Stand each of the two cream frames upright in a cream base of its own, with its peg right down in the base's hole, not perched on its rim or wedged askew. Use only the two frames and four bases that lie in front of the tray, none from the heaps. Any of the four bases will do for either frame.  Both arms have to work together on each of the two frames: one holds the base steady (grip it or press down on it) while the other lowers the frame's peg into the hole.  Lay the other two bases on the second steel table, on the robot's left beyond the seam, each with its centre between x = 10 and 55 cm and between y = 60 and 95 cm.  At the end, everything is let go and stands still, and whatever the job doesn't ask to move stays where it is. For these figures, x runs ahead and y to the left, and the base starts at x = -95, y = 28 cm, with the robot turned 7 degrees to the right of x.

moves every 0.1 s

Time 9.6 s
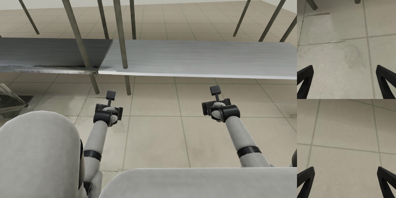C546 R590653385518565574597474500089e576602268 L447660382489568572598521496089e455604266

R502496499499499500460 L505494497498501500500 B500500503
R504487500500498499460 L510490494496502499500
R509477497497496498465 L521478489493506498500
R511469496496494498485 L530471484490509497500
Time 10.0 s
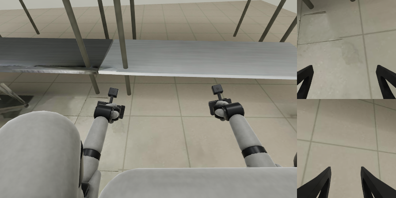C546 R592650383516568572596473504041e580601266 L452653379492573568597520489089e453603266

R516460494495492496500 L536463482489511496500
R519455493494491495500 L537462481487511496500
R520451493494491495500 L537457483488511497500
R522451493494491495500 L538455484488511497500
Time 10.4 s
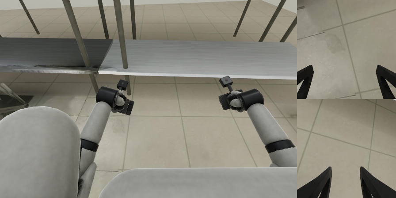C546 R598635379511575566593470519040e593594265 L467638371505585553595513472089e448599269

R520452492494491495500 L538456482488511496500
R520452492494491495500 L538456483488511496500
R519451492494490495500 L534453486490509497500
R520451492494490495500 L524450487492512497500e477446525
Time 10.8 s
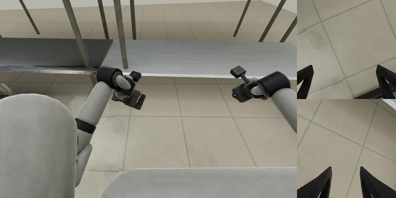C546 R606620374507581558588467535040e606581265 L483623364518590539590501456089e444590278

R512466495496495496500 L512461493495507500500e490455513
R504478501 L499478500497498504500
R503472498498495499500 L499476496497500501500
R506477496498496499500 L504476493496499501500
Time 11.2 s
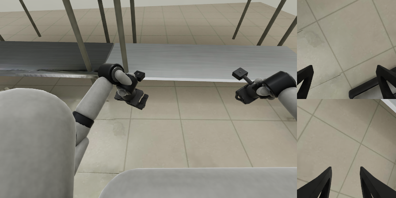C546 R608622374506583555585467542040e610576265 L484623364518592535589500454089e442587282

R513464496497494497500 L502459499500503499500
R507472498498496498500 L501469498499501500500
R505482500 L502480497498497502500
R505473498498495498500 L501470498499500500500
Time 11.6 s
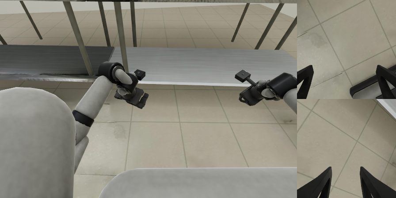C546 R615626373506585552582466546040e616574265 L489623365519592535588500453089e446587284

R504476498498496498500 L503475495497498501500
R512464496497494497500 L499459500500502500500
R508471499498496498500 L500469499499500501500
R504481500 L500480498498497502500
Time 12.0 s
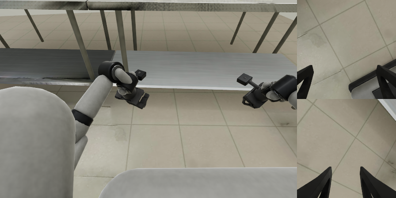C546 R617628367506587548579466551040e614571260 L486624362519592535587500451089e441587281

R505474498498495498500 L500469498499500500500
R503476498498495499500 L503474495497499501500
R512464496496494497500 L499459500500502500500
R508470499498496498500 L500470499500500501500
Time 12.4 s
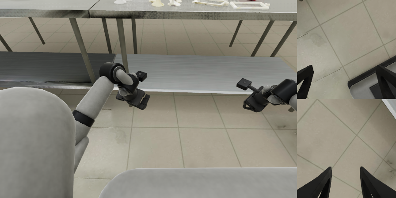C547 R618632366505590544574468558040e615569261 L485623362519592534587500451089e441587281

R504479502 L500481498498497502500
R506473499498495498500 L501470498499500500500
R501477498498495499500 L503473495497499501500
R512463497497494497500 L500459500500502500500
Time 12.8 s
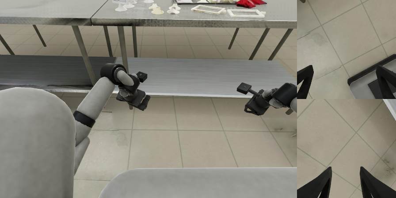C547 R621637361504591540571469564040e617569259 L488626358519592533587499451089e443589278

R508470500498496498500 L500469499500500501500
R505479502 L500480498498497502500
R505474498498495498500 L500470498499500500500
R500478498497495499500 L503473495497499501500
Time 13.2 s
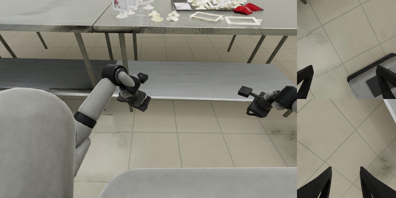C547 R620641362505593537567470568040e613567262 L484627361519593533587500451089e439589281

R511464497496494497500 L500459500500502500500
R507469501498496498500 L501469499500500500500
R503480503 L500480499499497502500
R504474499498495499500 L500470498499500500500
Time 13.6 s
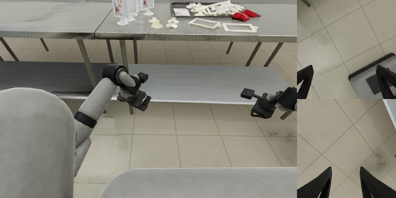C546 R630642364506594533562471573040e620565265 L490626362518593533588500452089e447587281

R500478497498495500500 L502472496497499501500
R511464497497494497500 L499458500500502500500
R508472499498496498500 L500469499499500501500
R503479503 L500481498498497502500
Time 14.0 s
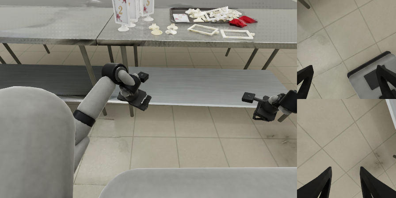C546 R632644362507595530557472577040e618564265 L488624363518593533587500451089e443586283

R506474499497495498500 L501469499500500500500
R499478499497494500500 L503474494497499501500
R509463499497494498500 L500459499500502500500
R508470501498496498500 L500469499500500501500
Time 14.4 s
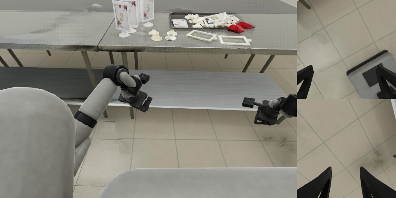C546 R634648361507597524553476581040e615565269 L489625367519593532586500449089e443587288

R503480503 L500480499499498502500
R504474499498496499500 L501470498499500500500
R499479498497495500500 L503473495497499500500
R509466497496494497500 L500459500500502499500
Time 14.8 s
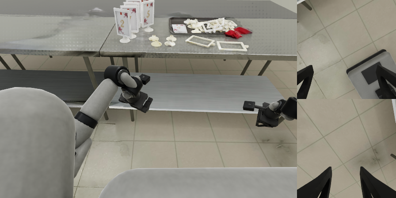C546 R634652360508598520547478585040e613566270 L487626364519593532587499450089e442588285

R506473500498496498500 L499468500500500501500
R501481504 L500480499499498502500
R504474500498495499500 L507475498498499503500
R508460495494491498500 L516464497498505499500
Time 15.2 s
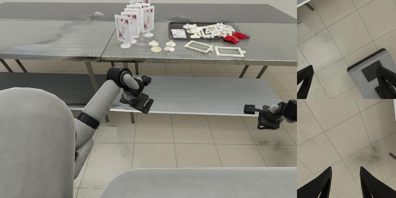C546 R637653359508598516541482589040e613564272 L489625365518593531586500449089e444586286

R510464498496494498500 L511467500498500501500
R515464501498496497500 L517477503498500502500
R510466498497494497500 L529488500497502503500
R505466497496493498500 L536486500498504501500
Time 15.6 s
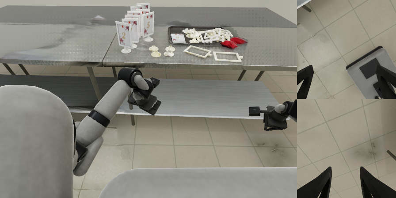C546 R644652352512599511534485593040e615562268 L499629361517594528584501445089e451586286

R508465498496494498500 L535484504499505500500
R513465497495494497500 L535490505499505501500
R508467498496493498500 L536494504498505502500
R504477500498495499500 L526495503499503501500
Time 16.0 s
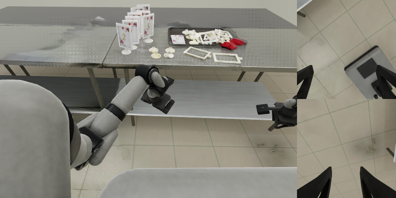C546 R649648350515599506527490596040e617560268 L512633363518595525580501440089e458588292

R506477498497495498500 L526493504499503500500
R506474497496494498500 L531494505499505501500
R508468498496493498500 L539495504499506500500
R506475500498495498500 L530492504500504499500e522495509
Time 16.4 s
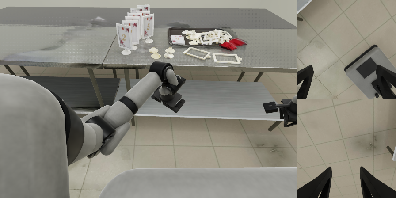C546 R652640348518598501521495598040e619555267 L523633365517595524576503435089e466584297

R504479500498496499500 L528493504499504500500e523495508
R503481499497495499500 L534497500497505500500
R504479498497495499500 L540496501497506500500
R504481501499496499500 L530493503499504499500
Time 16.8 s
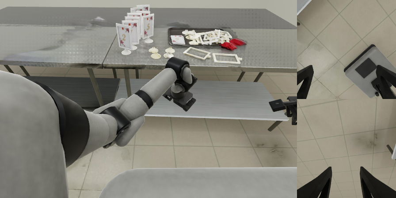C546 R655634346520598498516499599040e620551266 L535632366518596521572502430089e475579301

R501486502499497499500 L526492503500504499500
R498490502 L524495502499504499500
R497491503 L522497501498504500500
R498491503500497500500 L521494502499503499500
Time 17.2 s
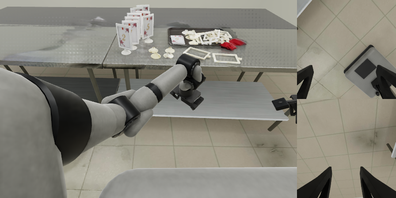C546 R656632345521598497515500599040e620549266 L543631367518596519568501427089e481573304

R497492503 L518495501
R497493503 L514497500499502500500
R497494503 L512498499
R496495504 L511496500
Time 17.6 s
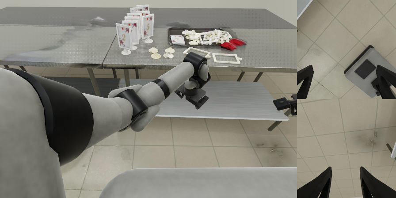C546 R657631345521598497514500599040e620548266 L547631368518597519567502426089e486569306

R496495504 L510497500499501499500
R496495504 L510498500
R496495504 L509497500499502499500
R496495504 L508497499e503489504
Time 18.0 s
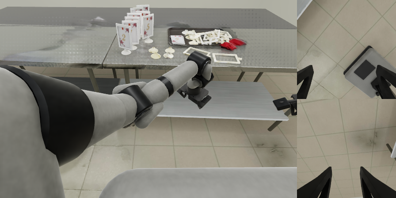C546 R657631345521598497514500599040e620548266 L550631368519597518566501425089e488567306

R496495504 L504497499
R496496503 L502498499
R498498501
hold
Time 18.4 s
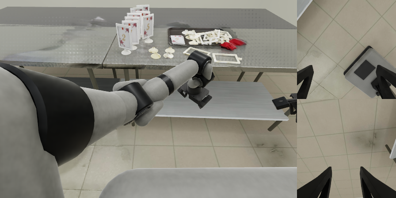C546 R655631346521598497513500599040e620548266 L551630368519597518565501424089e488565307

L502499499
L501499499
L502498499
L502498499
L502498499
L502498499
L502499499
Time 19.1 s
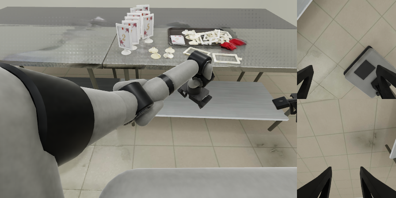C546 R656631346521598497513500599040e620548266 L551630368519597518565501424089e488565307

L501499499
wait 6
B505500500
B510501500
B515502500
B518502500
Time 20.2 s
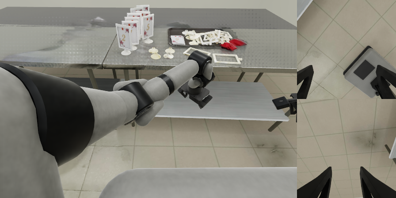C546 R661625347521598497513500599040e625542267 L556624370520597517565500424089e493559309

B519503500
B519503500
B519503500
B519503500
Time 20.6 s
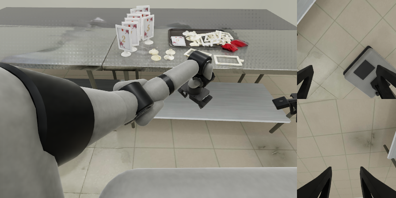C546 R659629343521598497513500599040e623546263 L555629366520597517565500424089e492563305

B519503500
B519504500
B519504500
B519504500
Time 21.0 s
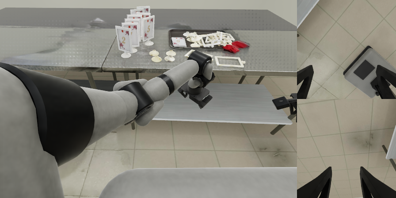C546 R663625342521598497514500599040e626542262 L558625365520597517565500424089e495560304

B519504500
B519503500
B519503500
B520503500
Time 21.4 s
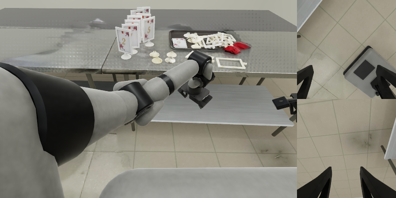C546 R657625346521598497514500599040e621542266 L553625369520597517565500424089e490560308

B520504500
B520504500
B519504500
B519504500
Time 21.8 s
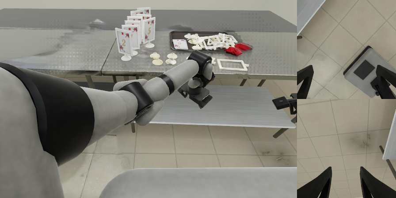C546 R659627344521598497514500599040e622544265 L554626368520597517564500423089e491561307

B519503500
B519503500
B519503500
B519504500
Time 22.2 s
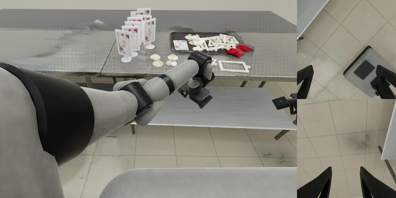C546 R658629345521598497513500599040e622546265 L553629368520597517565500424089e490563307

B519504500
B519504500
B519503500
B519503500
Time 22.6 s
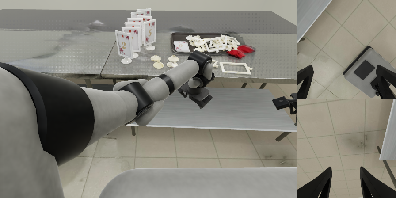C546 R651626346521598497513500599040e616543266 L547626369519597517565500424089e484561307

B519503500
B519504500
B519504500
B519504500
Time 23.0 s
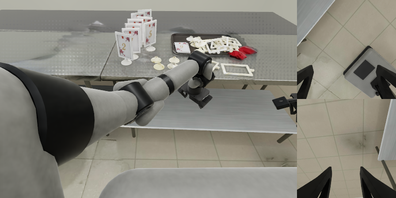C546 R662627348521598497513500599040e626544268 L557627371520597517565500424089e495561310

B519504500
B519503500
B519503500
B519503500
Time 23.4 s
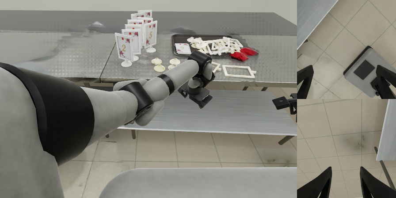C545 R659627344521598497513500599040e623544264 L555626367520597517565500424089e492561306

B520503500
B520504500
B520504500
B519504500
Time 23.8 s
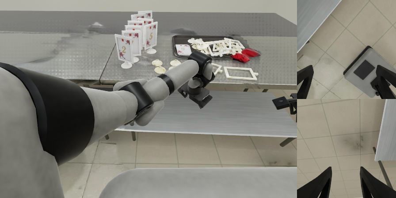C546 R656626348521598497514500599040e620543269 L551626371520597517565500424089e489560311

B519504500
B519503500
B519503500
B519503500
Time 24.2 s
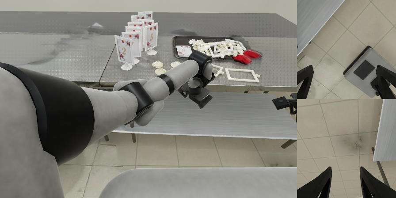C546 R658628343521598497514500599040e621545263 L553628366520597517564500423089e490563306

B519504500
B519504500
B519504500
B519504500
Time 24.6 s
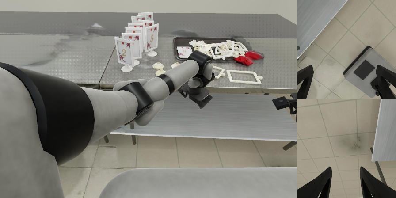C546 R659627346521598497513500599040e623545267 L555627369520597517565500424089e492562308

B519503500
B519503500
B519503500
B519503500
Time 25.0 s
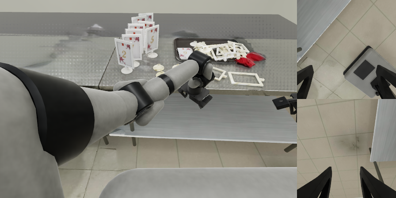C547 R657629342521598497514500599040e620546263 L553629366520597517564500423089e490564306

B519504500
B519504500
B519504500
B520504500
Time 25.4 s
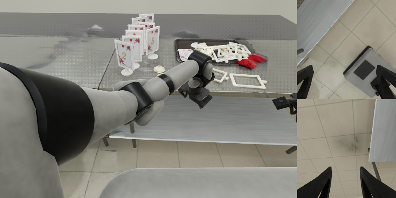C546 R656628346521598497513500599040e620545266 L552628369520597517565500424089e489562308

B520503500
B520503500
B519503500
B519504500
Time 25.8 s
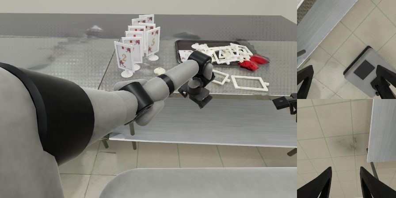C546 R659628346521598497513500599040e623545266 L554628369520597517565500424089e492563308

B519504500
B519504500
B519504500
B519503500
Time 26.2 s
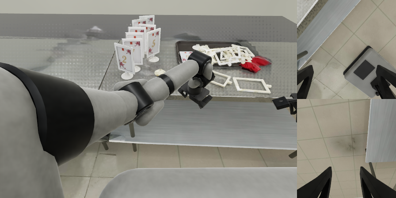C546 R656627346521598497513500599040e620544266 L552626369520597517565500424089e489561308

B519503500
B519503500
B519503500
B519504500
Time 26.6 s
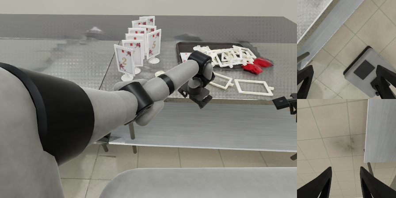C546 R657630346521598497514500599040e621547266 L553630369520597517564500423089e490564309

B519504500
B519504500
B519504500
B519503500
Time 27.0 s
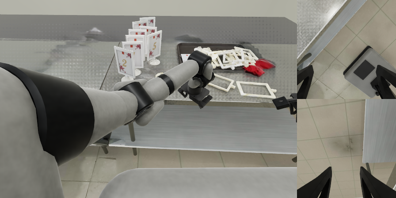C546 R658631348521598497512500599040e622548268 L553631370519597517565500424089e491565308

B519503500
B519503500
B519504500
B519504500
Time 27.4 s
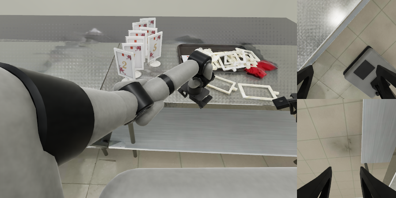C546 R658626342521598497514500599040e621543263 L553626366520597517564500423089e490560306

B520504500
B520504500
B520503500
B519503500
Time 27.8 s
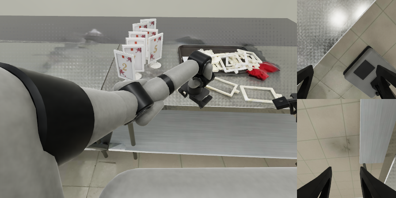C546 R656629346521598497513500599040e620546267 L551629369520597517565500424089e489563308

B519503500
B519503500
B519504500
B519504500
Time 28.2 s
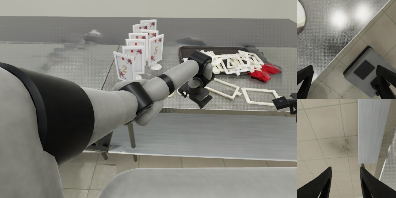C546 R658627347521598497512500599040e623544267 L553627369519597517565500424089e491561307

B519504500
B519504500
B519503500
B519503500
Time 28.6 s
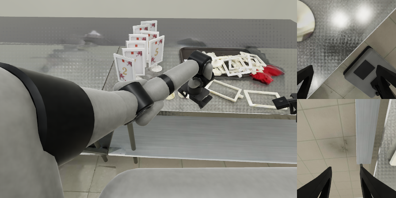C546 R658627343521598497514500599040e621544264 L553627367520597517564500423089e490561307

B519503500
B519504500
B519504500
B519504500
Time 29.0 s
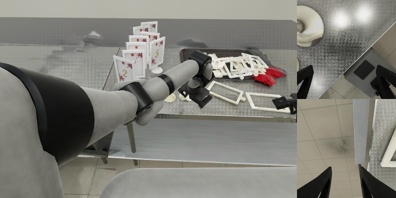C546 R654626347521598497514500599040e618543267 L550625371520597517564500423089e487560310

B519503500
B519503500
B519503500
B519504500
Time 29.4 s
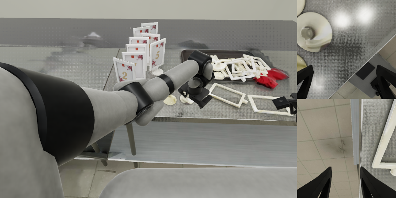C547 R657627343521598497513500599040e621544263 L553626366520597517565500424089e490561305

B519504500
B520504500
B520504500
B520503500
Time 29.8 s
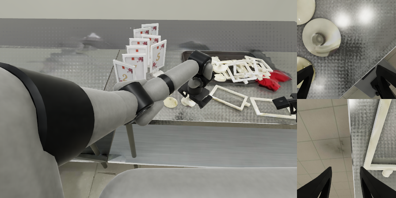C546 R658629344521598497513500599040e622546264 L554629367520597517565500424089e491564305

B519503500
B519503500
B519504500
B519504500
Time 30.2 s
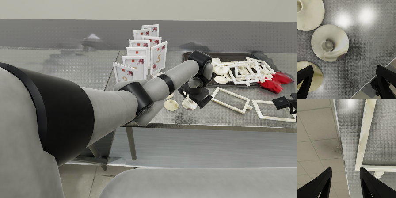C546 R656628345521598497513500599040e620545266 L552627368520597517565500424089e489562307

B519504500
B519503500
B519503500
B519503500
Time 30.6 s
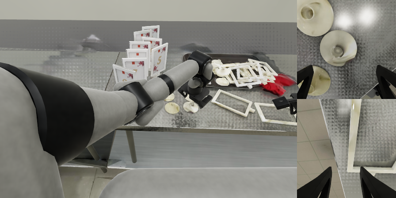C546 R658628344521598497513500599040e622545264 L553628367520597517565500424089e490562306

B519504500
B514503500
B509503500
B505502500
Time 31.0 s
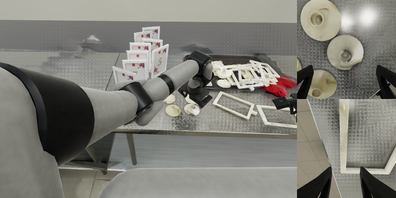C545 R656628344521598497515500599040e619545265 L552628368520597517564500423089e488563308

hold
hold
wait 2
R500506499499501500500 L502502500503500498500
R500512498499502500500 L504504501505500495500
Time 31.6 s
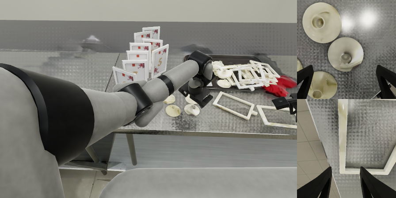C545 R656629344521598497514500599040e619546265 L554627369522595520563501423089e487565308

R498521497499503500500 L505513501507500492500
R500526494499504499500 L502520502507499492500
R501519495 L500516500504499496500
R501513499 L498514500
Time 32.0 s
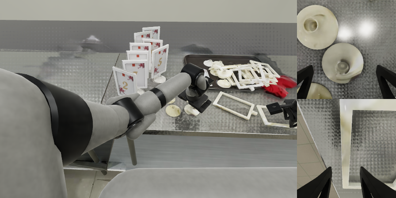C545 R655637342521598495517502598040e618551266 L555634369530592526564500423089e483572305

R503510500 L500512502
R501510500 L500514501
R500507501 L501512499
R502506500 L502510498
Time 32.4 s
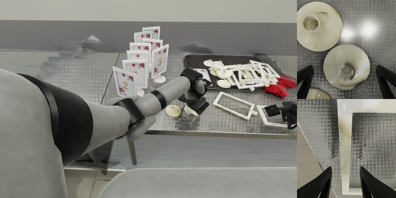C545 R655640342521598494518502598040e617553266 L554638370530592527564502423089e483572305

R502505500 L503508498
R501504500 L502508498
R501503501 L501508499e501506496
R501503500 L501506499e501506496
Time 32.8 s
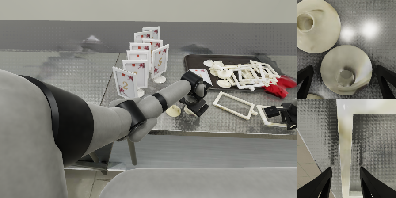C545 R655642342521598494518502598040e617555267 L554641370529592528564503423089e484573304

L502505497
L502504498
L502503498
L501503497
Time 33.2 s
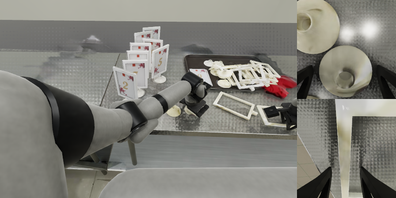C545 R655642342521598495518502598040e617555267 L555642370529591528564503423089e485574303

L500503498
L500503498
L501503498
L501503497
L500503498
L500503498
R500499500500500500460 L500503498499500499460
R500499500500500500461 L500503498499500499460
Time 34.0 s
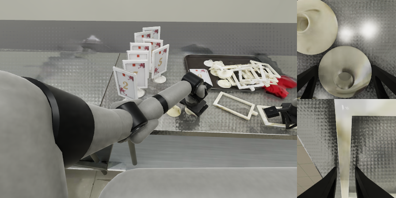C545 R655642342521598495518501598019e617555267 L555642369530591527563502423075e485574303

R500499500500500500475 L500502499500500499460
R500499500500500500489 L500502499500500499460
R500499500500500500489 L499502499500500500460
R500499500500500500489 L498503498
R500493500 L498497499
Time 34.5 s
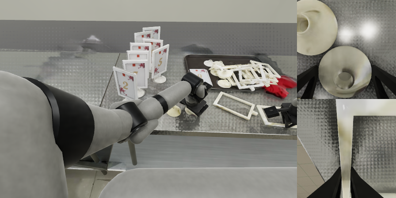C545 R655642342521598495518501598012e617555267 L556642369531591527563502423075e485574303

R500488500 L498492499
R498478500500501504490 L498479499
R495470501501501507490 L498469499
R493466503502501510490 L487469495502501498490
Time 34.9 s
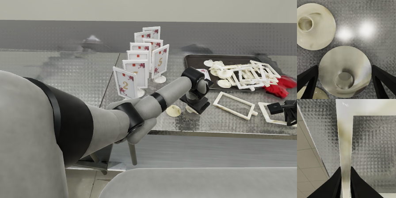C545 R653636342513599496519501598012e618551265 L555634367532591527563501422074e481576303

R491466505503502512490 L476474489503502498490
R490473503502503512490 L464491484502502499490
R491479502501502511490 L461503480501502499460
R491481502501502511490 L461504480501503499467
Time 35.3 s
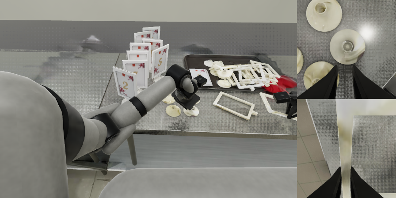C545 R648627345496600500522501598012e619546265 L543628362537588529560501420011e467580300

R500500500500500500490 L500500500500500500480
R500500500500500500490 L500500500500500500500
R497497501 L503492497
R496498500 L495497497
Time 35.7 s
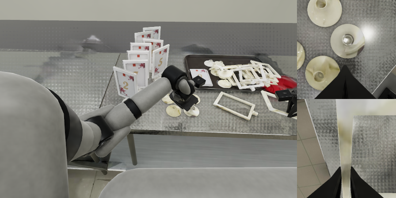C545 R648626345494600501522500597012e619546265 L542627361538588530559502419000e464581299

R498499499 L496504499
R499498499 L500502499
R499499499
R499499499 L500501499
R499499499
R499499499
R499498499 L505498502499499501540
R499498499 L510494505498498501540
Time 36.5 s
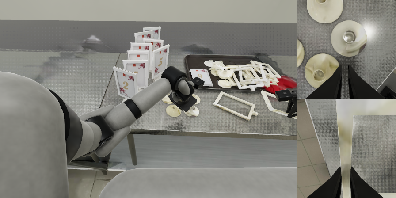C545 R648626345494600501522500598012e619546265 L542628361536589528560501420019e465581299

R499498499 L516493509498498502540
R499498499 L517494512499498502540
L514496511499498502540
L511496509500498502533
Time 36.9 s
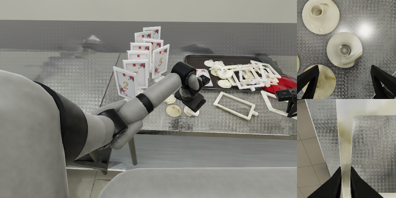C545 R648626345494600501522500597012e619546265 L549628364534590526561499421079e473578302

L507497508500498502517
L505499506500498502506
L503500507
L504501506
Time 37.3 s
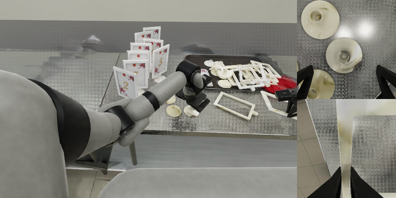C545 R648626345494600501522500597012e619546265 L551629365532591526563500422089e478577303

L504501506500499502500
L505500505
L505498504
L502497503
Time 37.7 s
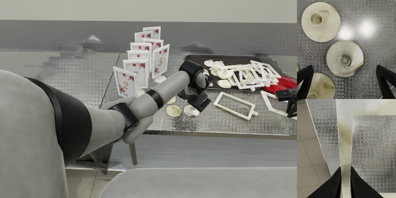C545 R648626345494600501522500597012e619546265 L552630366530592526564501423089e480575304

L500498502
L500497502
L500498502
L500498502
L500498502
L500498502
L500498502
L500498502
L500498501
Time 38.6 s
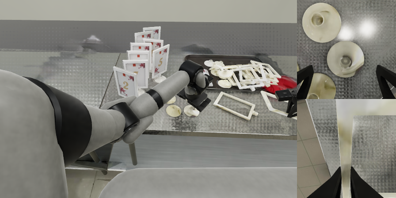C545 R648626345494600501522501597012e619545265 L552629367530592526564501423089e480575304

L500498501
hold
L501498500
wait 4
L502506501
L504514502
L503520500
L503519499
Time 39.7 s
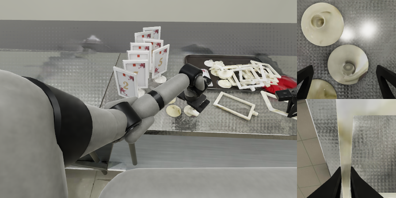C545 R648626345494600501522501597012e619545265 L553634369530591527564501423089e481575304

L503516498500501499500
L502514497
L501509497
L499509498
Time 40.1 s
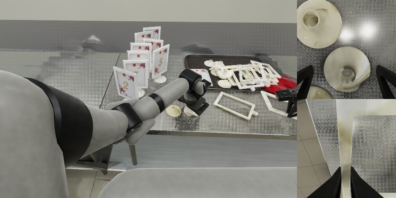C545 R648626345494600501522501597012e619545265 L554638369531591527564501423089e482575303

L500508498
L501509497
L502509497
L501507497
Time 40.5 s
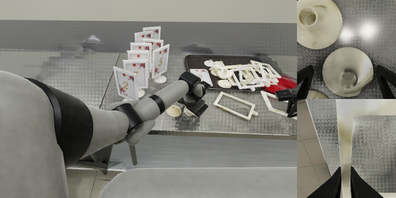C545 R648626345494600501522501597012e619545265 L554641369531591527564501423089e482575303

L501505497
L501505497
L501505497
L501503497e502504497
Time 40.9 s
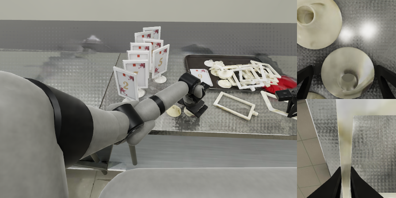C545 R648626345494600501522501597012e619545265 L554642369531591527564502423089e483576303

L501502497e501504497
L501503495
L500503495
L500504496
L500503496
L500502496
L498503494498500499500
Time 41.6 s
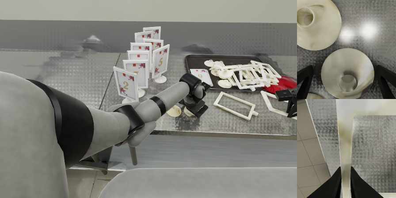C545 R648626345494600501522501597012e619545265 L554642369531591528563502423089e483576302

L497504492497500499500
L497503493497500499460
L497502495498500500460
L497502497499500500460
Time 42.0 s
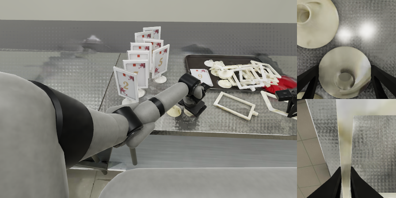C545 R648626345494600501522501597012e619545265 L554642368532591527563500423073e482577302

L498502497499500500460
L498502497499500500460
L499502497499500500460
L499502497
L499502497
L499502497
L499502497
L499502497
L499502497
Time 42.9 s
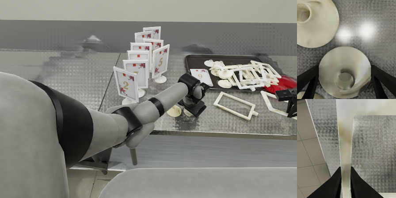C545 R648626345494600501522501597012e619545265 L554642368532591527563500423073e482577302

L499502498
L499502498
hold
R497498501500500501490 L499495499
R494497502501500503490 L499490499
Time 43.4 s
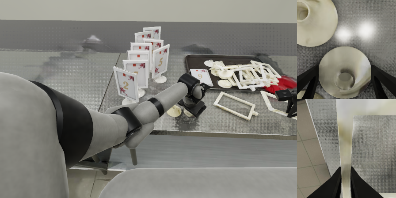C545 R647626345492600501523501597012e619545265 L553642367532591525563499423073e481578302

R488494504502501506490 L498479499
R484491505502501508490 L498467501
R479488507502500511490 L489467497503501499490
R474487508503500513490 L478472493504502498490
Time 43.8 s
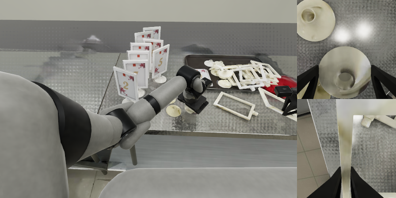C545 R640623347479598504525502597012e619545264 L552631364535590525562498421073e476579301

R483490507503500508490 L479488495
R487491505502499506490 L476499491502501500490
R484490506503500508490 L472496487503503498490
R481489507503500509490 L467494484504503498490
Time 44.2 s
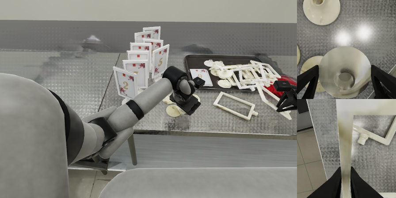C545 R634620349468594508526501597012e619544264 L541628360538588527560499420073e464583297

R489492505502500505490 L477500490
R488493504502499506490 L479500490502501499490
R484491505502500508490 L475496488503502498490
R482489506503500509490 L467496486503502498490
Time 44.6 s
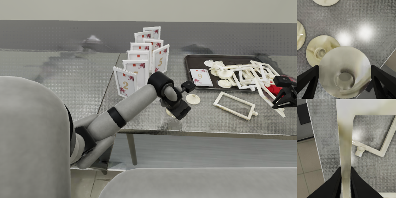C545 R629618351460591510526501596012e620544264 L533628356540587529558500419073e453584293

R488493504502500505490 L477500491
R488493504502500506490 L478499494501499499490
R484491506502500508490 L474494497502498498490
R481490506502500509490 L465496496502496499490
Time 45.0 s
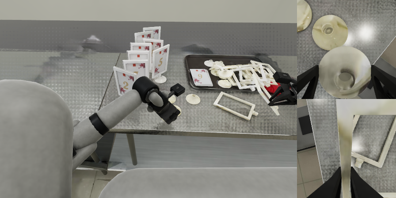C545 R624614353450586513528501596012e620544264 L520629352541586531559501420073e441584286

R487493504502500506490 L476499498
R486494504502499506490 L479498498500497499490
R484493505503500508490 L473495500501496499490
R480490507503500509490 L463496501502494500490
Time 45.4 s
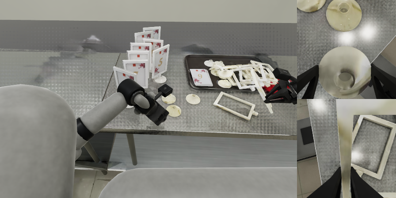C545 R618612354442580516528501596012e620544264 L508629351539586533564500423073e433583281

R486493505502499506490 L476499499501496500490
R486493505502500506490 L477498499500497500490
R482491506503500509490 L472495500501496500490
R480491507503500510490 L462496501502495501490
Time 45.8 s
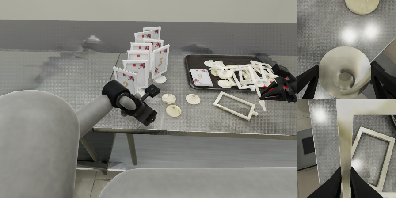C545 R613609356434573518529502596012e620545264 L496629350536586535569501427073e426581275

R487494505502500506490 L477499499501497500490e484488490
R486494505502500506490 L479499498499499500490
R482493506503500508490 L471496501500498501490
R479493506503500510490 L461495502500498502490
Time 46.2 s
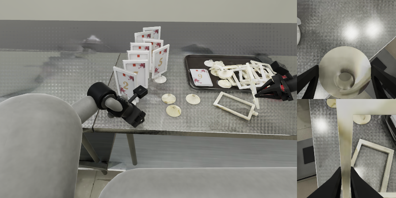C545 R607607358428566520529503596012e619546264 L485629349534587535571500430073e419575271

R485496504503500507490 L477496501
R485496505503500506490 L478498499498501501490
R483496507504501508490 L473496500498501501490
R480495509504501510490 L461495502499501503490
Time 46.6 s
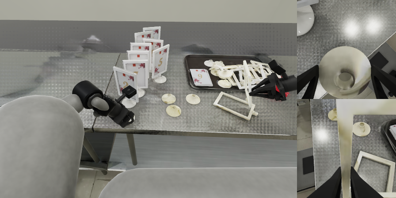C545 R601605359421558523529503596012e619549264 L474629349533589532571500429073e414568268

R486498506503501506490 L476496502e488472498
R486498506503501506490 L476498502499500502490e491474500
R483497507504501508490 L469496506499500502490
R479498508505501510490 L459495509499500503490
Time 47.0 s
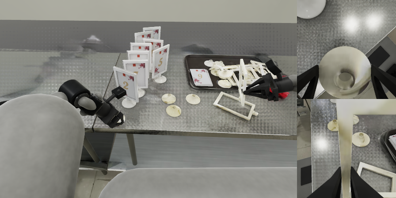C545 R596605361417549525530502595012e618552264 L463630348532590529570498429073e410558267

R485500505503500507490 L473495508
R486498505503500506490 L476496511501499502490
R484496507504501508490 L473497516
R480496508504501510490 L462497520502498502490
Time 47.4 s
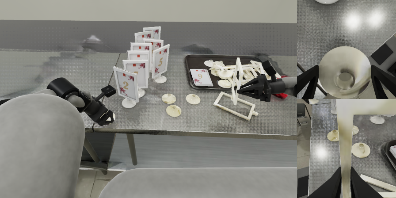C545 R590605363412539527530502595012e617556265 L452631351530591528571498430073e408554266

R486500505503501507490 L475494514502498502490
R487499505503501506490 L480495515
R485498507504502508490 L475497520501498500490
R481497509504502510490 L465497525502496501490
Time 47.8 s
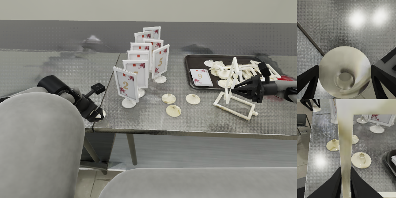C545 R584605365409530529531502595012e616561265 L440632356527592528574499433073e408553267

R486499506503501507490 L481495518
R487498506503501507490 L482495518502499500490
R485497507504501508490 L476497521502499500490
R481497508504502510490 L467497525502497501490
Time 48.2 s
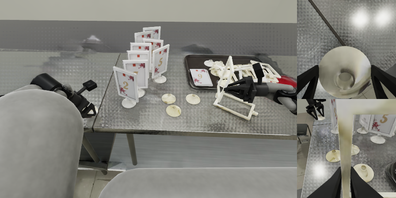C545 R578605367406519530531501595012e613566266 L430633362526592529576499435073e409555269

R488499505502502507490 L481494518
R489499505502502506490 L483494519502499500490
R486497507504502508490 L477495522502499499490
R481497508504502510490 L468497524502497500490
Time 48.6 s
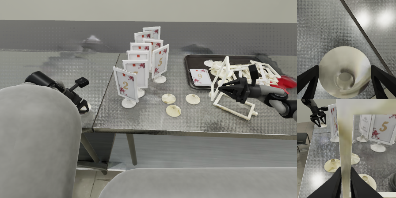C545 R572604368405509531532501595012e611571267 L420634368525592530578499438073e411557272

R488499506502501507490 L481494518
R488499506503501507490 L484494519502499500490
R485499506504502509490 L478497521502499500490
R481497506504501510490 L472497522502498500490
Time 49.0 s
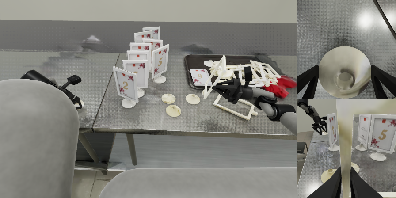C545 R568604370406499533533501594012e607577268 L411635373524592531580500440073e414559276

R489498504502501506490 L486495516
R490499503502501505490 L493498515502500500490
R488498504502501506490 L492503514
R487498504502501507490 L489504512501499500490
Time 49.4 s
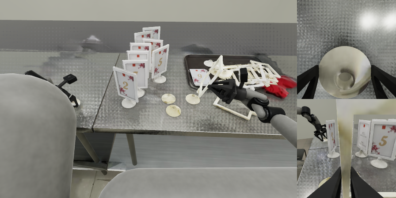C545 R563604372406491534534501594012e604580270 L404637377523592532581500441073e418561281

R493499503502501505490 L496499509
R496499502501500503490 L502499508
R496499501 L502501507
R496498501501500502490 L501503505
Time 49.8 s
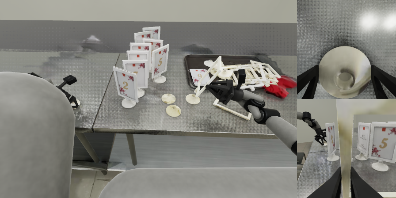C545 R561605372407487534534502594012e602583270 L403640378523592533582500442073e420562284

R496498501 L501503504
R496498501501500502490 L501501505
R497498501 L501502504
R498498501 L502502504
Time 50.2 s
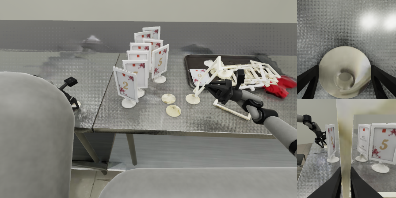C545 R560604373407485534534502594012e601583271 L403642379523591533582500442073e421563285

L502500504
L501499503500500500519
R499498500 L501498503500500500519
R499498500 L501498502500501500517
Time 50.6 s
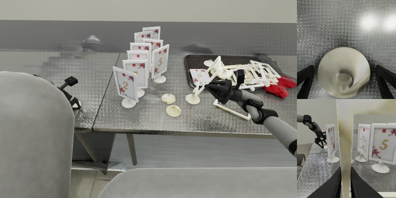C545 R560604373407485534534502594012e601583271 L403642379524591533581500442088e422563285

R500500500 L500500500 B500500500
L500500500
L501498502
R499498500 L501498502
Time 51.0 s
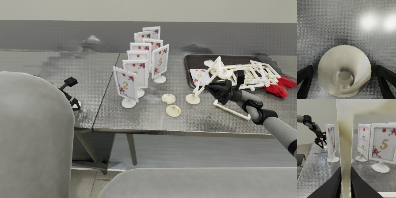C545 R560605373407485534534502594012e601584271 L403642379524591533582500442089e422563285

R499498500 L501498502
L501492502
L501487502
L503477501
L506471499
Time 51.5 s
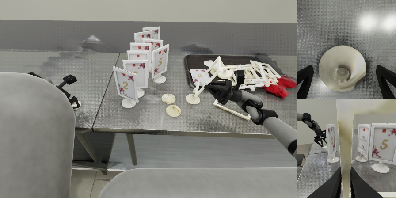C545 R560605373407485534534502594012e601584271 L404638379525591533581499442089e420562283

L515473494
L521480488
L517491487
L519497486
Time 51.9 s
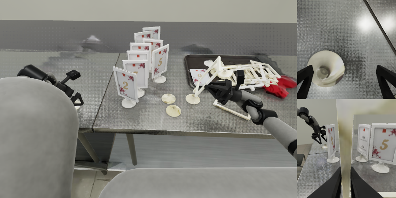C545 R560605373407484534534502594012e600584271 L412630375525591534581499442089e414557276

L523497484
L532496483
L518498489500500502500
L516498489500499502460
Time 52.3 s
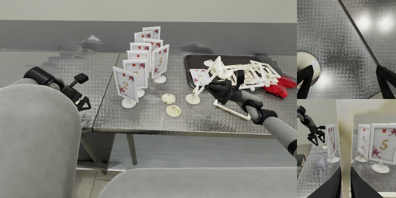C545 R560605373407484534534502594012e600584271 L423630368524591533581499442082e411556271

L523495487501499502460
L534495483501501500460
L519497490501500501460
L516497490500499502468
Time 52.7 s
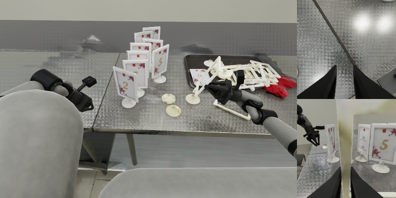C545 R560605373407484534534502594012e600584271 L433629362524591533581500442015e409555268

L523494488501499501484
L535493485
L519497490500500501505
L517497490500500501505
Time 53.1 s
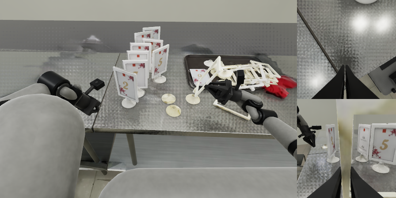C545 R560605373407484534534502594012e600584271 L443628357524591533582500442002e409556266

L525495489501500501505
L535494485501501500505e502513496
L521497491e502510497
L524498494502502499500
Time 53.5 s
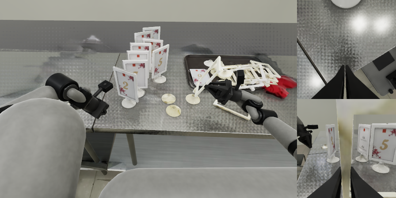C545 R560605373407484534534502594012e600584271 L452626352523591534581501442002e409559265

L529496495503503499500
L540496491503504497500
L525497495502502498500
L524498499502503498500
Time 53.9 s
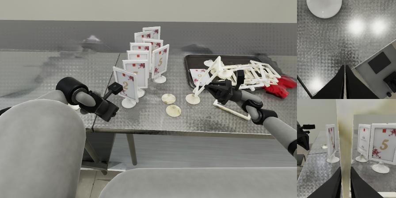C545 R560605373407484534534502594012e600584271 L463626349527590535579500439002e411564265

L531498501504504498500
L540496501506506497500
L525493504505504498500
L524494507505504498500
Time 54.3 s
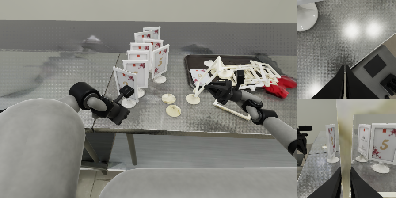C545 R560605373407484534534502594012e600584271 L475627348533587536575499434002e414569267

L531494509506505498500
L540495507505506496500
L525494507504504497500e507503509
L522494512505504497500e507501511
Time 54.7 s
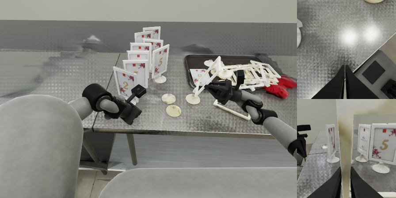C545 R560605373407484534534502594012e600584271 L487627349539584538570499429002e418573270

L526496517505505497500
L536497518505506495500
L525494513504504496500
L523494515504504497500
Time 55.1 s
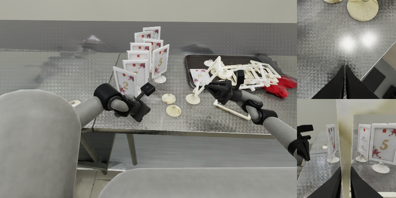C545 R560605373407484534534502594012e600584271 L497628353545581538566499425002e422576275

L528497518505506497500
L537496521506507495500
L525494516504505496500
L523495516504505496500
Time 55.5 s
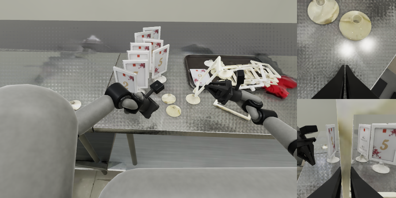C545 R560605373407484534534502594012e600584271 L508628359552576538560499420002e428578280

L529497518505506496500
L536498519505507495500
L526494514504505496500
L524494516503504497500
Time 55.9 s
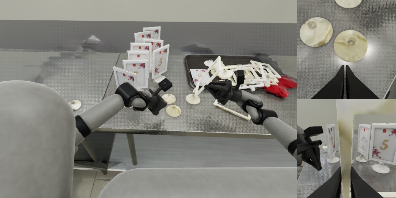C545 R560605373407484534534502594012e600584271 L518629364559572537554500416002e434580284

L529497518504506496500
L537497519504507495500
L527494513503505496500
L526493514504505496500
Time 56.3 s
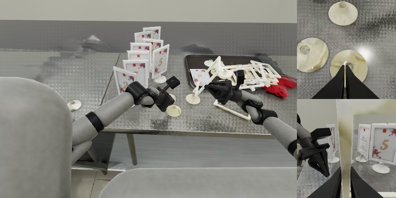C545 R560605373407484534534502594012e600584271 L529629369565567535548499412002e442582289

L530495517504507496500
L536498518504507495500
L527493512503505496500
L525495513503505497500
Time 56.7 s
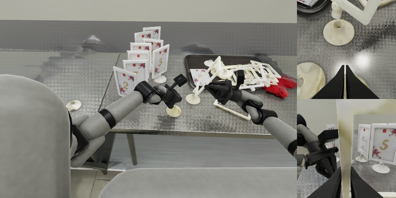C545 R560605373407484534534502594012e600584271 L539630374571562532542499409002e450582293

L525499518503505497500
L526500518503505497500
L522494512503504497500
L514494514503502498500
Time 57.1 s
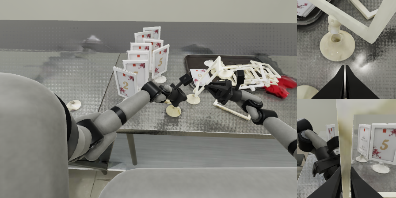C545 R560605373407484534534502594012e600584271 L547633379575559529537500407002e458582297

L510498514502502499500
L508501512
L508497510
L508496509502502499500
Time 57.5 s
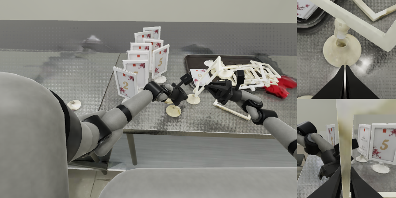C545 R560605373407484534534502594012e600584271 L549635382576558529536499407002e463581299

L506496508
L504497508
L504497509
L505498509
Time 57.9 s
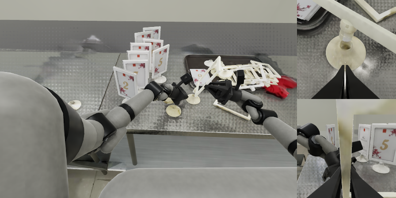C545 R560605373407484534534502594012e600584271 L550636385576558528535500406002e466580300

L504496506
L504494503
L502494503
L502494503
L502494503
L502494503
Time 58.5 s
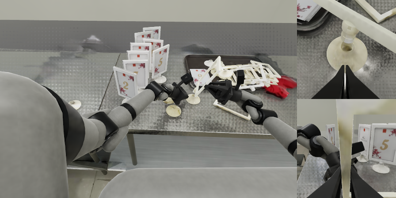C545 R560605373407484534534502594012e600584271 L550636385576558528535500406002e467580300

L502494503
L501495502
L501497501
hold
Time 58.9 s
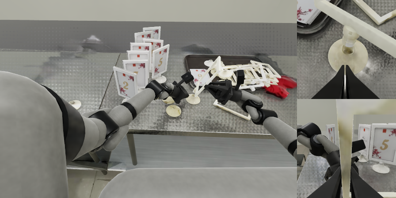C545 R560605373407484534534502594012e600584271 L551635386577558529535501406002e467580301

hold
R501501501 L505503500
R501504502 L509508499
R502506502 L509509498
R502505503 L505508499
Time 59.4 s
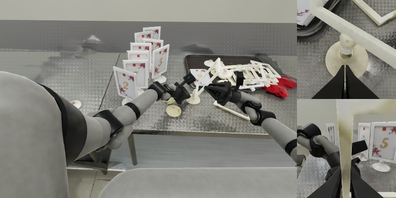C545 R561607373407484534534503594012e599585272 L553637386577558529534502406002e470580301

R502503503 L499510498499499502500
R502502503501501499490 L496511497498499503500
R501501502 L496511497498499504500
L495511497498499505500
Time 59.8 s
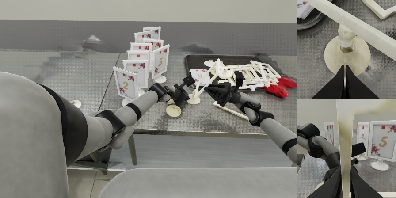C545 R561608374408484535535502594012e598585273 L553640386575560528535501406002e471580301

R501499501 L496509498499500504500
R501498501 L494511497499500504500
R501498501 L494512496498499504500
L492514496497499505500
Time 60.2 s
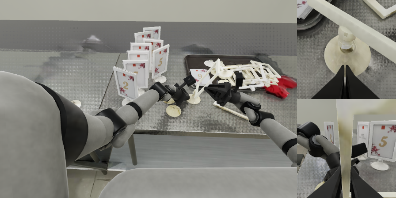C545 R561608374408484535535502594012e598585273 L553640386574562528534502406002e472579302

L492516495497499505500
L492515495498499505500
L491515494497499504500
L492515494497499504500
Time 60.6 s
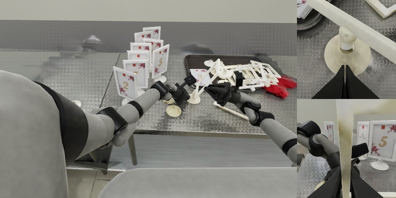C545 R561608374407484535535502594012e598585273 L553640387573563528534502406002e473578302

L492515494497499503500
L492515494498499503500
L491515494498499503500
L492515494498499503500
L492515494497499503500
R500502500 L492515494497499503500
R499504501 L492515494498499503500
R500508501 L491515494498499503500
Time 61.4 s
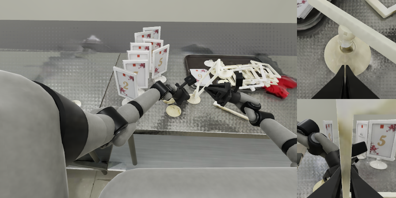C545 R562609374408485535535501593012e597585273 L553640387573563528534502406002e473578302

R498510500 L491515494498499503500
R501508498 L492515494497499503500
R503505497 L492515494497499503500
R506505496 L492515494498499503500
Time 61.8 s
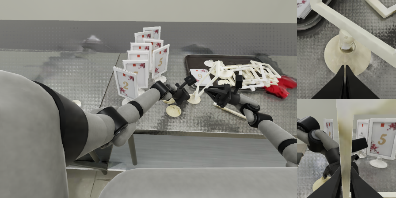C545 R562611374407484534535500594012e596586274 L553640387573563528534502406002e473578302

R506505496498500499490 L491515494498499503500
R503504497497500495490 L491515494498499503500
R499504498496500491490 L491515494497499503500
R493506501494501488490 L492513495498499502500
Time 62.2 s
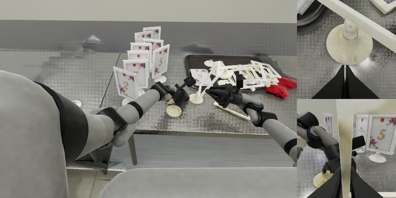C545 R563612374407493536536500593012e599584273 L552642386572564528534502406002e473578302

R486505502493500487490 L494510497498499502500
R490504501495499491490 L494510497498499502500
R494506500496500493490 L494510496498499502500
R492506502496501493490 L494510496
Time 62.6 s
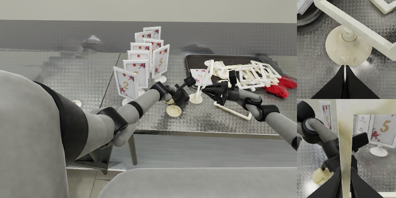C545 R559613375407507536536500593012e602580272 L552642386572564528534502406003e473578302

R491506501496500493490 L494510496
R492506501496500493490 L494510496
R494505500497500495490 L494510497
R495504500497500496490 L493510497
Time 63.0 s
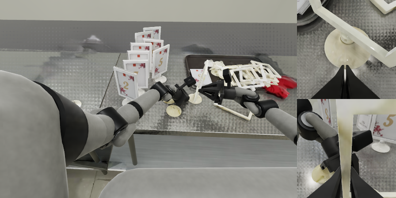C545 R556614376408515535536500593012e604578273 L552642386572564528534502406003e473578302

R495506501497500495490 L494510496
R494507501497500495490 L494510496
R496506500497500498490 L493510496
R499505498 L493510496
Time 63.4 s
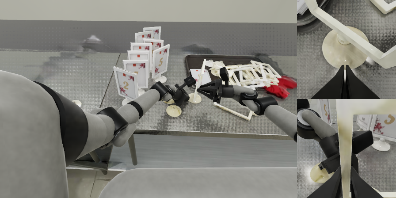C545 R555615377408519535535499594012e604577274 L552642386572564528534502406003e473578302

R499505498 L494510496
R498505498 L494510497
R498504498 L494510496
R499504497 L494510496
R499505497 L494510496
R499505498 L493510496
R499505498 L493510497
R498504497 L494510497
R499504497 L494510496
R499505498 L494510496
R499505498 L493510497
R499504498 L493510496
R499504498 L494510496
R499504498 L494510497
R499504498 L493510496
R499504498 L494510496
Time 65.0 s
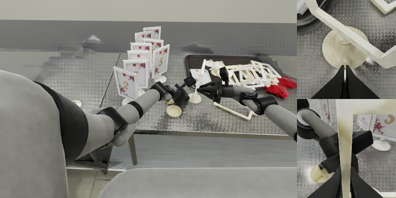C545 R555615377408520535535499594012e604577274 L552642386572564528534502406003e473578302

R499503498 L494510496
R499503498 L493510497
R499503498 L493510497
R499503498 L494510496
R499503498 L494510496
R499503498 L493510496
R499503498 L494510496
R499502498 L493510497
R499502498 L494510496
R499502498499500500529 L494510496
R499502499499500500529 L493510497
R499499500500500500524 L494509497
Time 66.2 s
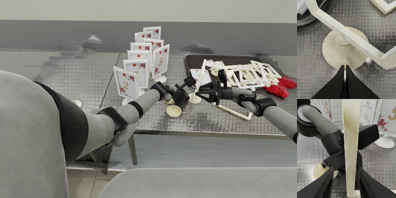C545 R554617375408521534535502594037e604577273 L552642386572564528534502406003e472578302

R501490504502501500506 L495508496
R510488503 L496500497500499499500
R518487501502501499500 L498490498501499496500
R529488496501500496500 L491481496501498495500
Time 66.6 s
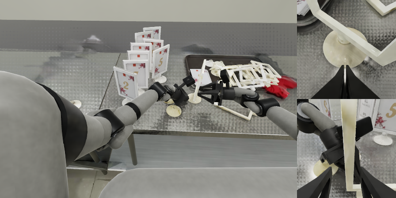C545 R558617375409522534536503593039e606575272 L552639385574561528534501406003e469579301

R536489491500500494500 L487474495501496496500
R534490492500500494500 L484479495501496498500
R533493491498500492500 L478488492499494502500
R533493490497500490500 L474490488497491505500
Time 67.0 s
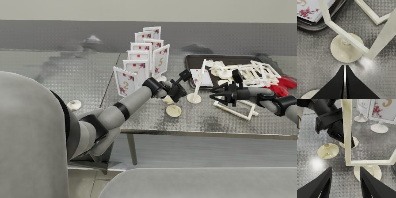C545 R570616370412533533536503593039e611569269 L545630383573560533541501409003e459581298

R537492490498500488500 L473488488497491505500
R538492491497500486500 L477493490496488506540
R536494491495500484500 L480499490494484508540
R525496496494501482500 L489504491493483508540
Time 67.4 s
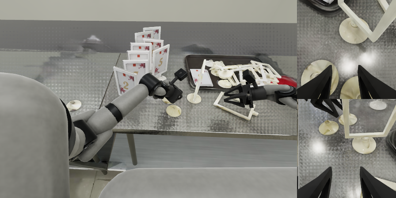C545 R585618365421553530538504592039e616559266 L536628380559570541557501418042e454582296

R516494502495502482500 L495504493494484507540
R506494506495503483500 L498503497494484506540
R504496507495504483500 L498502498493484506526
R503495509495503483500 L495499506492483506511
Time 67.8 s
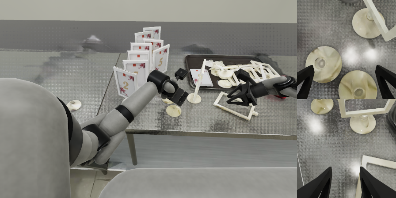C545 R588620364435572526543506590039e617552266 L534629380543577547572502431087e461586295

R503494510495503483500 L493499510490483505500
R501493511496503483500 L491498514490484505500
R497493510496503484500 L492496515490485505500e542493509
R499494511496503484500 L492495515491486505500e542488510
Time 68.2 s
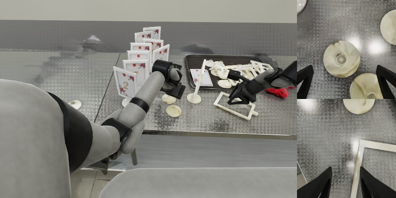C545 R591623365461590518550505586039e615549271 L527629387522587544589501454089e477584299

R499494511496503484500 L497493514492487503500
R499494510495502485500 L498497508494491504500
R500495508494502486500 L497494508497494503500
R505496507493502486500 L498496504498497502500
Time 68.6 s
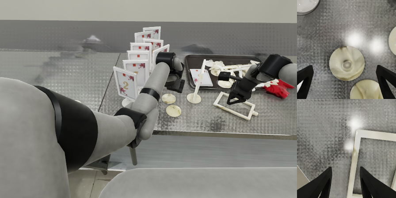C545 R593625365483598509554502584039e611549279 L526628391515591539593500464089e487578302

R511498505492503486500 L498498501e511500498
R511498505492503487500 Le510503495
R508497506494502489500 L503500497
R504495506496502492500 L503501497
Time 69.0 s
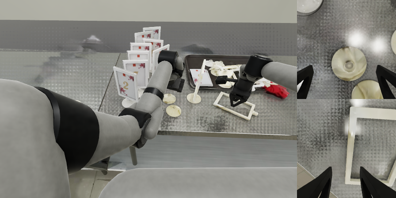C545 R598627364502600496559501581039e605549286 L526627392513591539594502465089e489578302

R504495505497502494500
R504496505497501494500
R504497504496501494500
R502496504497501495500
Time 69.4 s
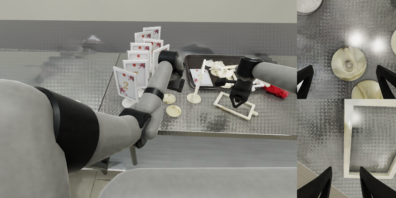C545 R601629364512599489561501579039e602548290 L526627391513591539594501465089e489578302

R500494505 Le505503496
R501494505499500498500 Le505503496
R504496503498501496500 L502499499
R500496504 L501499499
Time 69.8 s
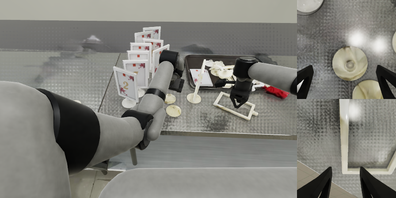C545 R603629363517598487562500579039e599548292 L525627392513591539594502465089e491579301

R496495505
R498494505
R499494504
R499494505
R499494505
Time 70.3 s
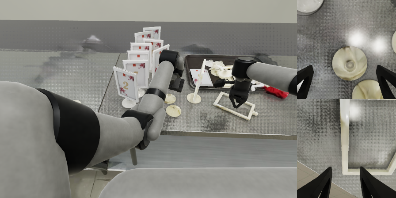C545 R602629364517597486562500579039e599548292 L525627392513591539594502465089e491579301

R498494505
R498494504
R498494504
R498493504
R499494504
R499494504
R499494504
R498494504
R498494504
R499495504
R499496503
R498496503
R499496503
R498496503
R499496503
R499496503
R498496503
R499496503
R499496503
R498502502 L503508498
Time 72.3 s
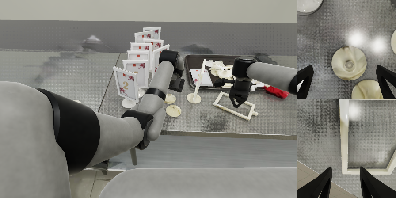C545 R602629364517598486562500578039e599548292 L526627391513591539594501465089e491579301

R498509501500500502500 L506517496
R498515501 L505524496
R499516501 L502524496
R498513503 L499518499
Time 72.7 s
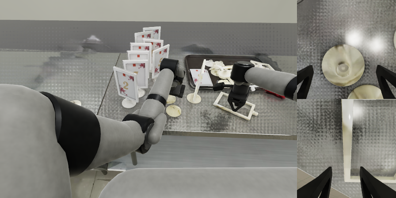C545 R602635363516598485563502578039e598551293 L528636390515591538594499465089e491581300

R498509504 L498513501
R499507504 L498510501
R499506504 L498509501
R499506505 L498508501
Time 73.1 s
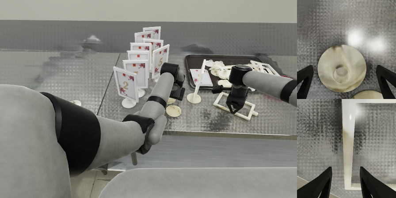C545 R602639362516598485563502578039e597554293 L528640389515591539593500464089e491581300

R499506505 L498508501
R498504505 L498506501
R499504504 L498505501
R499504505 L498505502
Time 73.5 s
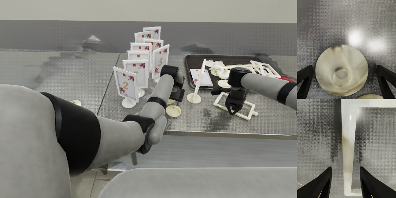C545 R602641363516598485563502578039e596555293 L528642389515591539594500465089e492581300

R499502505 L498503501
R498499505 L498501501e504501498
R499497505 L497501501
R500497505 L498502500
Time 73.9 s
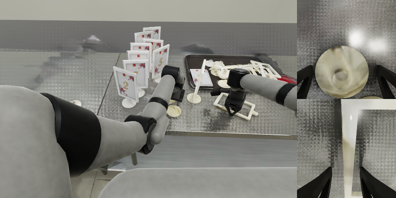C545 R602642362516598485563502578039e596556293 L528642390514591539593501465089e493581299

R500497505
R500497505 L498502500
R500497505 L497502500
R499497505 L497501500
R500498503 L497501500
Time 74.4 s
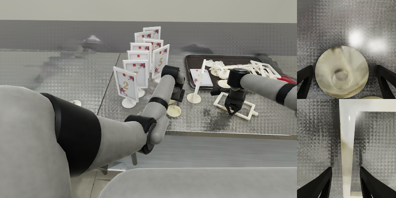C545 R602642363516598486562502578039e596556293 L528642390514591539594501465089e493581299

R500498502 L498502500
R500498502
R500498502 L498501500
R500498502 L498501500
R500498502 L498501500
R500498502 L498501500
R500498501 L498501500
L498501500
hold
R500499500500500500461 L498501500500500500460
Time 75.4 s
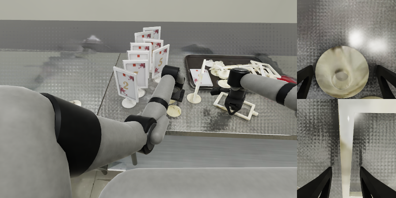C545 R602642363516598486562501578039e596556293 L528642390514591539594501465089e493581299

R500499500500500500461 L497500500500500499460
R500499500500500500476 L497500500500500499460
R500499500500500500489 L497501499500500500460
R500499500500500500489 L499501499500500500460
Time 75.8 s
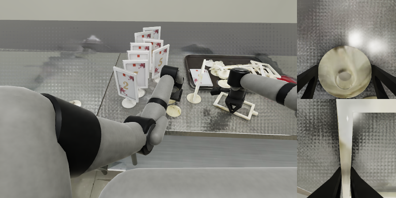C545 R602642364516598486562501578012e596556293 L528642390515591539594500465075e492581299

R499499500500500500489 L499501499499500500460
L499501499
hold
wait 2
R500496495 L501495499
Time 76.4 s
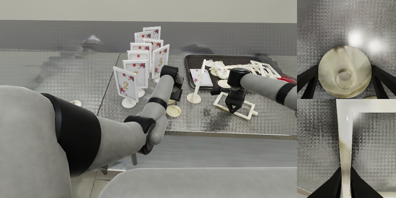C545 R602642363516598486562501579012e597555293 L527642390515591539594500465074e492581299

R500492491 L500489499
R503485482502500503490 L500477498501500500490
R508480476503499504490 L501466500502501499490
R516480477505498507490 L500467494506503497490
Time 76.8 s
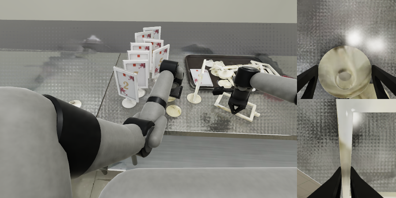C545 R600636357510599490559502580012e605551286 L527634389516590540593500464074e490584297

R519483482507497511490 L497472488510504496490
R520484486508495513490 L491487475512505494490
R518485486507494514490 L488498467513506493490
R517485487507494514490 L488500465515507492490
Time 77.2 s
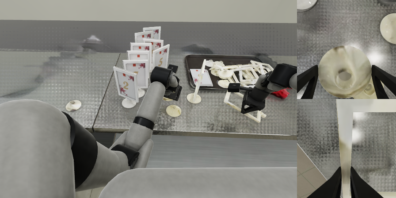C545 R605629353489599502552504585012e615544272 L524626380527579555590499457074e479598284

R517484488508494514490 L489498467516507492490
R517483488508494514490 L490495467516507492490
R517483488508494514490 L492494466516508492490
R516483490508494514490 L488497468512507495490
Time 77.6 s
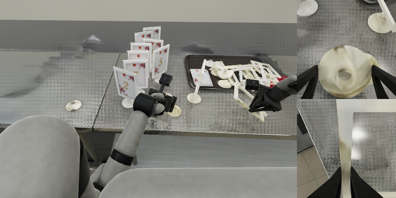C545 R608622350466593512542503591012e619535263 L519624368540561568586500449074e464607265

R518484490508495514490 L483500470507506497490
R513487490506494514490 L476502479498503501490
R508489490504493513490 L469505486492500506490
R504493493502494509490 L479500493494500505490
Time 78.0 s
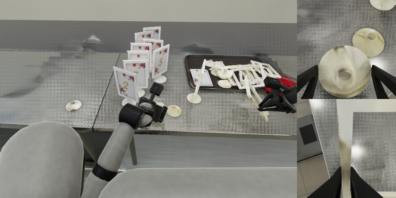C545 R612617347448584517533501594012e620533261 L509628360540566564584501446074e455607257

R502494494502494508490 L479496495494501504490
R499493494502492511490 L472501492490501506490
R499495494502493510490 L472500495491500507490
R496497494501493510490 L475497494493503505490e472484512
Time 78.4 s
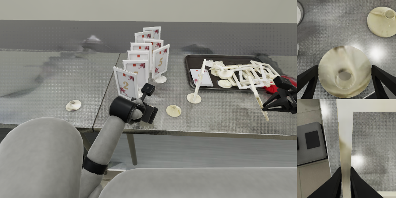C545 R613614345436576514524502597012e620537261 L498631357535577553584499445074e448604260

R495496494502492511490 L471496491493505505490e464479510
R496494496502493511490 L461497492494505509490
R491496495502494511490 L465495492494507507490
R486496495502495511490 L468495490493508505490
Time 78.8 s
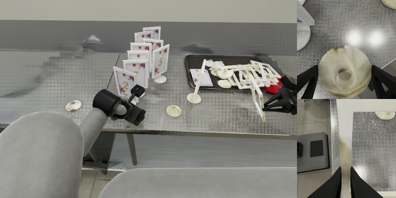C545 R610612344425565511515501599012e620542263 L484631353532585542579500439074e434596263

R485496494501495511490 L465495490494508507490
R491497496501497508490 L477495493496506505490
R485497496501498508490 L478495494497505504490e473469503
R478496495501499511490 L473495494496506503490e470462502
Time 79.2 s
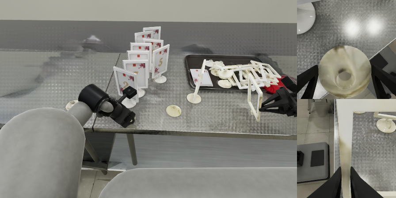C545 R605611343417554511513500599012e619545263 L474631349531590532573499432074e423585264

R473495493501499512490 L458497496496505507490
R481499493500499508490 L472497498497504505490
R483497495501499508490 L478498498498502501490
R478495496502500511490 L472498502499501500490
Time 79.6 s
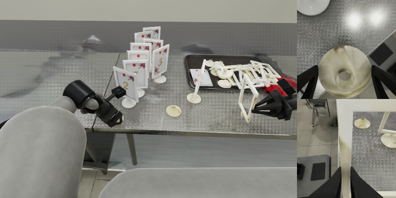C545 R596610341410542510512501599012e620547262 L461630349527592528571501429074e414574263

R471495495502499512490 L461500503e483469496
R481500495500500508490 L478503498e488476499
R482497496501500508490 L476500502499499502490
R476495496502500511490 L470498508501498501490
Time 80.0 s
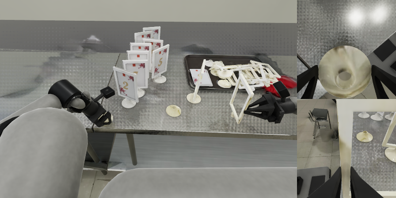C545 R588609340405530511512501599012e619549261 L449631350526593527571501430074e410566262

R470494495502499513490 L463499508501497500490
R480499495500500509490 L476500504
R479498496501500509490 L479504500499499499490
R476495497502500511490 L474502504500499498490
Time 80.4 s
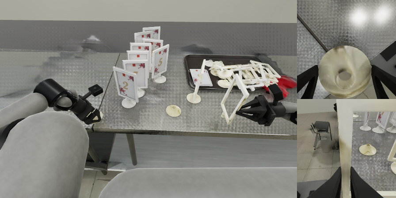C545 R579608338402517511511501599012e619551260 L437631353525592529573501432074e408562260

R470494496501500513490 L463501507500497500490
R478498496500500509490 L477500503
R480497496501500509490 L478500504500499499490
R477495496502500511490 L472500507501498499490
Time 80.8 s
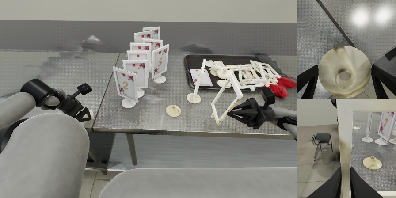C545 R570607337401503511511501599012e618556260 L426632355526592529575500434074e407560260

R470494495502500513490 L462500508501497500490
R479497497501500510490 L476498506
R480497501501500508490 L477498506501499500490
R476495504501499507490 L471497509501498500490
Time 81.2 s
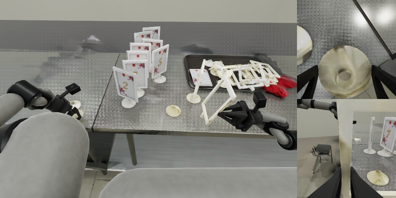C545 R561606336401490511511501599012e617562259 L413633357525592530578500437074e407559260

R471494505501499508490 L463498510501497500490
R479496503501499506490 L479498508
R480497511500499503490 L482500507501499499490
R476497519 L475500508
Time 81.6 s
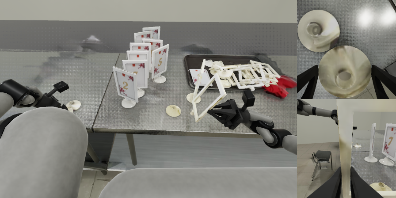C545 R552605339402484510510501600012e614568261 L401633360524592532579500439074e408559262

R470494524501498502490 L465499509501498500490
R482495515 L481497508
R485497515 L492501508502499499490
R485498517 L495505506
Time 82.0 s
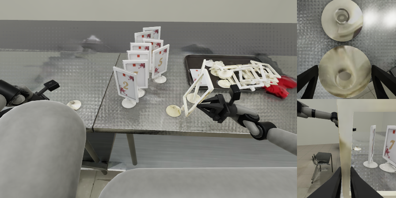C545 R544605346402482508508501600012e610573265 L391633362523591533581501442074e409561266

R482495519500499500490 L491507504
R485495515 L494504505
R491497511 L498500506
R493498508 L501503504
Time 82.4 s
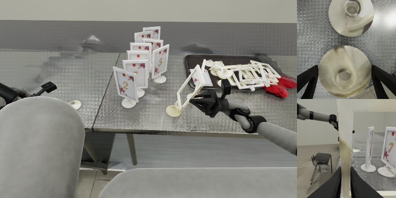C545 R538604351402482507507501600012e606576269 L388636363523591534581501442074e411563268

R494498508 L502507503
R494498507 L503509501
R495497507 L504507502
R496498506 L503505503
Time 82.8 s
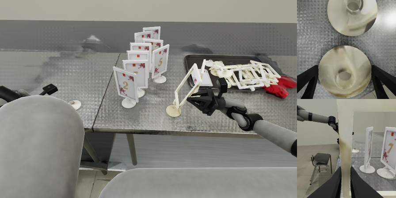C545 R536604353402482507507501600012e605577270 L388639362523591533581501442074e412564269

R498498505 L502506502
R499499503 L503506503
L503503503
L504500503501500500517
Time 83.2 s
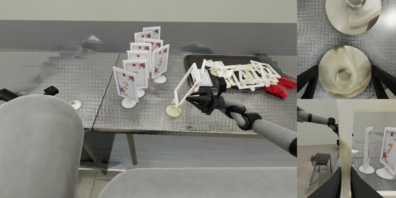C545 R536604353402482507507501600012e605577271 L388642362523591533581500442074e413566269

L503498503501500500517
L502498502500500500515
L503498503
L502498503
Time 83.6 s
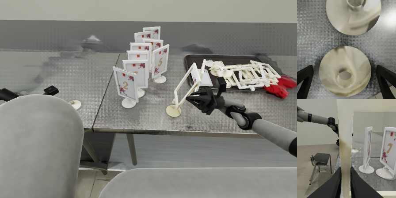C545 R536604353402482507507501600012e604577271 L388641363523591533581501442089e413565270

L503498503
L503499502
L503500501
L503500501
L503500501
L503500501
L503500501
L502500501
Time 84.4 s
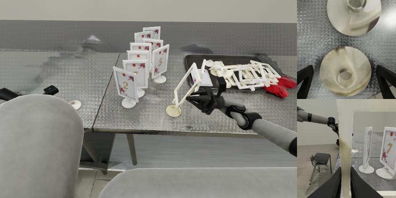C545 R536604354402482507507501600012e604577271 L388641363523591533582500442089e412565269

L502500501
L503500501
L503499501
L502500501
L502500501
L502500501
L503499502
L503500501
L503500501
L502500501
L502499501
L502500501
L502500501
L502499501
L503499502
L502500501
L502500501
L502499501
L502499501
L502494501
L502489501
L506478501501502500500
L508472498
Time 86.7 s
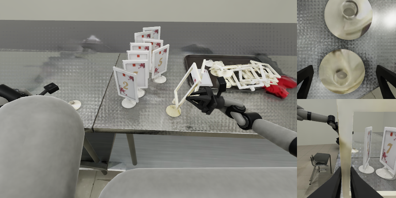C545 R536604354402482507507501600012e604577271 L390636363525591533581500441089e411563268

L518476493501505500500
L526484489502509500500
L524495487500508500500
L525501485500507500500
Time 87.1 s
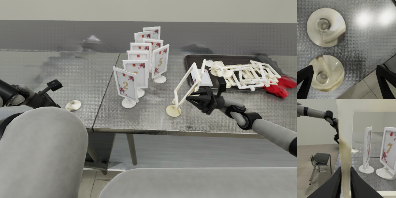C545 R536604354402482507507501600012e604577271 L399630359529590532575499434089e407556262

L531499487501508499500
L535499486502511499500
L523502488501507500500
L524502489500506500500
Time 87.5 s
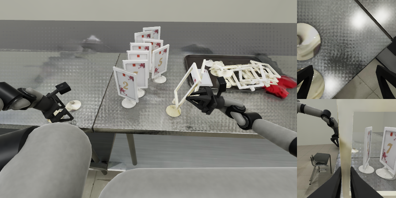C545 R536604354402482507507501600012e604577271 L410629354534589530567500426089e405550258

L531500490501507499500
L538498489502509498500
L523501490501505500500e502465512
L522500493501502500460
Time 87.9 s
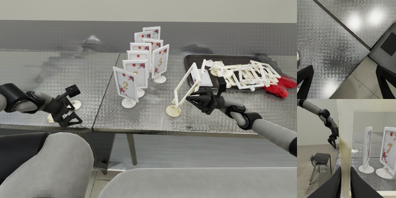C545 R536604354402482507507501600012e604577271 L422629351538588529561500421082e404538261

L531497498503501498460
L540493499504502496460
L526495500503501498460
L526496500503500497468
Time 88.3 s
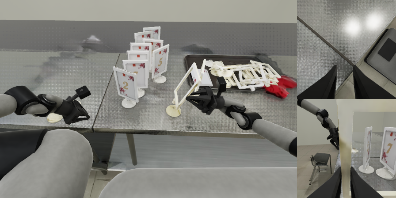C545 R536604354402482507507501600012e604577271 L434628350542585532559501420014e404537261

L532496501504499496484
L540495500504499495500
L528497500503498496506
L528497500503499496505
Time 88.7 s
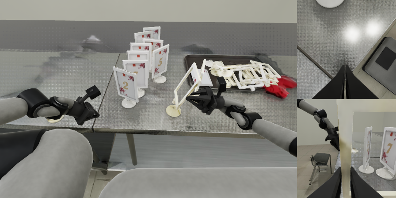C545 R536604354402482507507501600012e604577271 L446627350546581536561501420001e404541260

L533497500503500496505
L542498498503502495505
L528499499503501496505
L529498500503503495505
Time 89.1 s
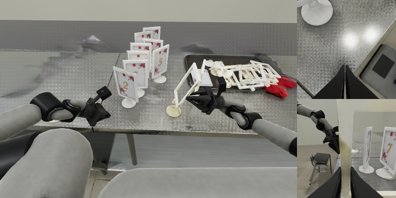C545 R536604354402482507507501600012e604577271 L457627349550578538559501420001e405553257

L534499500503506496505
L544498498502508494505
L532495501503505496505e505513504
L529493503504506496505e506511506
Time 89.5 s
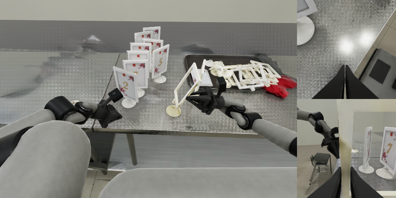C545 R536604354402482507507501600012e604577271 L470628348557574535553499415001e407563257

L533496504504507497505
L541497502504509495505
L529496502502506496505
L527496507502505496505
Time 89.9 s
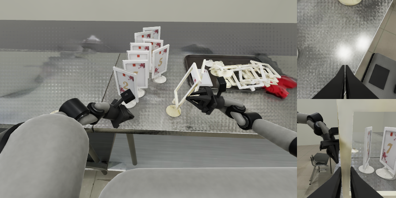C545 R536604354402482507507501600012e604577271 L483628348564570531544500410001e411570259

L531499511503506496505
L538500510503507494505e516517517
L526497508502505496505e510507513
L523495514503503497505
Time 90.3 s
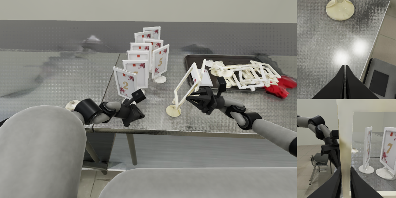C545 R536604354402482507507501600012e604577271 L494630351570566528537500407001e417576264

L527497519503503496505
L536499517502503494505
L527497512502502496505
L527496514503501496505
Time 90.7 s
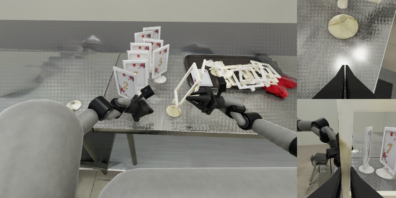C545 R536604354402482507507501600012e604577271 L504630357573562528535500407001e424583269

L529499516503501496505
L532501515502501496505
L524497511502501497505
L518498509502500498505
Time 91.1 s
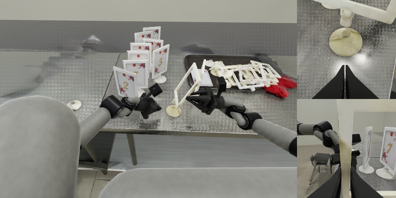C545 R536604354402482507507501600012e604577271 L514631362576559529535501406001e431587273

L516502507501500499505
L515504506500500499505
L512500507501500499505
L510499506502500499505
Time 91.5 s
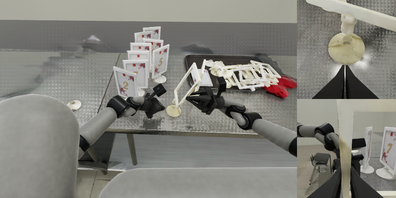C545 R536604354402482507507501600012e604577271 L518634364576558529535500406001e435589275

L509500504502500499505
L508501503501500500505
L508502504501500500505
L508501504501500500505
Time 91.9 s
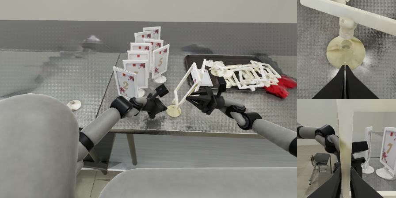C545 R536604354402482507507501600012e604577271 L521635365577558528535499406001e437590276

L506500504501500500505
L504498503502500500505
L502497502502500500505
L501497501501500500505
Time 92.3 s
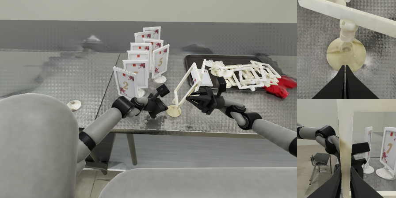C545 R536604354402482507507501600012e604577271 L522635365577557528535500406001e438590277

L501498501501500500505
L502497501501500500505
L502497501501500500505
L501498501501500500505
L501498501501500500505
L501498501501500500505
L501498501501500500505
L501498501501500500505
L501498501501500500505
L501498501501499500505
L500499501500499500505
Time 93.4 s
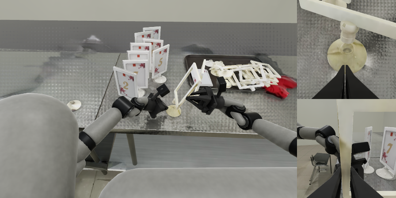C545 R536604354402482507507501600012e604577271 L522635365577557529535501406001e438590277

L500499500500500500505
L501499499500500500505
L501499499500500500505
R501502501 L506503500499500500505
R502505502500500499490 L511508500499500501505
R502508502 L510509500500500500505
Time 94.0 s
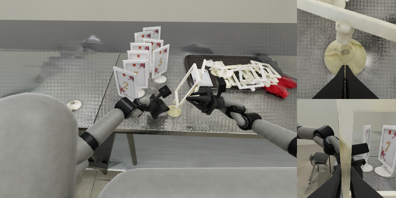C545 R536605355402483508508501600012e604578272 L524637365577558529535500406001e440591278

R502510502 L505507501500500500505
R501509502501499499490 L499509500499500502505
R500507501 L496511499498500504505
R499502499 L496510498498500505505
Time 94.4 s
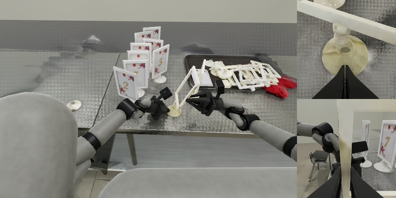C545 R537609356402485508508502600012e602579273 L524640366575560528535501406001e441591279

L495512497498500505505
R500499498 L494513497498500505505
R500498498 L493514495497499505505
R500498498 L491517495496499505505
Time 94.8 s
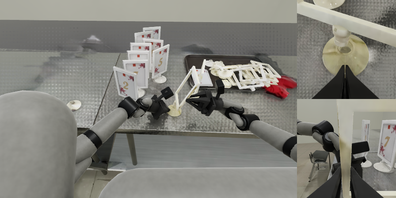C545 R537609356402485508508502600012e602580273 L525640366574562528534503406001e441590280

R500498498 L490519494496499506505
R500499498 L489521493495499506505
L488522492495498506505
L488522492495498505505
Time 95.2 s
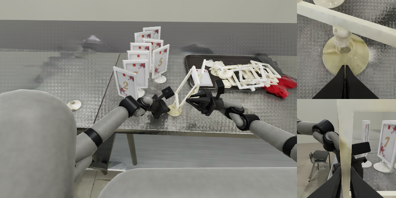C545 R537609356402485508508501600012e602580273 L525640366572563528533503406001e442590281

L488522492495498505505
L488522492495498505505
L488522492495498505505
L488522492495498504505
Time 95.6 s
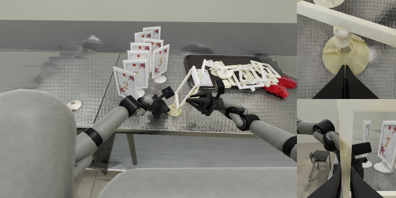C545 R537609355401484507507501600012e602580273 L525640367572563528533503406001e442590281

L488522492495498504505
L488522492495498504505
L488522492495498504505
R498502500 L488521492495498504505
R497504500499501500490 L488522492495498504505
R497507499 L488522492495498504505
R498511499 L488522492495498504505
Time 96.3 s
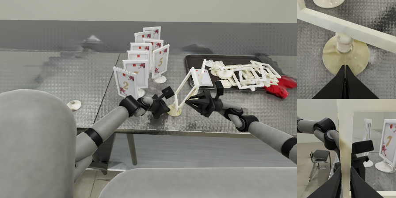C545 R536611355401485507507501600012e601581272 L525640367572563528533503406001e442590281

R501509500 L488522492495498504505
R505506500 L488522492495498504505
R507504499 L488522492495498504505
R507503499499500499490 L488522492495498504505
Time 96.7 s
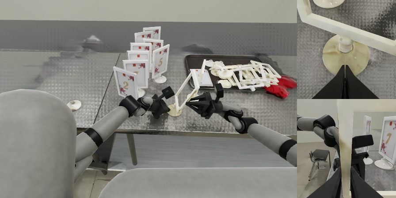C545 R537613355401485507507500600012e600581272 L525640367572563528533503406001e442590281

R503502499499500494490 L488521492495498504505
R499502499498501491490 L488521492496498504505
R496504500498501486490 L488522492495498504505
R492505501498501484490 L487522492495498504505
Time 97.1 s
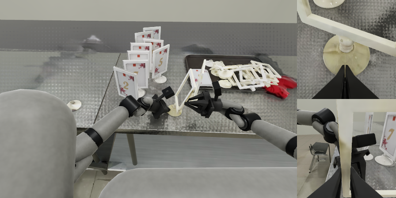C545 R535613355400497507507499600012e603578272 L525640367572563528533503406001e442590281

R495505501498501489490 L488522492495498504505
R497505502498501491490 L488521492496498504505
R494505501497501491490 L487521492496498504505
R495507501497501491490 L488521492495498504505
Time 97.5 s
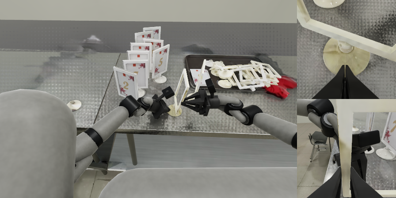C545 R532613355401509507507500600012e606573273 L525640367572563528533503406001e442590281

R495506501498501492490 L488521492495498504505
R496506501498501494490 L488521492496498504505
R497507501498501494490 L488521492496498504505
R496506501499501494490 L488521492495498504505
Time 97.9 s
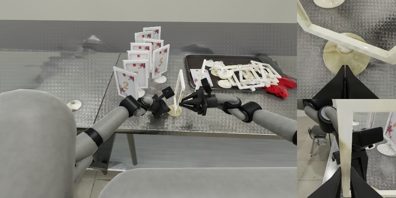C545 R530615355402517507507500600012e606571274 L525640367572563528533503406001e442590281

R496507500498502494490 L488521491495498504505
R498506501498502497490 L488521491495499504505
R500506500 L488521491495499504505
R500504499 L488521491496498504505
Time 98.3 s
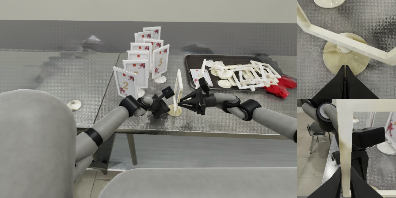C545 R529615355402520507507500600012e606570274 L525640367572564528533503406001e442590281

R500504499 L488521491495498504505
R500504499 L488521491495499504505
R500504499 L488521491495499504505
R500504499 L488521491495498504505
R500504499 L488521491495498504505
R500504499 L488521491495499504505
R500504499 L488521491495499504505
R500504499 L488521491495498504505
R500504499 L488521491496498504505
R500503499499501499529 L488521491495499504505
R499502500499501499529 L488521491495499504505
R499501500499501499524 L489521491496498504505
R500497503500501500506 L489520491496498504505
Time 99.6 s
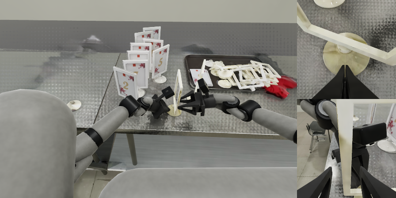C545 R529616355402521508508501600039e607570274 L525640367572564528533503406001e441590281

R504495502 L491511492497499501505
R508494502 L493503493498499497505
R520492501 L490489490499499494505
R527491500 L491476488500499493505
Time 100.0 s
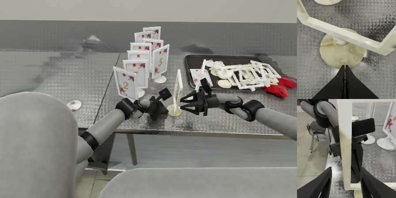C545 R533615355403521508509502600039e608568274 L522639364575561528534501406002e439590278

R524491501 L494477492501500495505
R518493499 L492483491500500498539
R517493498 L490487487499500499539
R518493499 L489488488500499500525
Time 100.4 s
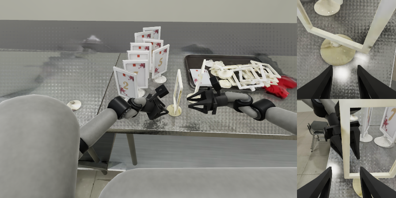C545 R540613355403521508508501600039e610566272 L519631360577558528534501406037e433588274

R515493500 L491492490500499500506
R511494500 L494493490
R509496500 L495495493
R508496500 L496495494
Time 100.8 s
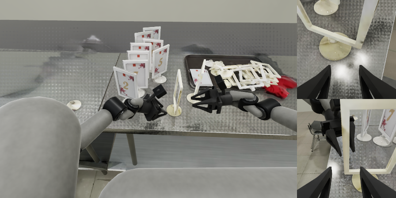C545 R544612354403521508508501600039e611564271 L517629357577558528534501406039e430587272

R508495500 L496495494
R508495500 L496495494
R509494501 L496496494
R508495501 L497496494
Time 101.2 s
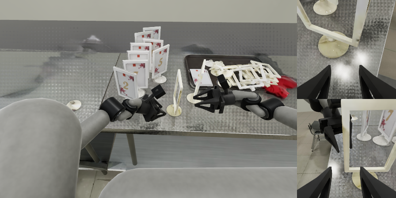C545 R546611354403521508508501600039e612563271 L516628355577558528534501406039e428586270

R506496501 L498497496
R503497500 L499498498
R502497500
R502496501
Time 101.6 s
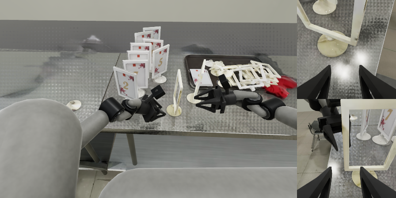C545 R547611354403521508508501600039e612563270 L515627355577558528534501406039e427586270

R502496501
R502496501
R502496501
R502496501
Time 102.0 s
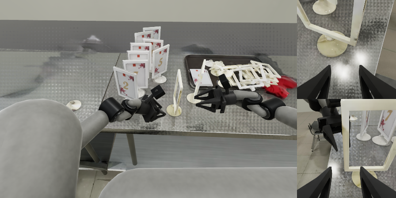C545 R547611354402521508508501600039e612563270 L515627354577558528534501406039e427586270

R501497500
R501498500
hold
hold
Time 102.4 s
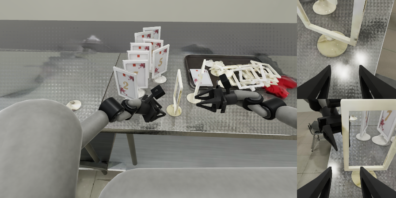C545 R547611354403521508508501600039e612563270 L515627354577558528534501406039e427586269

hold
hold
hold
hold
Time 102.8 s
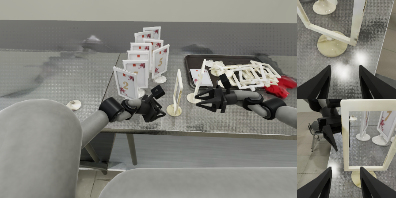C545 R547610354402521508509501600039e612563270 L515627354577558528534501406039e427586269

hold
hold
hold
hold
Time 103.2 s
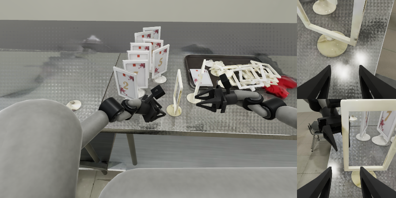C545 R547610354402521508509501600039e612563270 L515627354577558528534501406039e427586269

hold
hold
hold
hold
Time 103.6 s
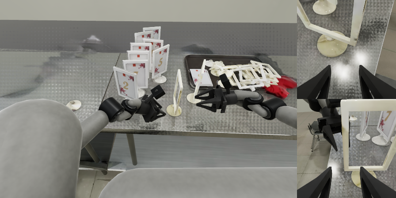C545 R547610354402521508509501600039e612563270 L515627354577558528534501406039e427586269

done
